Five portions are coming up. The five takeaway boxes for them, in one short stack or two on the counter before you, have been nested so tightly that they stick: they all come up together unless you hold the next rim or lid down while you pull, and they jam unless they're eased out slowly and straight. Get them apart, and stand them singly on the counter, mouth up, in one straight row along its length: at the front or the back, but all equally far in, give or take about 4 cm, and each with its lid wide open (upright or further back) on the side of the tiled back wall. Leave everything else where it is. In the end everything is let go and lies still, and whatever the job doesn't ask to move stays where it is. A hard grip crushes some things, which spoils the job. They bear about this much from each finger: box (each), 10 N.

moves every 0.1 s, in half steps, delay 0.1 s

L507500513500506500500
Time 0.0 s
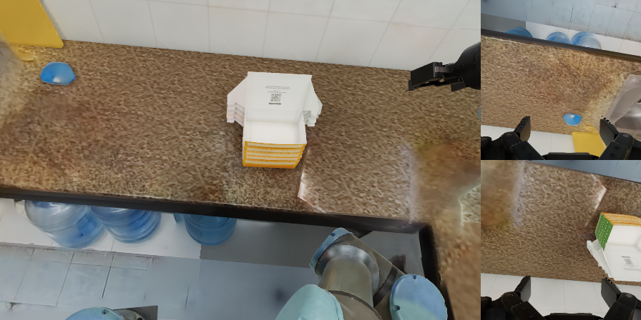C560 R599624368493588547400497491087 L377625345497588548400502491088

L531498549498520499500
L569496602495540497500
L615496650490560497500
L659504681490576497500
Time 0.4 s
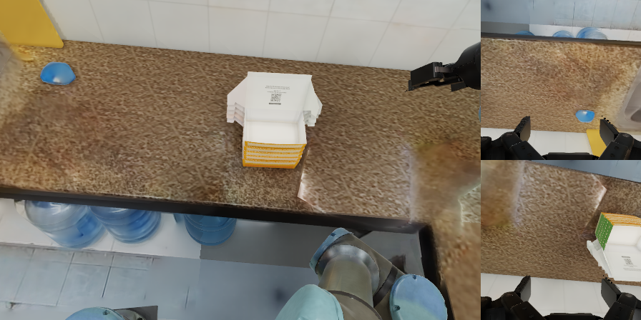C560 R599624368493588547400497491087 L388624360508589544401503512088

L709514699491588495500
L758526700490596493500
L678520623494564495500
L703530609494566495500
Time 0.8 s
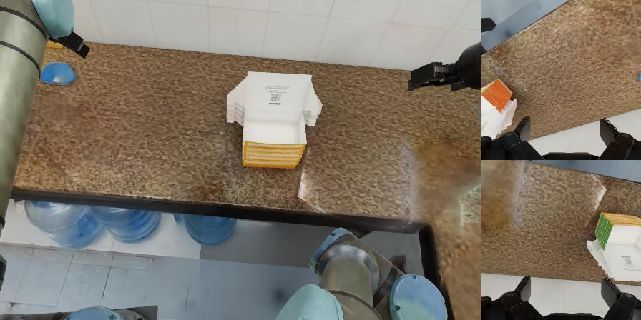C560 R599624368493588547400497491087 L428627394532591528422508562088

L749544601494574495500
L724540589494566495500
L722546558495562493500
L747554539495566493500
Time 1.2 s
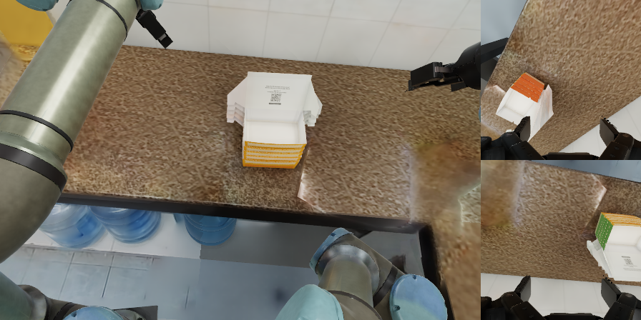C560 R599624368493588547400497491087 L463634408542590511450513586088

L719548532496556494500
L691548507496548494500
L684548494495546493500
L715558487495554493500
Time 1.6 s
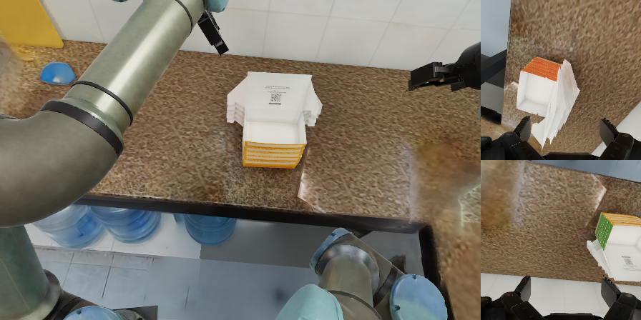C560 R599624368493588547400497491087 L507644412547588491487517598088

L631538485496532496500
L557518493499514497500
L514504498
hold
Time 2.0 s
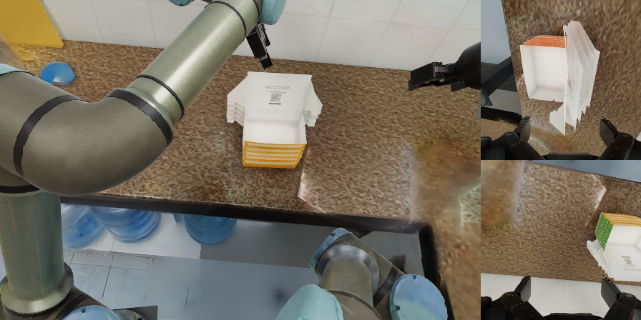C560 R599624368493588547400497491087 L523648410547587483501518598088

hold
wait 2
L514526498
L539576493502500501500
L549596487
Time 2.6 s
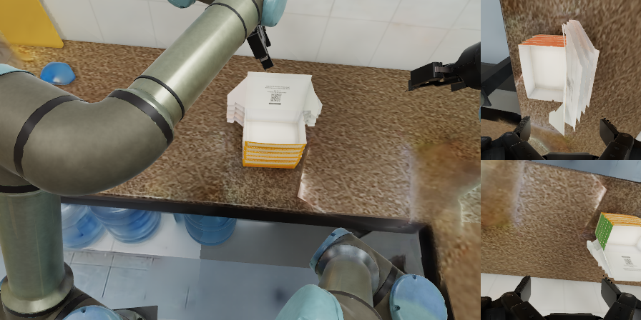C560 R599624368493588547400497491087 L526653410547587484501518598088

L532564489
L511520496
hold
hold
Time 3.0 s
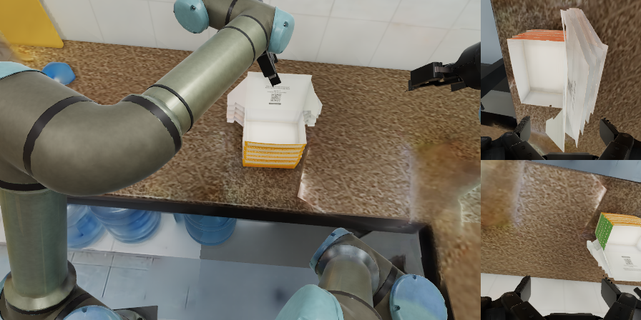C560 R599624368493588547400497491087 L530661408547587484501518598088

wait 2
R500500500500500500460 L499500502501500503460
R500500500500500500460 L499500502501500503460
R500500500500500500460 L500500500500500500460
R500500500500500500460 L500500500500500500460
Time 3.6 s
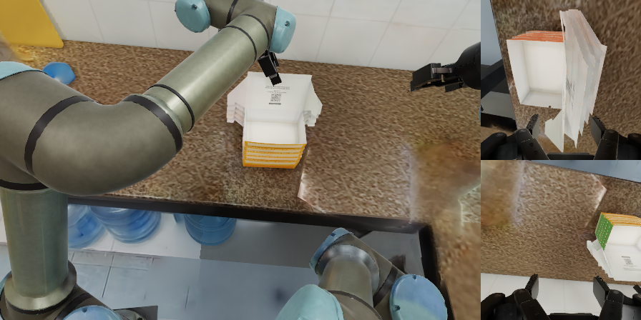C560 R599624368493588547400497491056 L530661409546587484501517598052

R500500500500500500468 L500500500500500500460
R500500500500500500476 L497500501500500500460
R500500500500500500487 L500500500500500500473
L500500500500500500490
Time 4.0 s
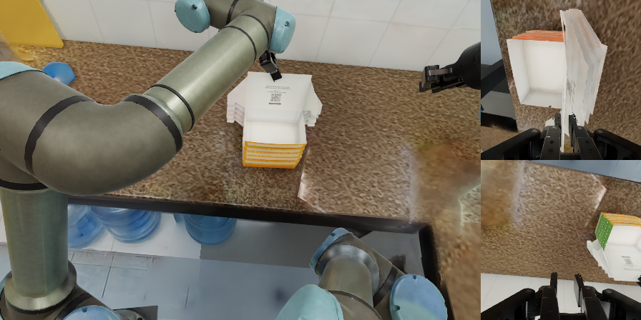C560 R599624368493588547400497491023 L530661409546587484501517598005

hold
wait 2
R498500504500498500500
R493498514496488500500
R486496533492476503500
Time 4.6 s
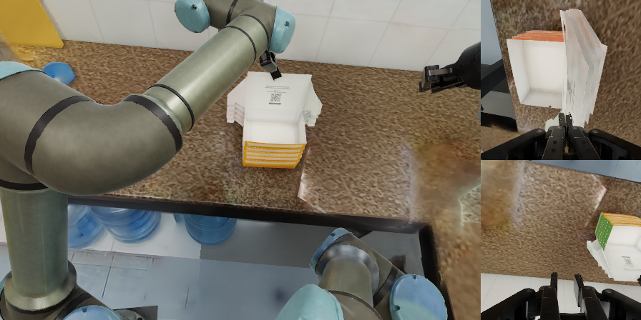C560 R598624369492588546401497489023 L530661409546587484501517598003

R477496551487462503500
R467500566485452504500
R453508579482442504500
R442518592479436505500
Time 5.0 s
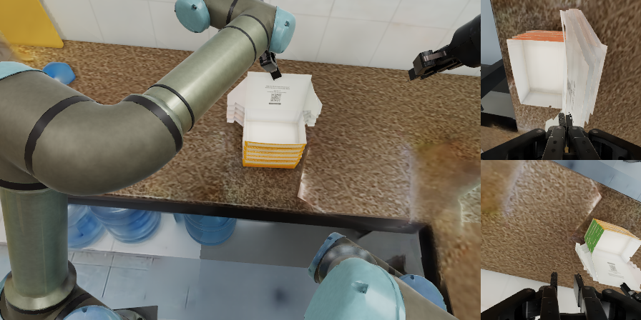C560 R593624380479592534408493462023 L530661409546587484501517598003

R428532603480430508500
R415544607480426508500
R399560606479424510500
R388572602481424511500
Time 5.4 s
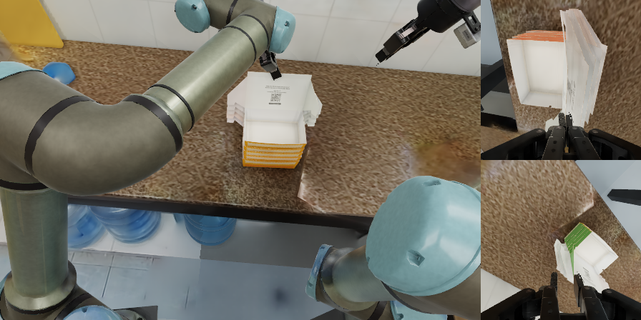C560 R578631399464593508435481427023 L530661409546587484501517598003

R381586590480426512500
R375592578482430513500
R376594563483438512500
R386588548486446511500
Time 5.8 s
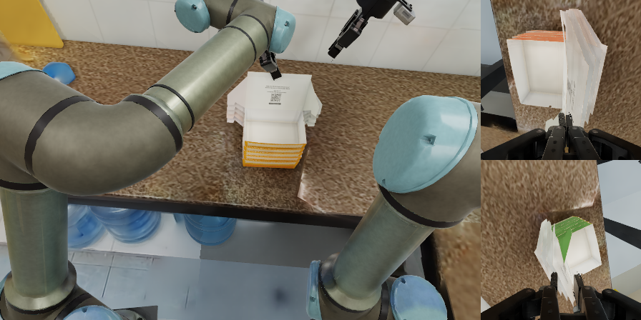C560 R555647414460589480475468409023 L530661409546587484501517598003

R401578531487456512500
R425562520491466509500
R452540511495480506500
R479518505497492501500
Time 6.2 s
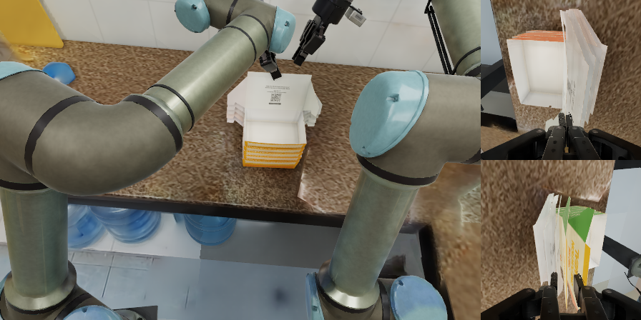C560 R540659418461585465498462408023 L530661409546587484501517598003

R496506500
hold
hold
hold
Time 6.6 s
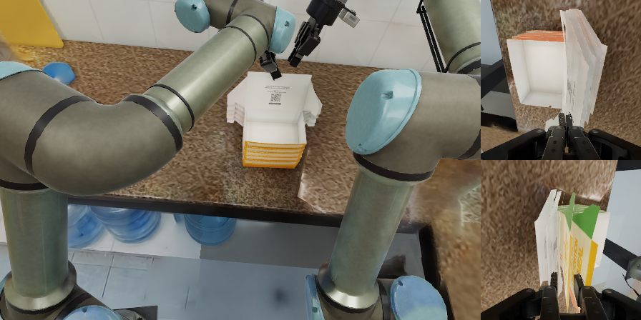C560 R540659418461585465498461408023 L530661409546587484501517598002

R490520493
R478554478499498497500
R473566469500498496500
R482540478
R496510491
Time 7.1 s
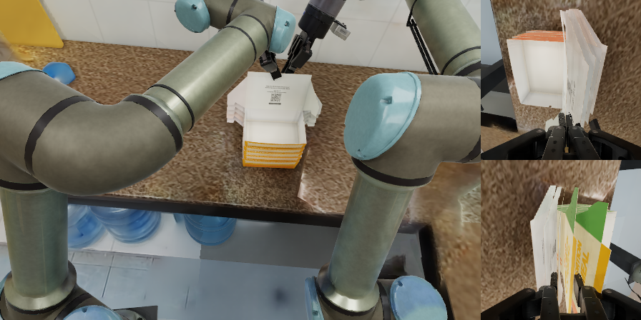C560 R536669414463586464498461408023 L530661409546587484501517598002

hold
hold
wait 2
R500498500500500500479
R500498500500500500479
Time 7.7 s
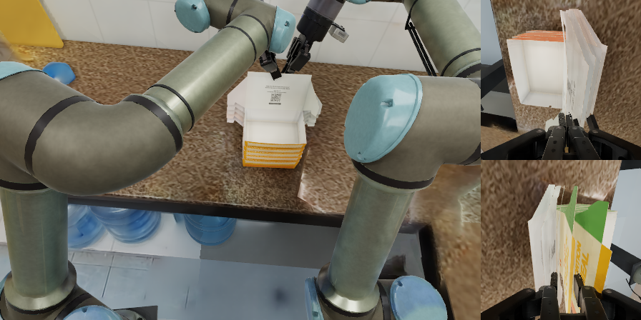C560 R536669414464586464498461408023 L530661409546587484501517598002

R500498500500500500479
R500498500500500500495
hold
hold
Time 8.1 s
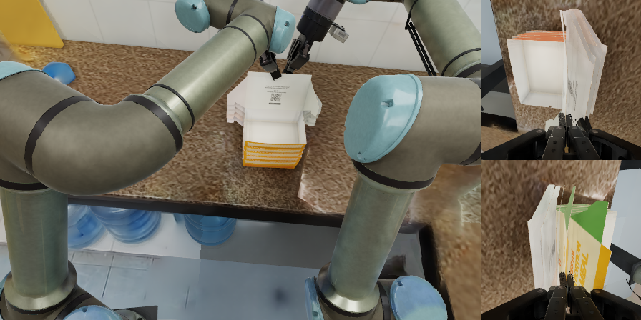C560 R536669414464586464498461408002 L530661409546587484501517598002

L504500500500500504498
L509500500501500507498
L513500500500500509498
L516500499500500509498
L510498498498502504498
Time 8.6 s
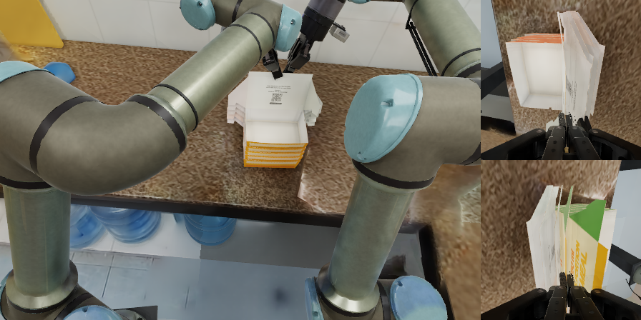C560 R537668414464586464498461408003 L531661409541590484500517599003

L503498499499502497498
L489500499499502488498
L482500500501500485498
L483500498500500487498
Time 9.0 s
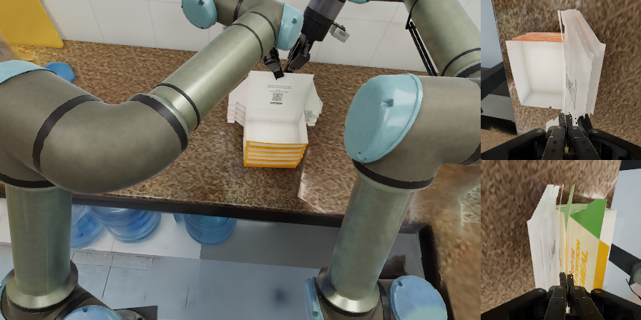C560 R536668414463586464498461408003 L531661409545588484502517598003

L482498500501498489498
L481498502500498491498
L484498501499500493498
L493500501500500500498
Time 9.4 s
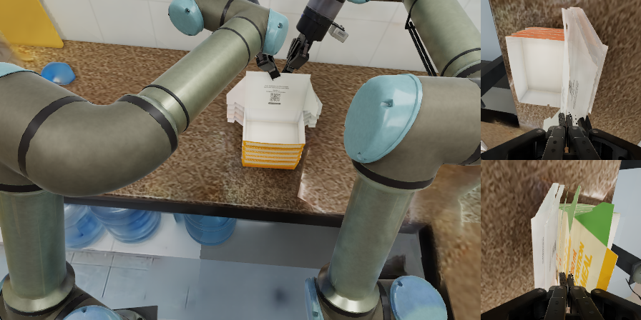C560 R536668414463586464499461408003 L528660409551585484503517598003

L502500501
L506500501501498507498
L509498500500500509498
L511498501500500509498
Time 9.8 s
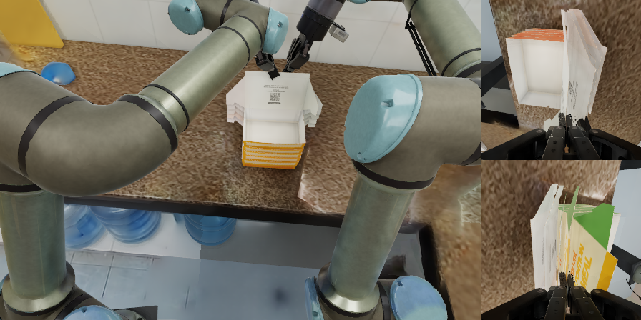C560 R536668414464586464498461408003 L529660409548586484502517599003

L511498501501500507498
L509498500
L509500500500500504498
L507500499500500504498
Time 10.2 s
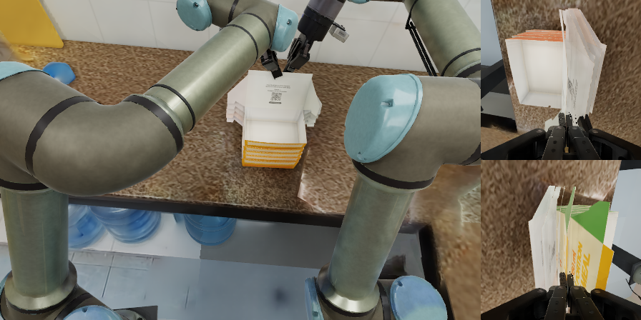C560 R536668414464586464498461408002 L530660409545588484501517599003

L507500499499500506498
L506498501
L506498501500500504498
L502498501500500500498
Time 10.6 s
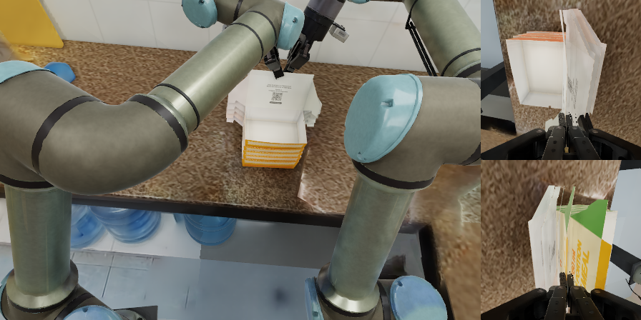C560 R536668414464586464498461408002 L531660409542589484500517598003

hold
L498498499500502496498
L496498500
L496498500500500496498
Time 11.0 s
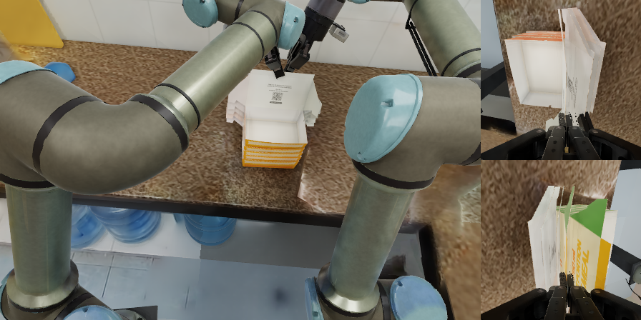C560 R536668414464586464498461408002 L531660409543589484501517599002

L494496499
L494494499
L494494499500500496498
L494494499
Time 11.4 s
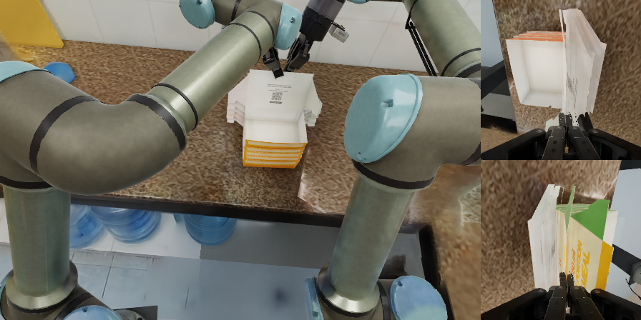C560 R536668414463586464498461408002 L531660409544588484501517598002

L493494501
L496494500
L496496500
L498496499
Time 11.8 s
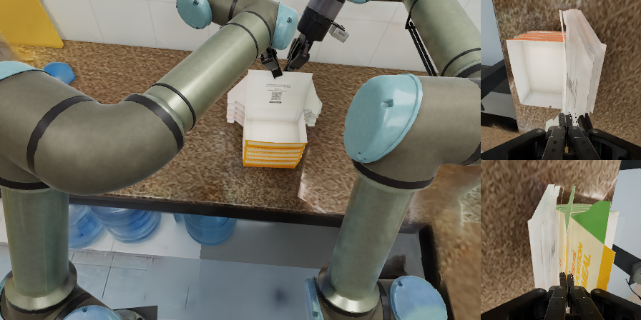C560 R536668414463586464498461408002 L530660409545588484501518598002

L497496501
hold
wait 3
L500488500
L500478500
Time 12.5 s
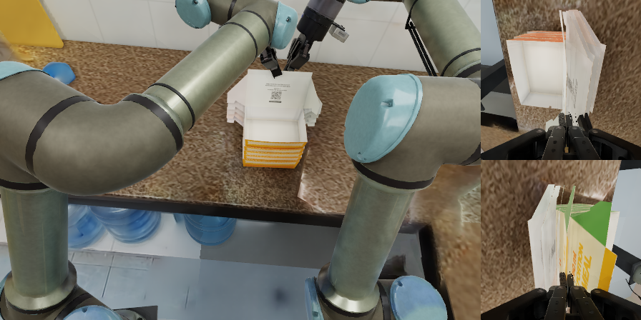C560 R536668414463586464498461408002 L530659409545588484501517598002

L500458500
L500444500
L488432485
L473428469
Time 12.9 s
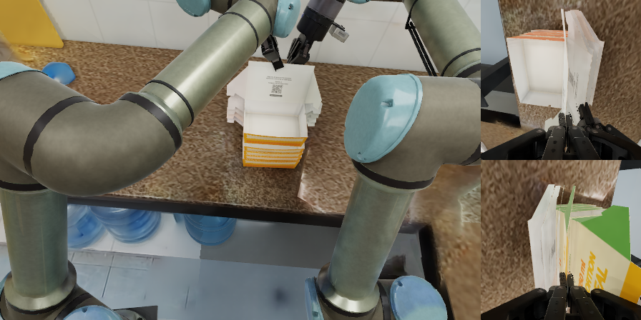C560 R536668414464586464498461408002 L529650408545588484501518598003

L454426445
L441426434
L434426426
L434426426
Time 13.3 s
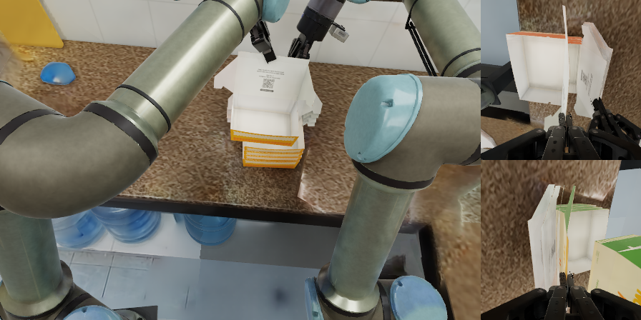C560 R536668414464586464498461408002 L520635397545588484501517598002

L436428427
L436426427
L458454454
L483482480
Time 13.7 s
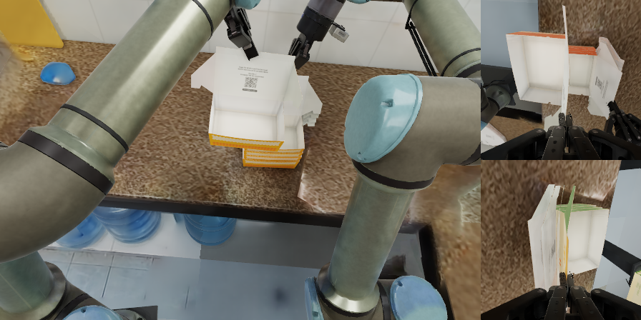C560 R536668414464586464498461408002 L508622385545588484501517599002

L500504500
L502504501
L502504501
L502504501
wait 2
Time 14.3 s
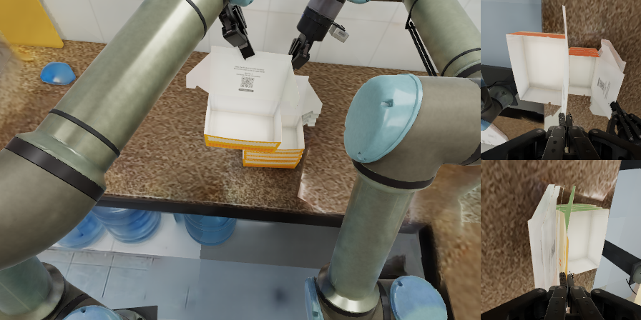C560 R536668414464586464498461408002 L509623385545588484501517598002

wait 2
L491506509
L463518533
L419538567
L375556596502500501498
L333576613
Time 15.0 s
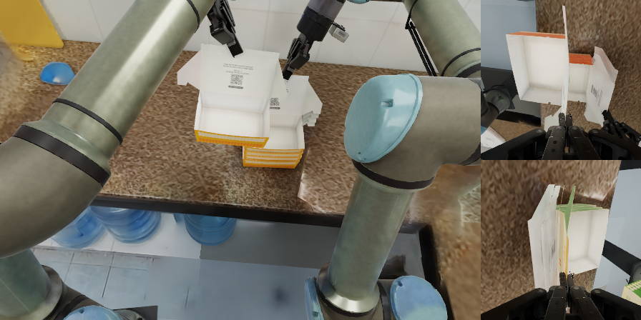C560 R536668414464586464498461408002 L497629395545588484502517598002

L293592617501500503498
L258606611499502502498
L235614590
L220618567497502496498
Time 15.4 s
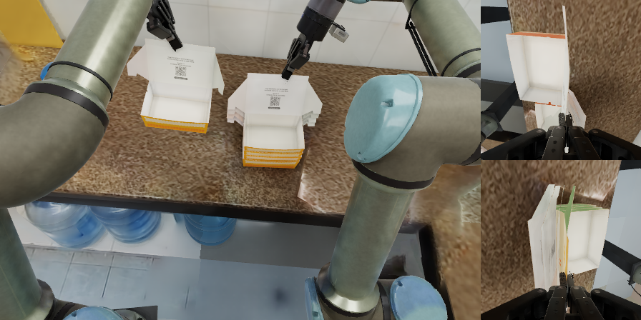C560 R536668414464586464498461408002 L455648415544588483502517598002

L216618538496500494498
L230614511497502492498
L257604489499502493498
L295588475500500491498
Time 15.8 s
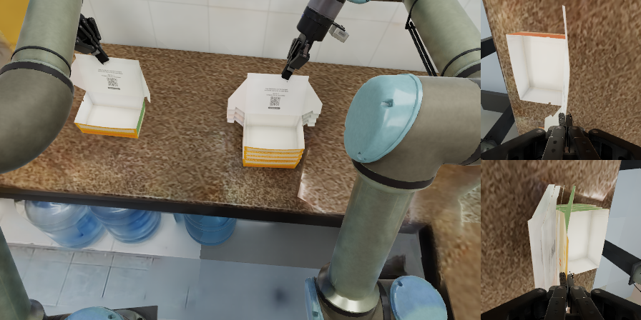C560 R536668414464586464498461408002 L406669419548586482504519598002

L344568473499500493498
L403542478
L458518490
L488502496
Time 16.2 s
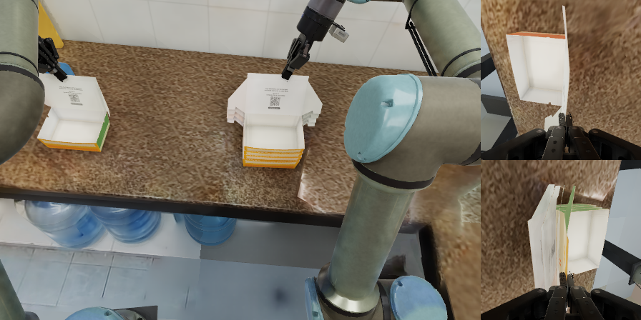C560 R536668414464586464498461408002 L385678415551584481505519598002

hold
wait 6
L500514500
L501536498503498499498
L500546496
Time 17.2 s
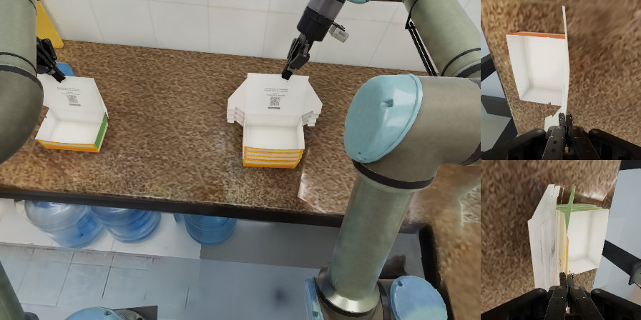C560 R536668414464586464498461408002 L384681415550584482505519598002

L502528496
hold
hold
hold
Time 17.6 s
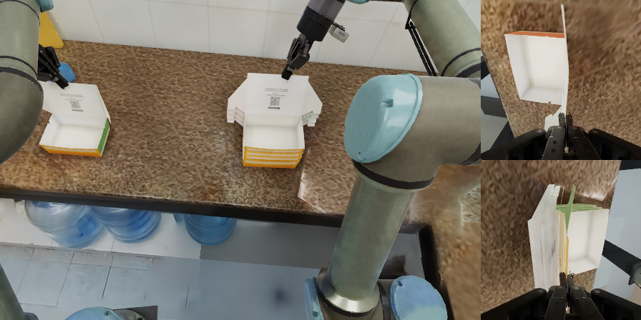C560 R536668414464586464498461408002 L384684414551584483504518598003

hold
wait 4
L500498500500500500520
L500498500500500500520
L500498500500500500519
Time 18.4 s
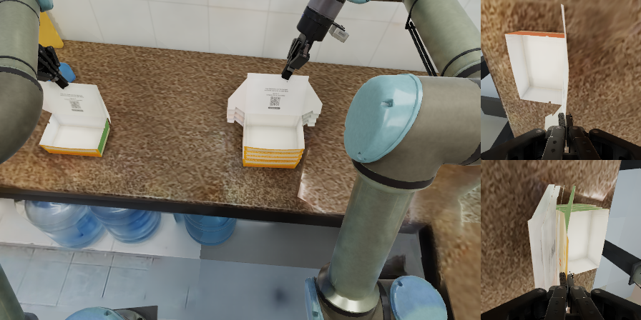C560 R536668414464586464498461408002 L384684414551584483504518598017

L500498500500500500506
L499482502
L500464504
L500444504
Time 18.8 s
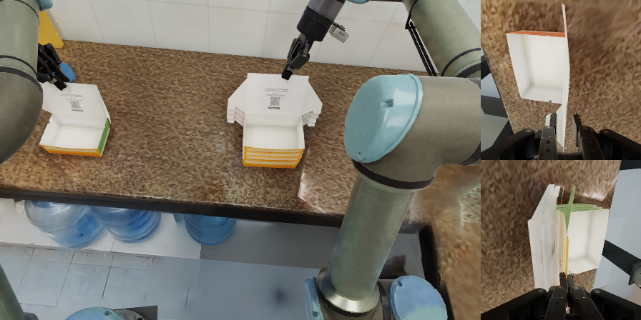C560 R536668414464586464498461408002 L384681415551584483504518598023

L501436503
L499456502
L499480502
hold
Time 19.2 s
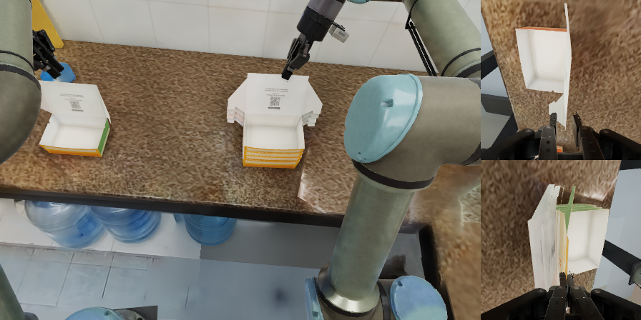C560 R536668414464586464498461408002 L384673415551584483504518598023

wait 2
R501498494508500502498
R506494479523500503498
R508492471530500504498
R506494479520500501498
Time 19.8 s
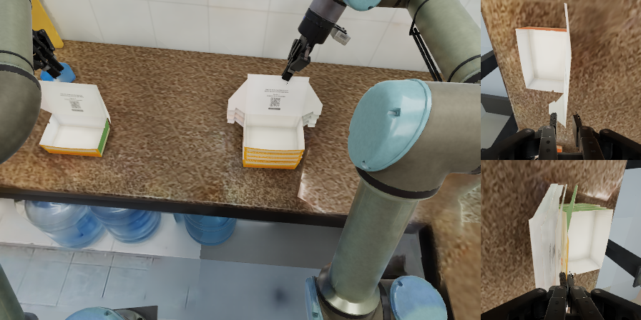C560 R537668411462589474499471404003 L384673415551584483504518598023

R501498494506500501498
hold
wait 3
L518500509
L564498532496500500500
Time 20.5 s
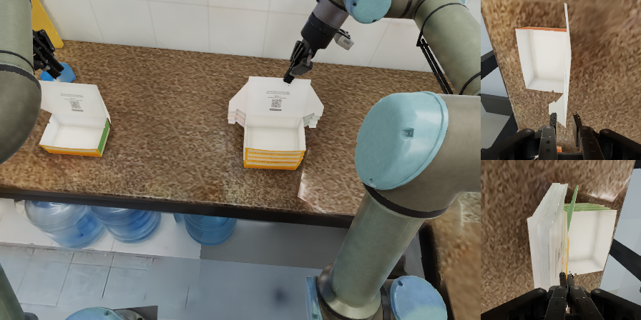C560 R537668410462589476499474403002 L385673415551584483504518598023

L637496562489500499500
L711494584483498498500
L772492588479498496500
L818492575476498499500
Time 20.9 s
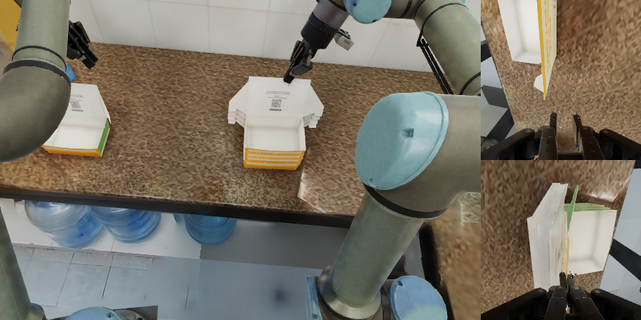C560 R537668410462589476499474403002 L418672429552582476503527596023

L715494541485500499500
L729494521481500502500
L767492505479500503500
L734494502480502504500
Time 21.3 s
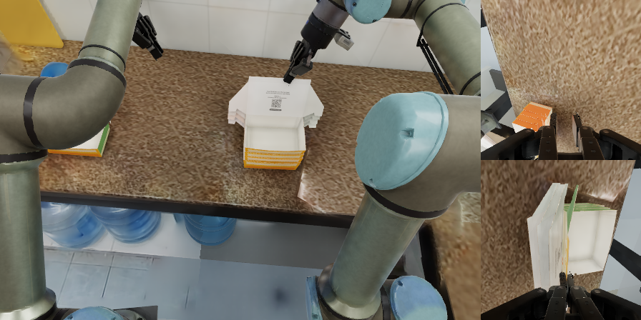C560 R537668410462589476499474403002 L467670435552578465503539592023

L718496480480502504500
L727494462480502504500
L701494465483500503500
L659496459487500504500
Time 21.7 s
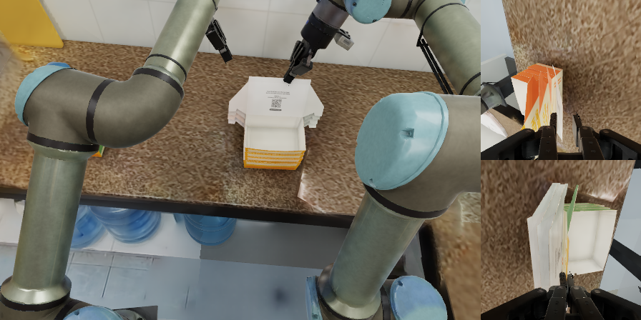C560 R537668410462589476499474403002 L508669429549574455503550587023

L635496458488502505500
L636498457488502505500
L557500480495500502500
L513500496
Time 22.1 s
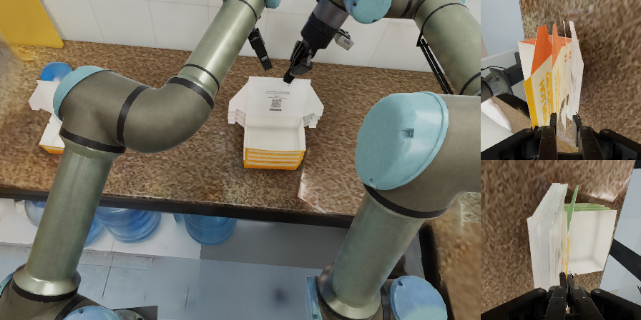C560 R537668410462589476499474403002 L527669424547573451502555583023

hold
L500494500
L500496500
L501496498
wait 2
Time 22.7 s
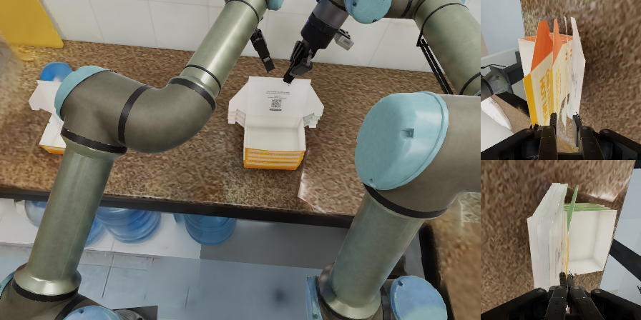C560 R537668410462589476499474403002 L527669424548573451502555583023

hold
hold
R502498492508500502498
R505496473523500503498
R506496462530500504498
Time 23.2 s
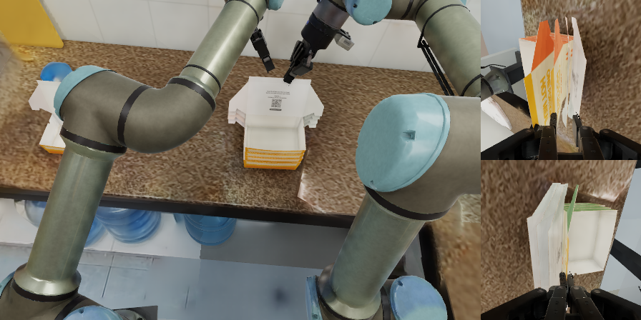C560 R537667409461590481499479402002 L527669424548573451502555583023

R505498473520500501498
R503502490
hold
hold
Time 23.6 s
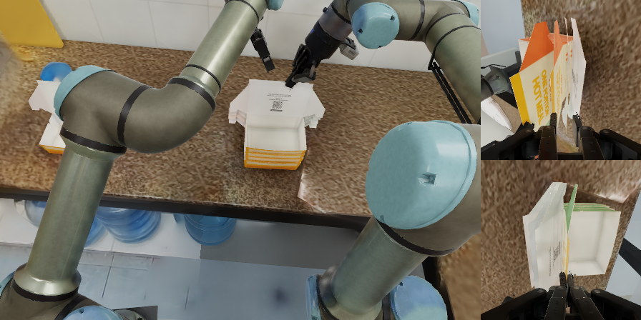C560 R538667405460591490499488401002 L527669423548573451502555583023

hold
L501498498502500501500
L504492493508502502500
L505488482517502502500
L505486473521502502500
L502486470522500500500
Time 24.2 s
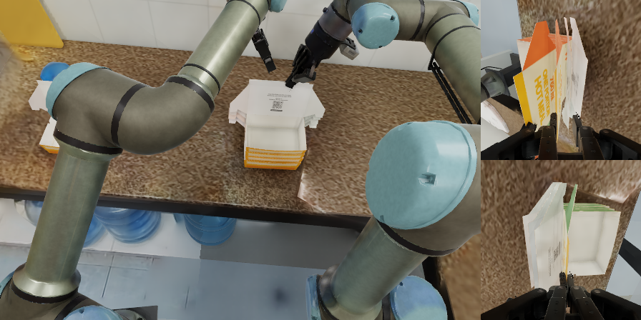C560 R538667405460591490499488401002 L528667421547577457502548588023

L501490476515500501500
L497496487509500500500
hold
hold
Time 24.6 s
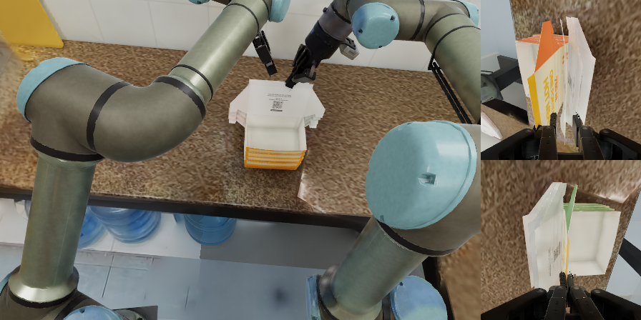C560 R538667405460591490499488401002 L528666418546580462502541591023

hold
hold
L510520494499500502500
L527554482497500505500
L535566475497500505500
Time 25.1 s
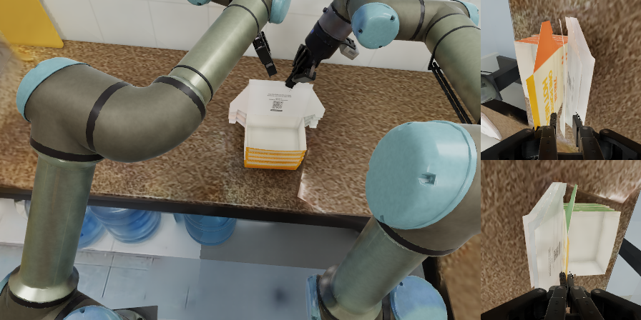C560 R538667405460591490499488401002 L529670417546581462502542591023

L524542483
L507514495
hold
hold
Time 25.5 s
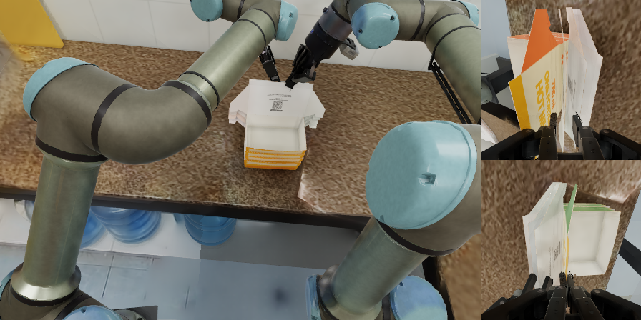C560 R538667405460591490499488401002 L532675415544581461501543591023

hold
L500498500500500500479
L500498500500500500479
L500500500500500500481
hold
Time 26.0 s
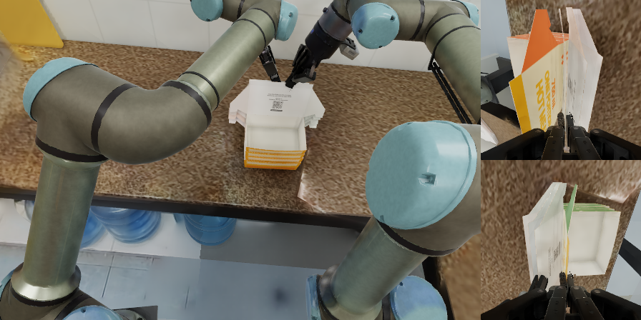C560 R538667405460591490499488401002 L532675415544581461501543591003

hold
hold
R496502500498500495498
R489500499497500492498
R487500500498500490498
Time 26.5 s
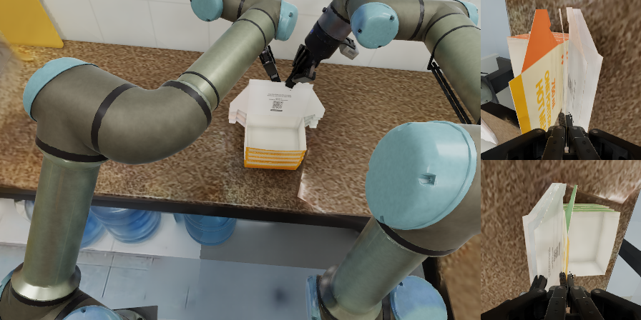C560 R537667405463592489499488401003 L532675415544581462501542591003

R484498501500500491498
R491500500499500497498
R497500501500500504498
R509502500501500512498
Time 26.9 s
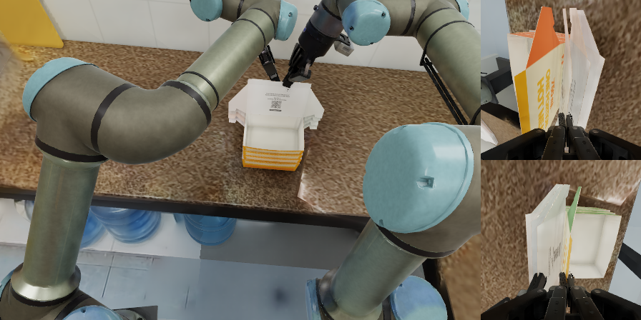C560 R536666405465593489498488401003 L532675415544581462501542591003

R518502500500500513498
R516500499499500511498
R516502499499500511498
R516502499499500511498
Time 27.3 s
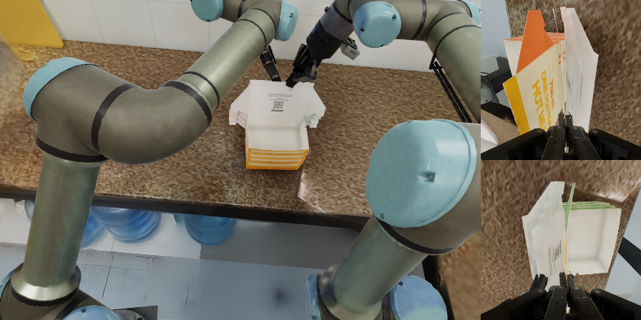C560 R538666405458590489499488401003 L533675414545581461501542591003

R514502498500500509498
R507502499500500500498 L496502500
R496502498501500494498 L496500500
R491500500500500491498
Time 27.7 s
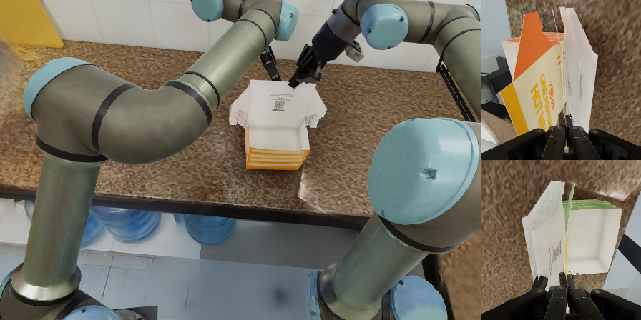C560 R540666405456589489500488401003 L533675414544581461501542591003

R488498501500500491498
R488496501499500493498
R490498502499500493498
R493500501
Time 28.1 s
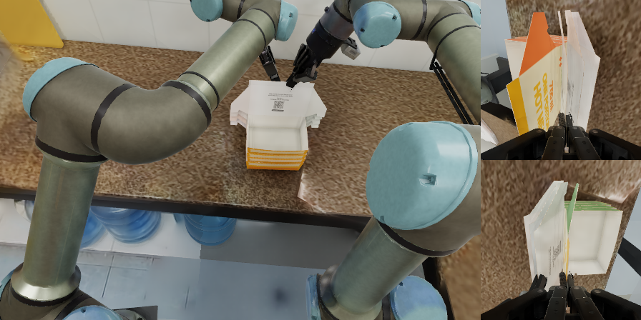C560 R538666405461591489499488401003 L532675414544581461501543590003

R493500501498500495498
R493500501498500495498
R490500502499500493498
R493500501
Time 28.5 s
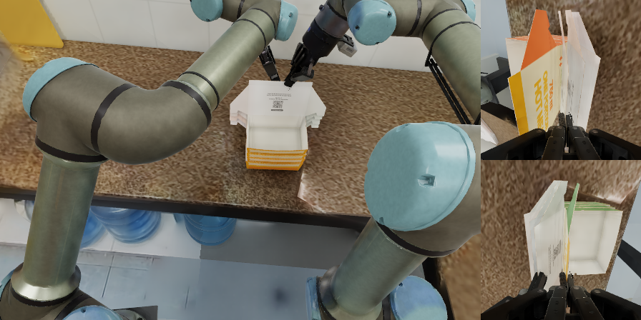C560 R537666405464593489499487401003 L532675414544581461501543590003

R495500502
hold
R500500500
R502500501501500503498
R504500500
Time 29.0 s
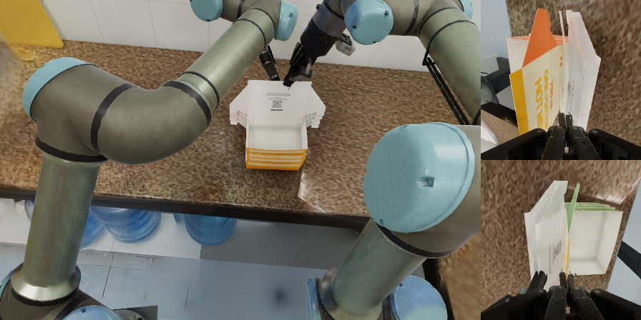C560 R536665405465593489499488401003 L532675414544581461501543591003

R504500500
R504498500499500502498
R505496498500500504498
R507496499
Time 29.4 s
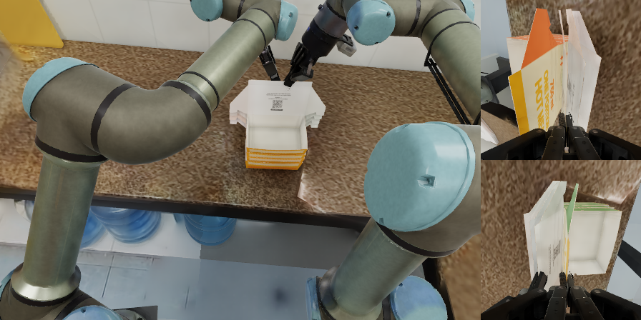C560 R537665405463592489499488401003 L532675414544581461501543591003

R507498499500500504498
R504498500
hold
hold
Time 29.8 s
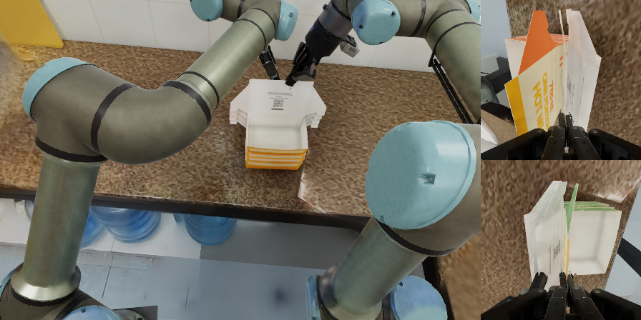C560 R538665405461591489499488401003 L532675414544581461501542591003

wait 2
R500488500
R500478500
R502456501
R502444501
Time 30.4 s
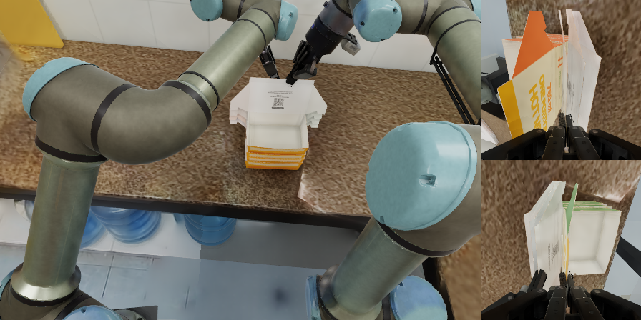C560 R538662405461591489499487401002 L532675414544581461501542591003

R520430492
R538428483
R566424471
R580424466
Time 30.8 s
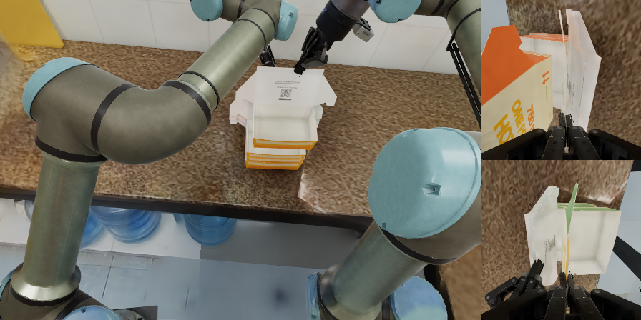C560 R544649402461591489499487401002 L532675414544581461501542591003

R589422462
R589422462
R589422462
R589424462
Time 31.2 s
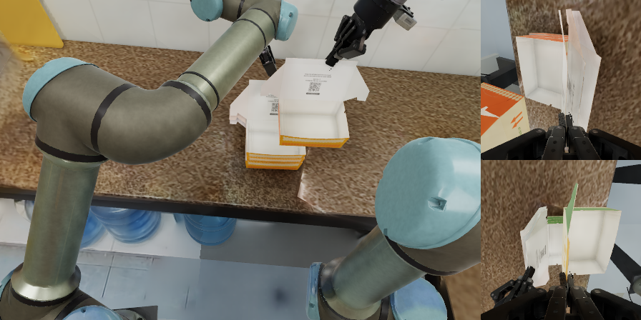C560 R560635395461591489499487401002 L532675414544581461501542591003

R555452476
R523480489
hold
hold
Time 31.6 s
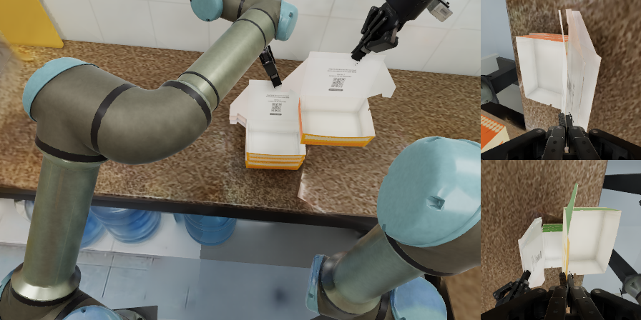C560 R567629392461591489499488401002 L532675414544581461501542591003

R522508514
R587532544
R682568579501502498498
R774604591
R699576558
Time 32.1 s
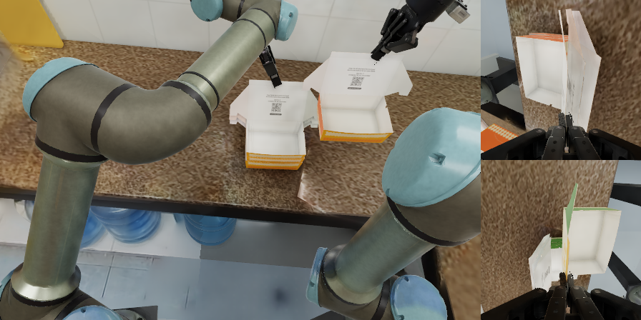C560 R595639403462592490498488401002 L532675414544581461501542591003

R735592536502502501498
R784616509501502503498
R751602504
R731602473499502502498
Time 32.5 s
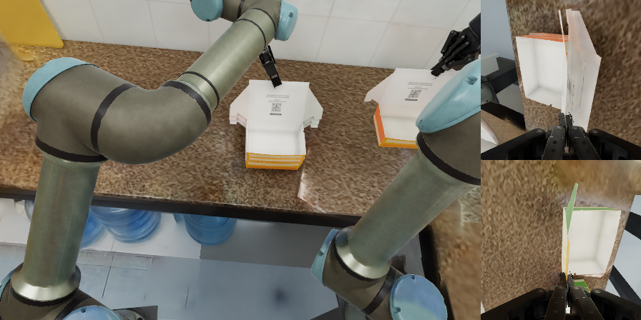C560 R643658407460591490497488401002 L532675414544581461501542591003

R732608449501502503498
R704594451
R642572450500500504498
R593548462
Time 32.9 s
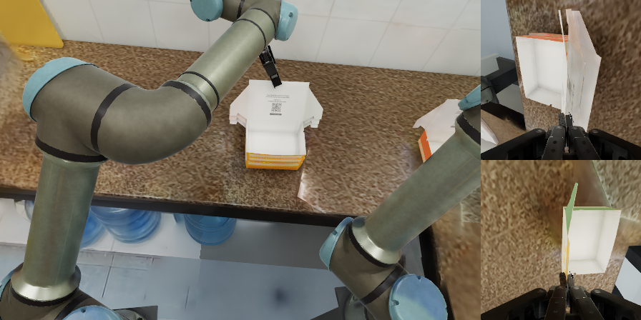C560 R673673399459591491497488401002 L532675414544581461501542591003

R578540470
R519510494
hold
hold
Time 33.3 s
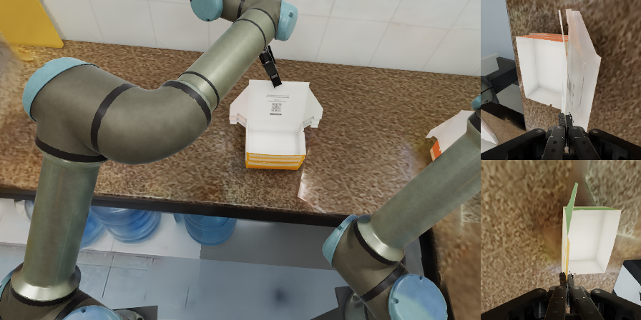C560 R683677395458590491497488401002 L532675414544581461501542591003

hold
R500516500
R500538500501502503498
R500548500
R500532500
R500512500
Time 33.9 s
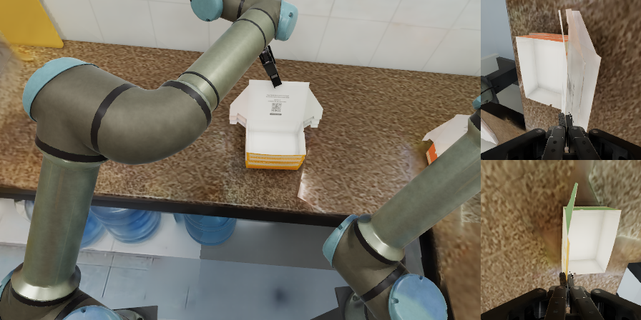C560 R683684395457590491496489401002 L532675414544581461501542591003

hold
hold
hold
R500500500500500500521
R500500500500500500521
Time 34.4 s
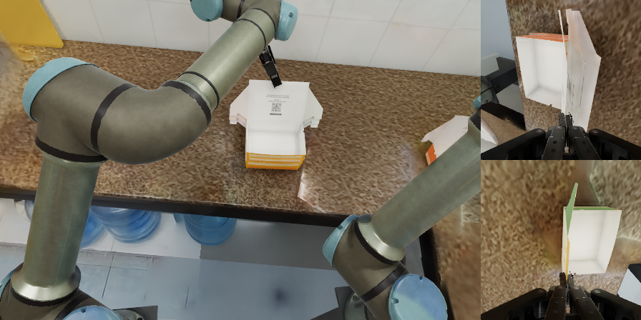C560 R683684395457590491496489401003 L532675414544581461501542591003

R500500500500500500520
R500500500500500500508
R499482502
R501466503
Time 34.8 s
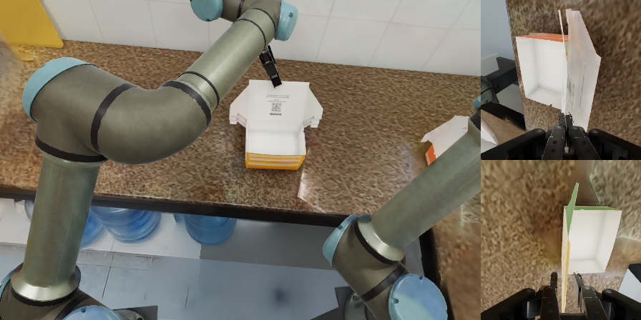C560 R683683395457590491496489401023 L532675414544581461501542591003

R500442504
R500430504
R499448502
R502474501
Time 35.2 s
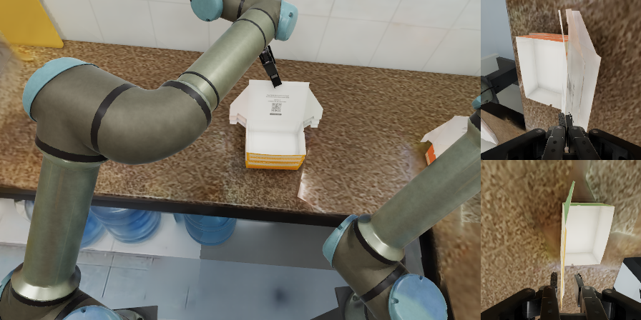C560 R683674396457590491496488401023 L532675414544581461501542591003

R500494500
R500496500
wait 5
L502500496504500500498
L501496485516500499498
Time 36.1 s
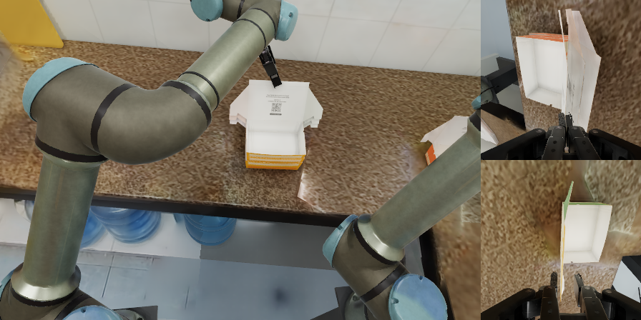C560 R683673396457590491496489401023 L532675414544581462501542591003

L499492475527500500498
L497490474525500499497
L498494486513500500497
L500498496
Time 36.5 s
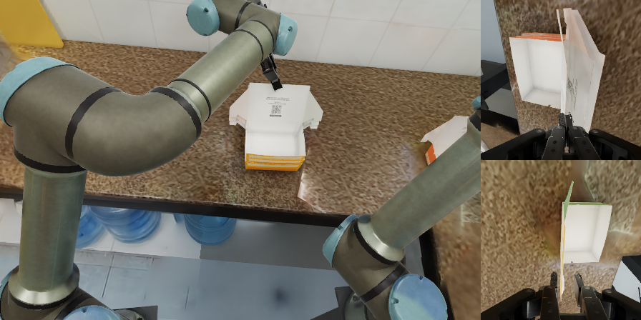C560 R683673396457590491496489401023 L532674410545585473501529596002

hold
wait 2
R485500512
R437502544496500503500
R366504587490500506500
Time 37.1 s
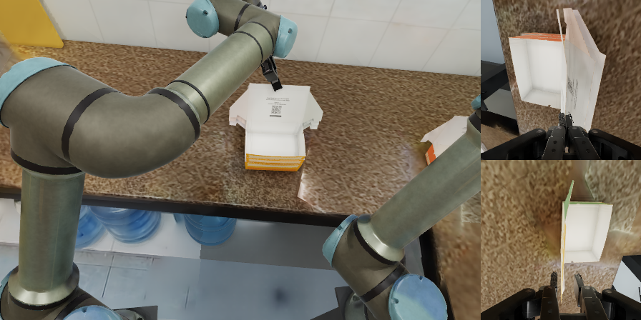C560 R680673398457590491496488401023 L532674410545585473501529596002

R295506618484500510500
R235508630478500512500
R315506583487500509500
R287504572483500507500
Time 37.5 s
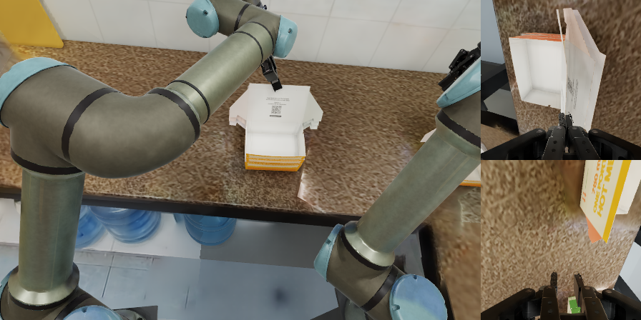C560 R639674419452586481497477403023 L532674410545585473501529596002

R238504563477500506500
R265504552479498505500
R269506527479498503500
R243504507475498501500
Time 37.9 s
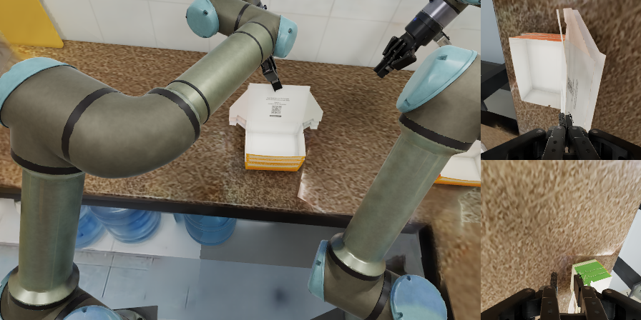C560 R602674427450582472498467406023 L532674410545585473501529596002

R275504503477498502500
R304502484479498501500
R310502472480498499500
R280502461478498495500
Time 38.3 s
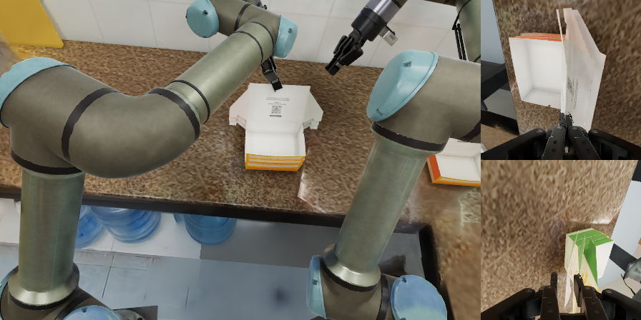C560 R557674425450576459500452412023 L532674410545585473501529596002

R367502471486498497500
R442502486492500498500
R486502497
hold
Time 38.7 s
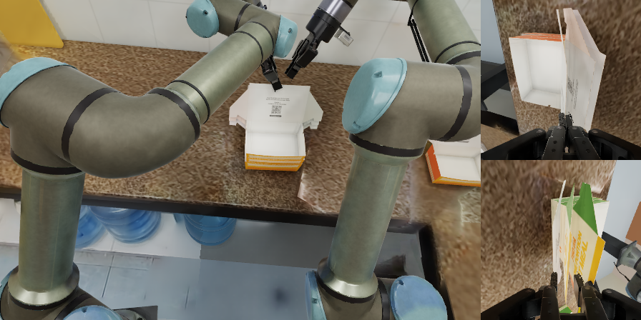C560 R541674422451574454499447415023 L532674410545585473501529596002

hold
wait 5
R488518487501498498500
R469550464500496496500
R462562452501496494500
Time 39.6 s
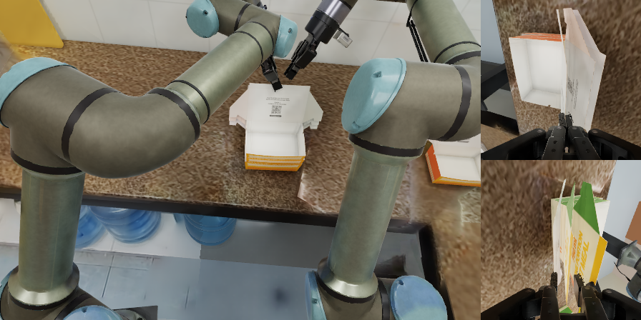C560 R538678420453575453499447415023 L532674410545585473501529596002

R476536468
R494508490
hold
hold
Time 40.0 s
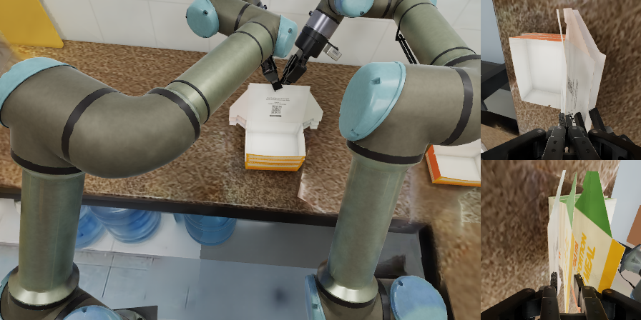C560 R535683416454576453499447415023 L532674410545585473501529596002

hold
R500498500500500500479
R500498500500500500479
R500498500500500500479
R500500500500500500495
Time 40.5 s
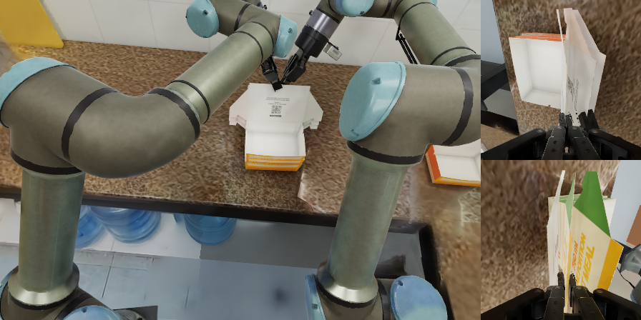C560 R535682416454576453499447415003 L532674410545585473501529596002

hold
hold
L504498500500500504498
L509498500499500506498
L513500500500500509498
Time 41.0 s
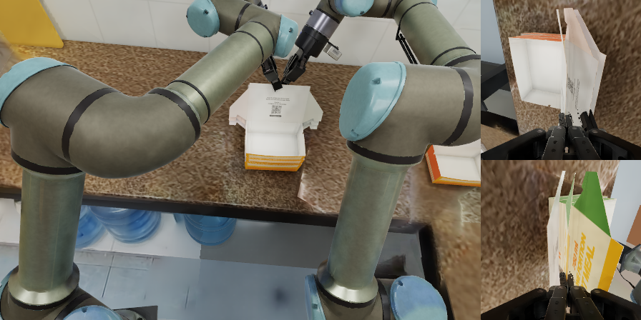C560 R536682416454576453499447415002 L533673410543586473501529596002

L515502501500500509498
L509502500500500504498
L502502501499500497498
R496500498 L489502499499500488498
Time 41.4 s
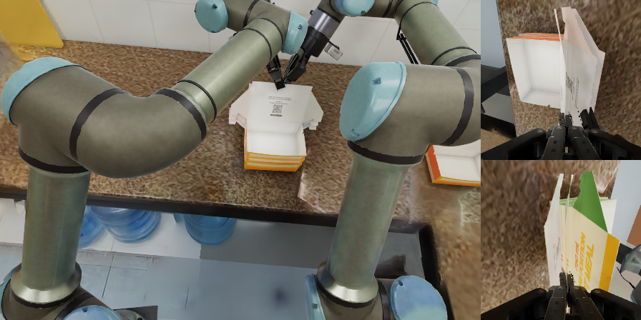C560 R536682416455576453499447415002 L534673410540588473500529596002

R496502498 L482502500500500487498
L482502500499500488498
L481502502500500491498
L481502502500500491498
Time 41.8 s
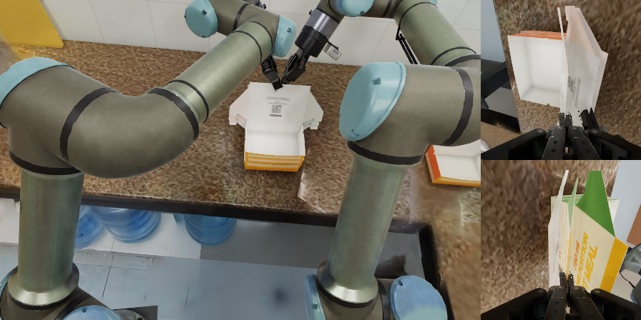C560 R535682416454576453499447415003 L532673410547584473502530596002

L483502503499500493498
L493500501498500499498
L502502501500500504498
L508504502500500509498
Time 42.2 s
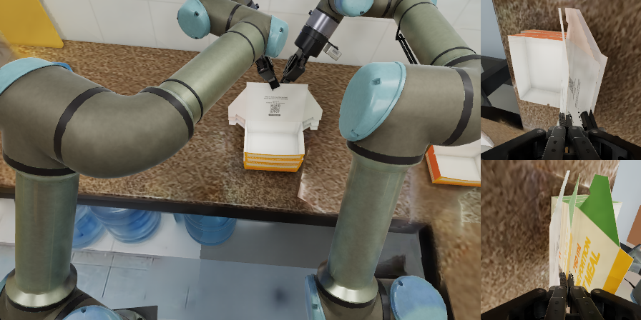C560 R535682416454576453499447415002 L531672410549583473503529596002

L511504501500500509498
L511502501500500509498
L509504500501500507498
L506506501499500506498
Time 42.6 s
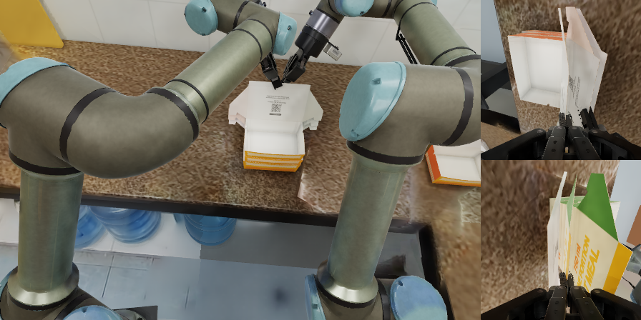C560 R535682415454576453499447415002 L533672410544586474501529596002

L505506498
L504506500499500506498
L507506499499500506498
L506506501499500506498
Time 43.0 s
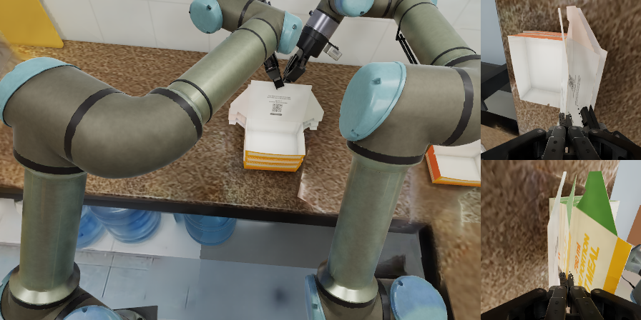C560 R535683415454576453499447415002 L534672410542587474501529596002

L504506500
L500504500
L496504500
L494504499499500497498
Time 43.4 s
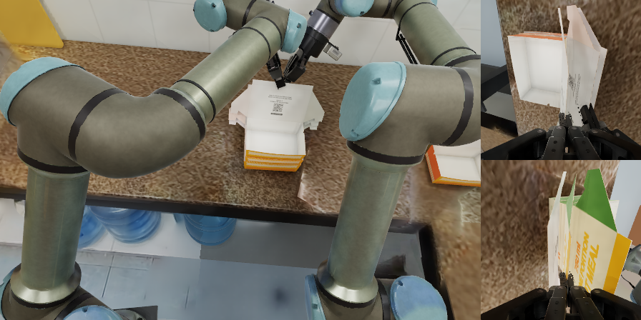C560 R535683415454576453499447415002 L534672410541587473500529596002

L493504501
L496502500
L496500500499500497499
L494500499
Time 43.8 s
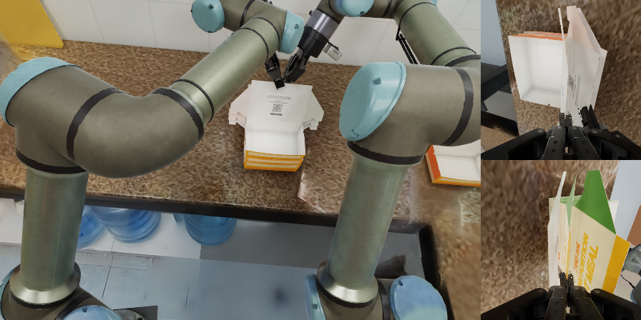C560 R535683415454576453499447415002 L534672410542587473501529596002

L493500501500500496499
L493500501
L493498501500500496498
L494500499
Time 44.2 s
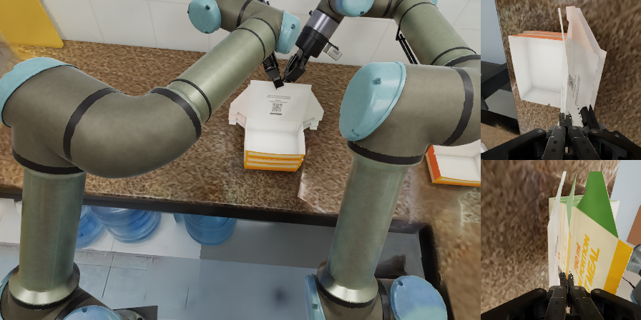C560 R535683415454576453499447415002 L533671410544586473502529596002

L496502500
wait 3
L498492499
L500482500
L500456500
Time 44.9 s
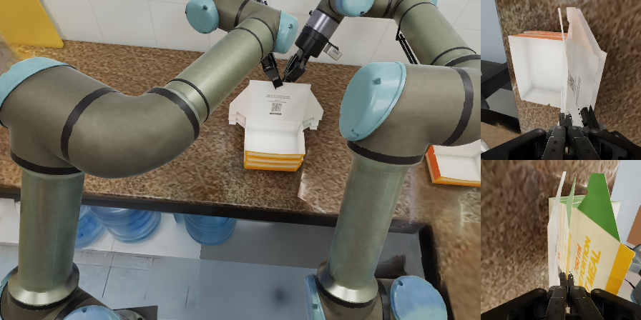C560 R535683415454576453499447415002 L532670410545585473502530596002

L501438503
L474420494
L447414485
L421408474
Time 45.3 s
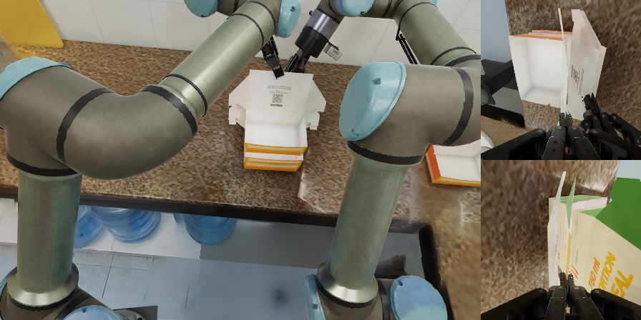C560 R535683415454576453499447415002 L528658409545585473502530595002

L418406472
L413406472
L413406472
L412408471
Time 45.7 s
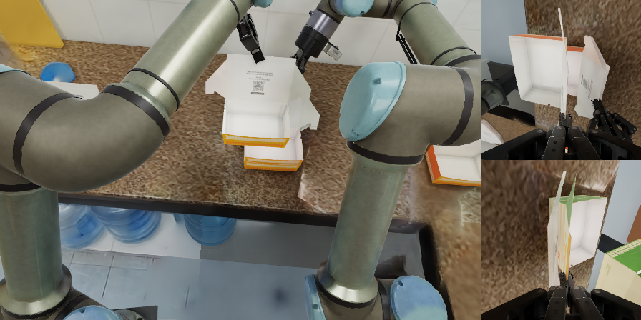C560 R535683415454576453499447415002 L513641404545585473502530595002

L412406471
L444440483
L479474494
hold
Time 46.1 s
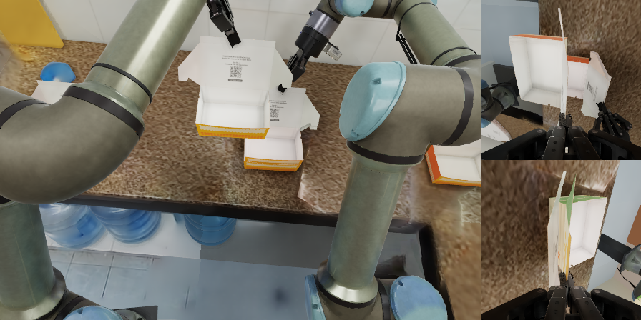C560 R535683415454576453499447415002 L502629400545585473502529596002

hold
L477526515
L417590545502502501499
L338668573503502499499
L287714572504504497499
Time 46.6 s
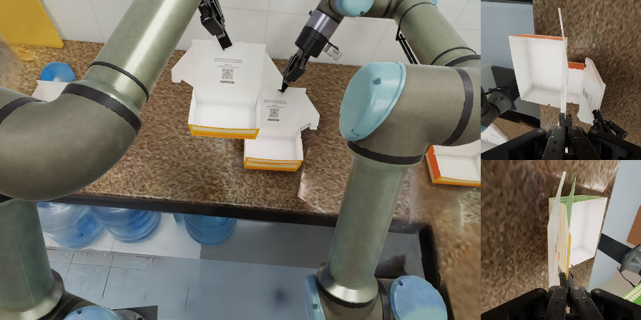C560 R535683415454576453499447415002 L489642407545586474503528596002

L354644541
L371624520
L407590507501502498499
L421574505
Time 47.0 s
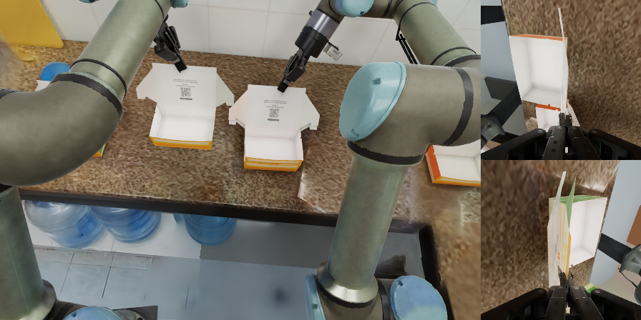C560 R535683415454576453499447415002 L461669413546585474504527596002

L482520500
L500504500
hold
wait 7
L501528503
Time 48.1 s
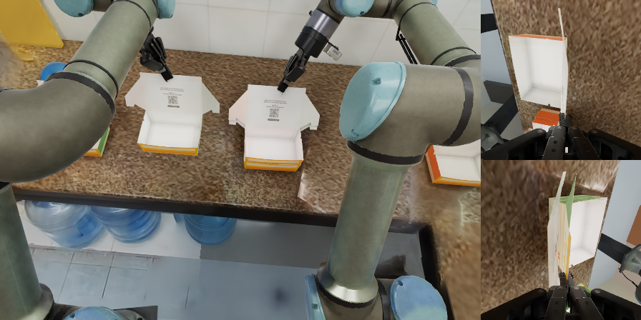C560 R535683415454576453499447415002 L458671413546585474505527596002

L501580503
L499602502
L500566500
L500518500
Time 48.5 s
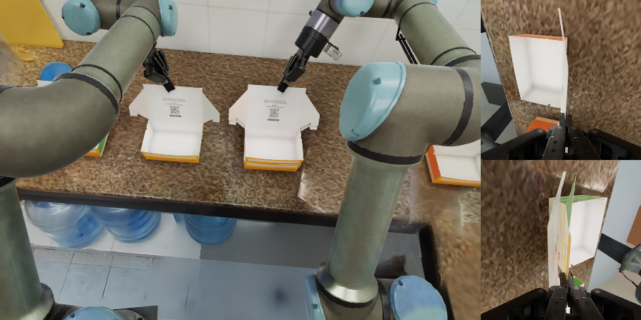C560 R535683415454576453499447415002 L458685413546585474505527596002

hold
hold
hold
L500500500498500499522
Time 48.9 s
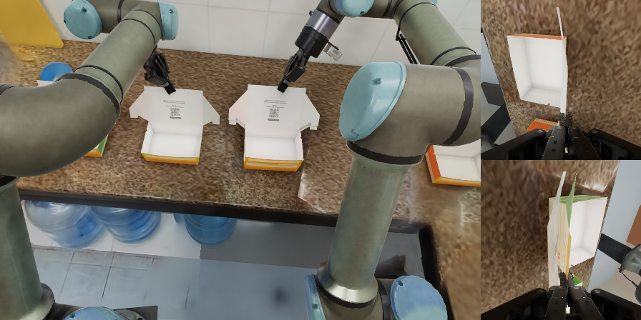C560 R535683415454576453499447415002 L458685413546585474505527596002

L500500500498500499522
L500498500500500500520
L499498502500500500507
L501472507
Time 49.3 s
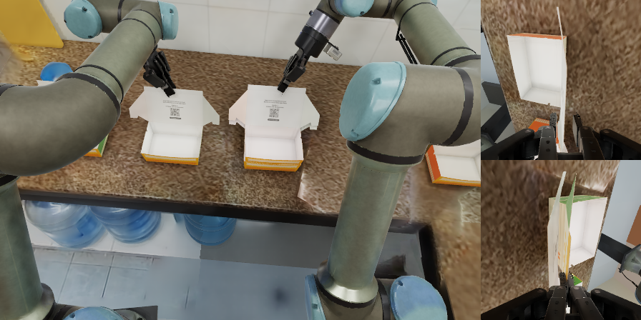C560 R535683415454576453499447415002 L458685413546585474505527596023

L506448514
L535434538
L562436558
L584436574
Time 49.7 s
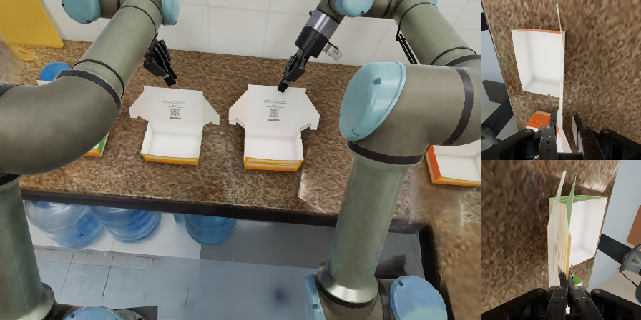C560 R535683415454576453499447415002 L464674419546585474505527596023

L582438573
L553462545
L522486518
hold
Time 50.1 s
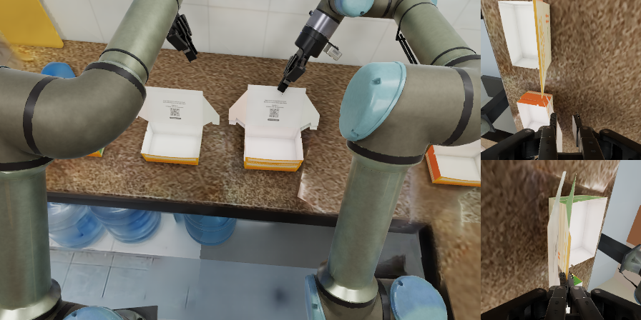C560 R535683415454576453499447415002 L474667428546585473505527596023

hold
hold
R501496494509500500498
R501490480524500501498
R503486472529500501498
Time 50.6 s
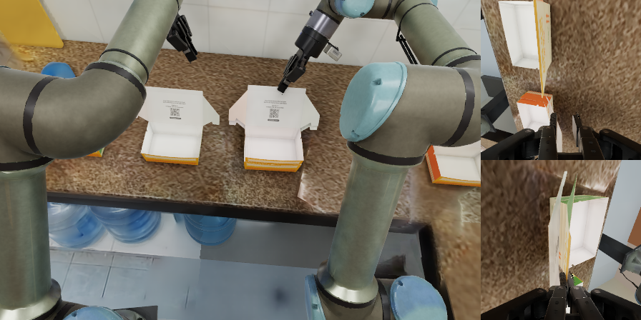C560 R535682414454578457499452412003 L474666428546585473505527596023

R503488481520500501498
R501496494506500501498
hold
hold
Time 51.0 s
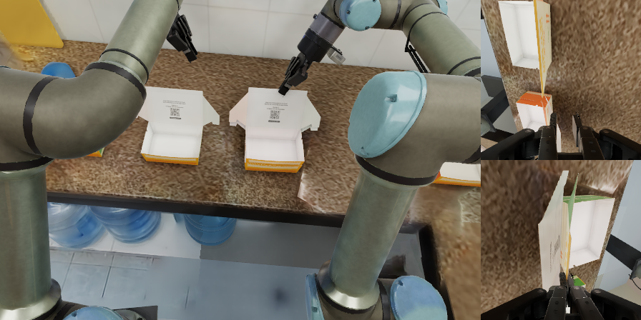C560 R536681412454581464499459409002 L474666428546585473505527596023

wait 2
L524506501496500500500
L587522506483498498500
L669544502468498497500
L728562492456498498500
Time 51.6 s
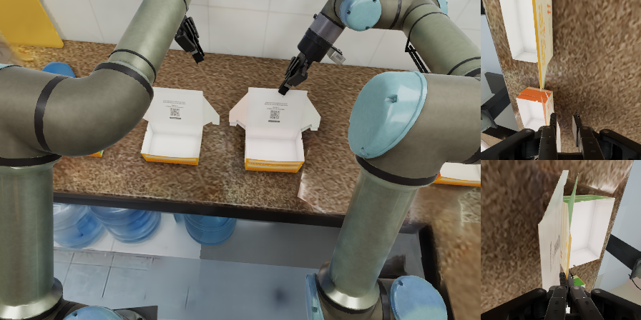C560 R536681412454581464500459409002 L488670429547581466505536593023

L740570473452498502500
L712566461455498504500
L645548466469498504500
L567524482486500502500
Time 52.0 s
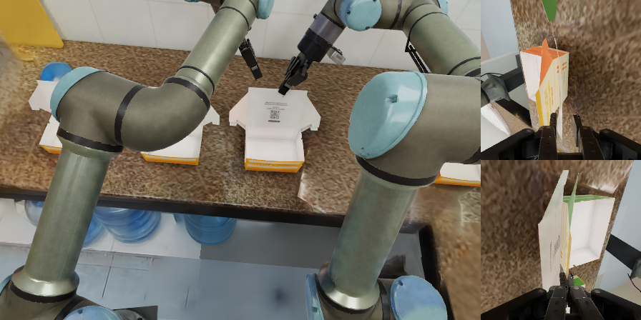C560 R536681412454581464500459409002 L526681424547570446503560580023

L516506495
hold
hold
hold
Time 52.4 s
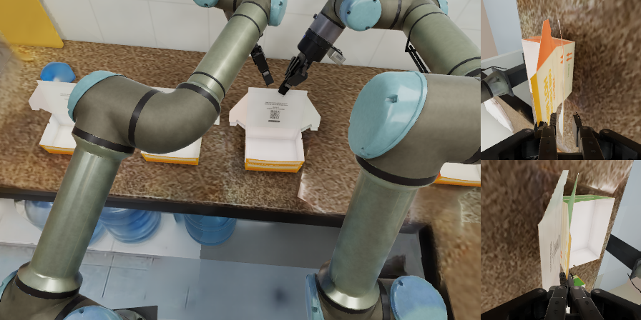C560 R536681412454581464500459409002 L528682423547569444503562579023

hold
L510516489
L527546469496500503500
L534558459494500504500
L523534471
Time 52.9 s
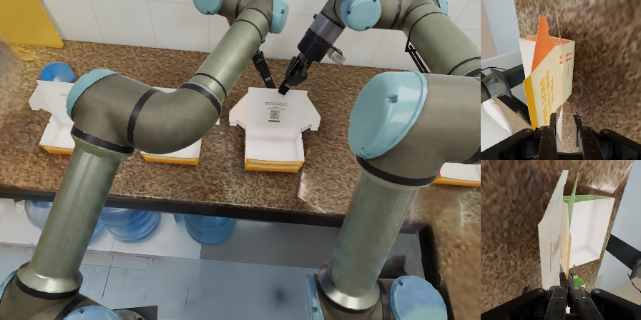C560 R536681412454581464500459409002 L532689419545568443502563577023

L509508491
L502496501
hold
hold
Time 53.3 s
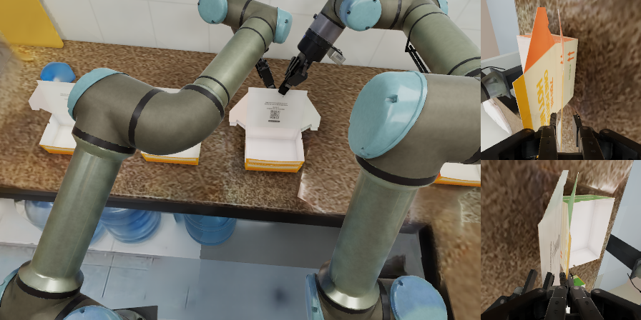C560 R536681412454581464500459409002 L533690418545568443502564577023

hold
hold
L500502500500500500479
L500502500500500500479
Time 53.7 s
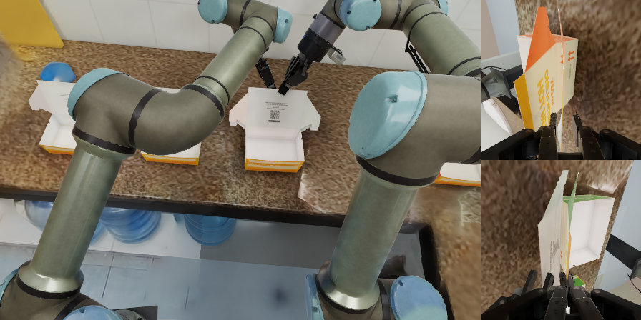C560 R536681412454581464500459409002 L533690418545568443502564577021

L500502500500500500480
hold
hold
hold
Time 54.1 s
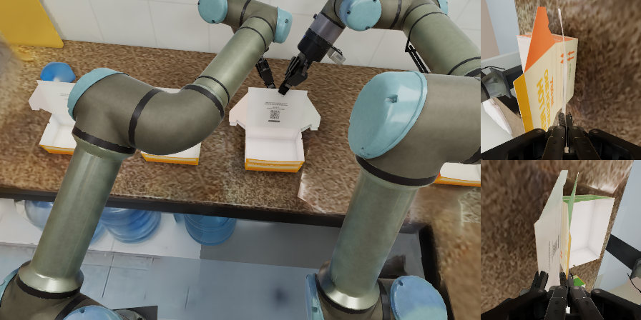C560 R536681412454581464500459409002 L533690418545568443502564577003

R496498500500500496498
R491498500500500491498
R487498500499500488498
R486498502500500491498
R490498502501500498498
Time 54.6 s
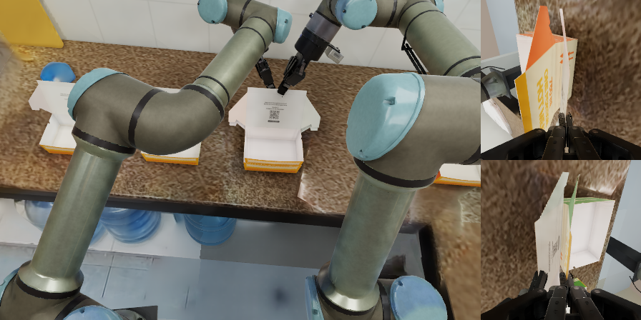C560 R535681412459584464497459409002 L532690418545568443502564577003

R498498504
R508498502501500512498
R515498501499500515498
R513500500500500513498
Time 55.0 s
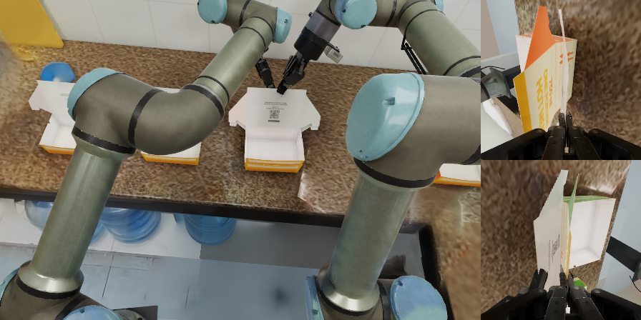C560 R535680412454581464499459409002 L533690418546568443502564577003

R513500500500500509498
R516502499500500509498
R513500500500500509498
R506500501500500500498 L496500500
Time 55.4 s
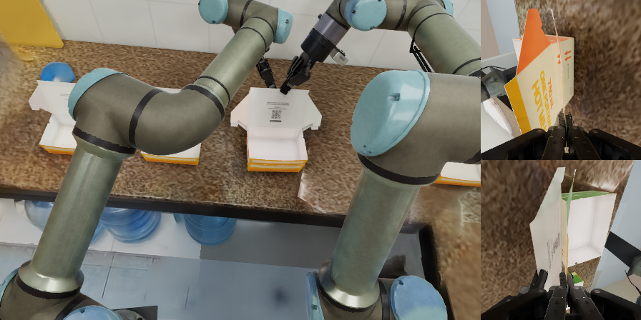C560 R537680412449578464502460409003 L533690418546568443502564577003

R498500499
R494500499500500491498
R491498500500500491498
R488498501501500489498
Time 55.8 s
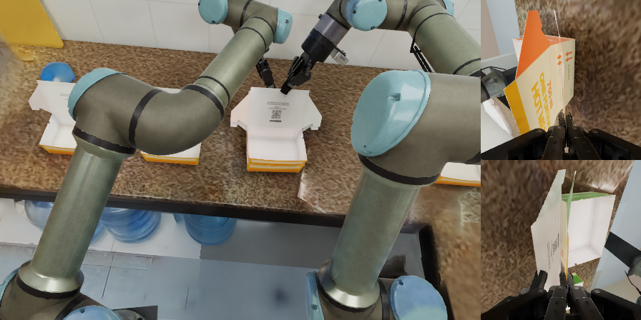C560 R537680412452580464500459409002 L533691418545568443502564577003

R490498502499500493498
R492498503500500496498
R493498501498500495498
R493502501499500493498
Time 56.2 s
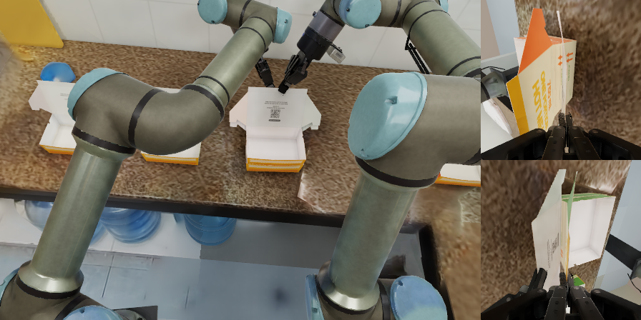C560 R535680412455582464499459409002 L532691418545568443502564577002

R493502501499500493498
R493502501
R495502502
R499502502
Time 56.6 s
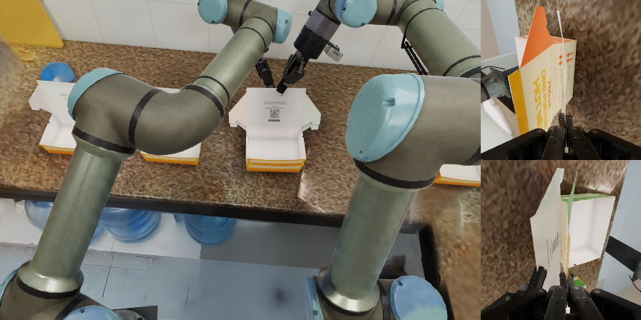C560 R534679412458583464497459409002 L532691418545568443502564577002

R502500501
R504500500501500503498
R504500500
R504500500500500504498
R504498500
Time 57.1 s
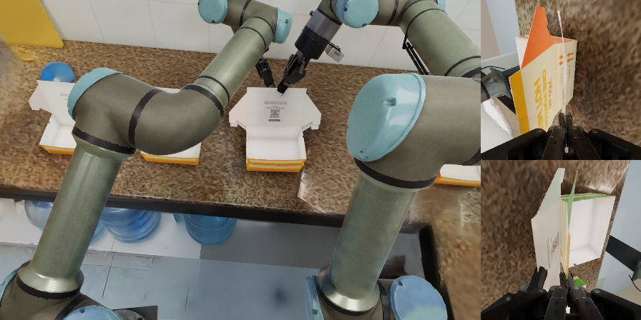C560 R535679412457583464498460409002 L533690418545568443502564577002

R504496500500500504498
R504498500500500504498
R504496500
hold
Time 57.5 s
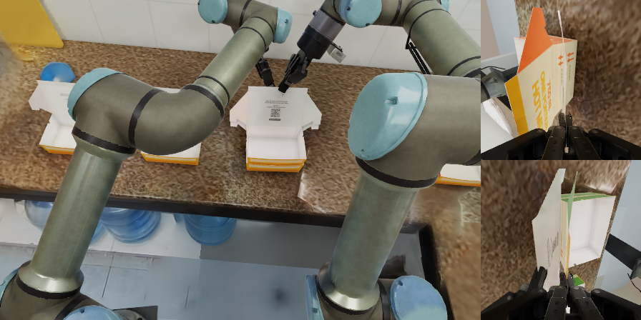C560 R536679412454581464499459409002 L533690418545568443502564577002

hold
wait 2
R500490500
R500480500
R500460500
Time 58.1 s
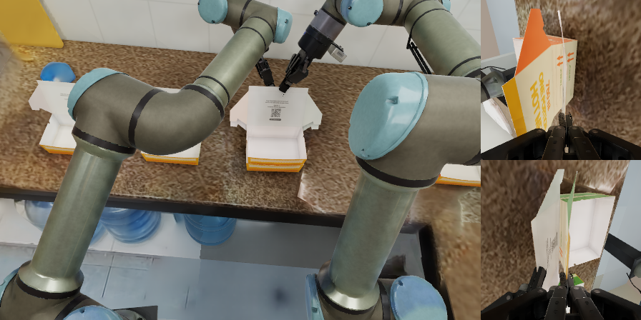C560 R536677412454581464499459409002 L533690418545568443502564577002

R499446502
R520432492
R543430481
R569426470
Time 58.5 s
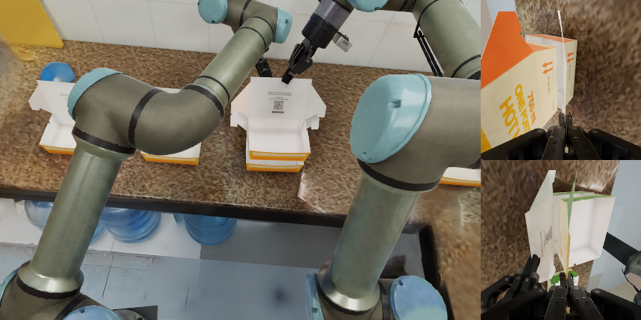C560 R539666410454581464499459409002 L533690418545568443502564577002

R580426466
R588426464
R588428464
R588426464
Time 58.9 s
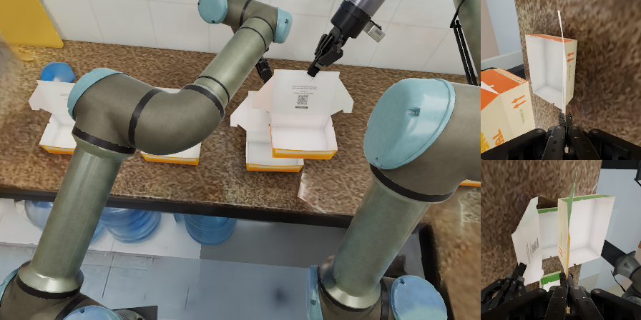C560 R554653404454581464499459409002 L533690418545568443502564577002

R586426463
R554454478
R522480491
hold
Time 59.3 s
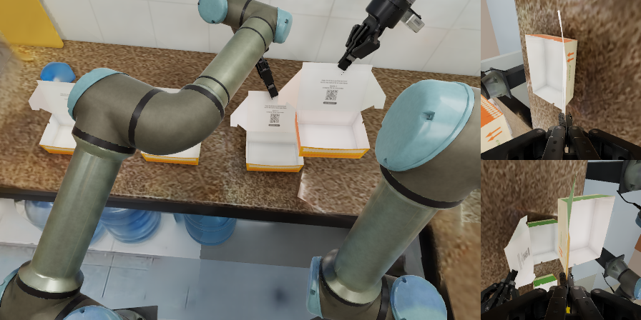C560 R565643399454581464499459409002 L533690418545568443502564577002

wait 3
R553548524
R671650561498506504498
R659640553498506504498
R707682537500508504498
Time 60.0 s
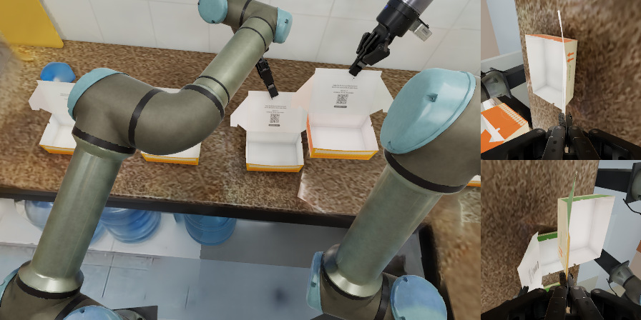C560 R587662407452580465497459409002 L533690418545568443502564577002

R670652514501504503498
R642626507
R537536498
hold
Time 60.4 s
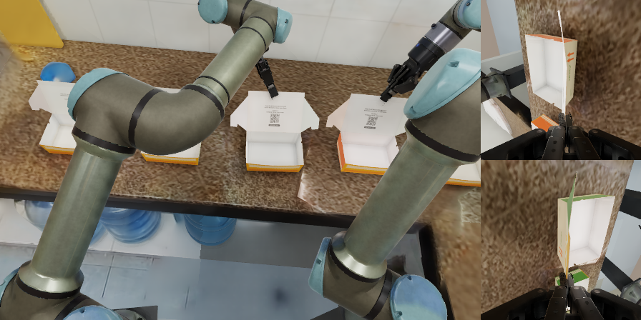C560 R608681409451580466496459409002 L533690418545568443502564577002

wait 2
R500514500
R500536500
R500546500499502502498
R500530500
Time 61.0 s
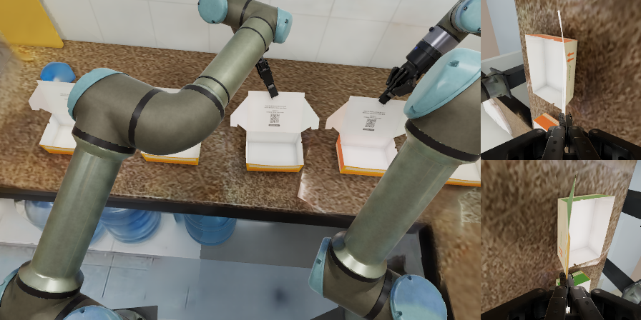C560 R608686409450580466496459409002 L533690418545568443502564577002

R500510500
hold
hold
hold
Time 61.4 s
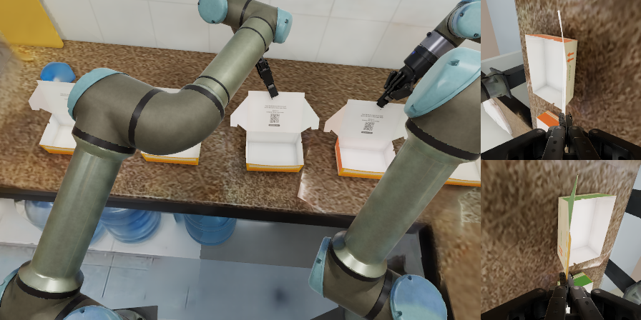C560 R608687409450580467496459409002 L533690418545568443502564577002

R500502500500500500540 L500500500500500500540
R500502500500500500540 L500500500500500500540
R500502500500500500540 L500500500500500500540
R500500500500500500538 L500500500500500500536
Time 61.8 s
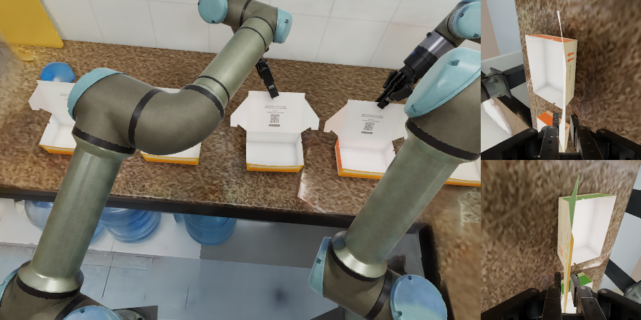C560 R608687409450580467496459409028 L533690418545568443502564577030

R500482504500500500525 L500480509500500500522
R501464512500500500513 L501458516500500500509
R501438512 L497436487
R500426509 L496428451
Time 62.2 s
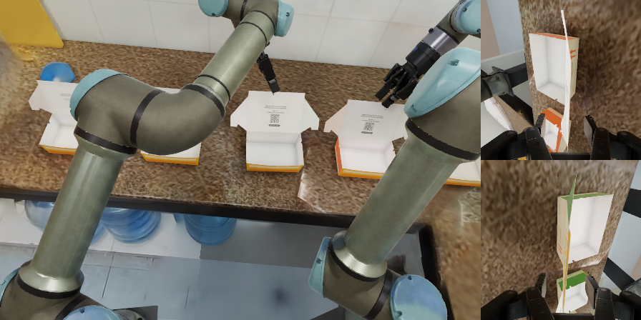C560 R608682410450580466496459409053 L533684419545568443502564577053

R498412504 L495418421
R498404504 L499414419
R497434501 L498448447
R500470500 L500476478
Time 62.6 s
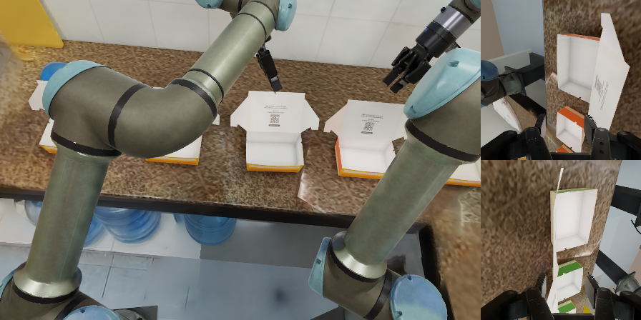C560 R608667410450580466496459409053 L531670405545568443502564577053

R500496500
R500496500
R500496500
R500496500
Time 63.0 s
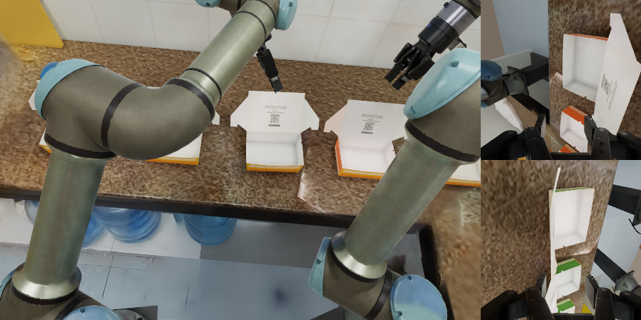C560 R608667410450580466496459409053 L532670405545568443502564577053

hold
hold
hold
hold
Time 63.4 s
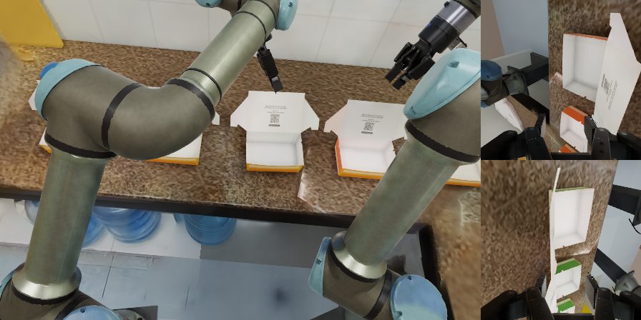C560 R608666410450580466496459409053 L532670405545568443502564577053

hold
hold
hold
hold
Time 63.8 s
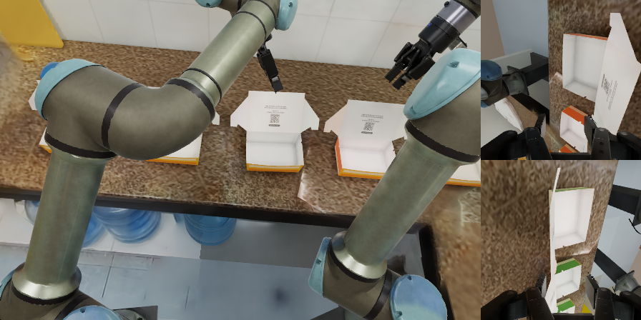C560 R608666410450580467496459409053 L532670405545568443502564577053

done
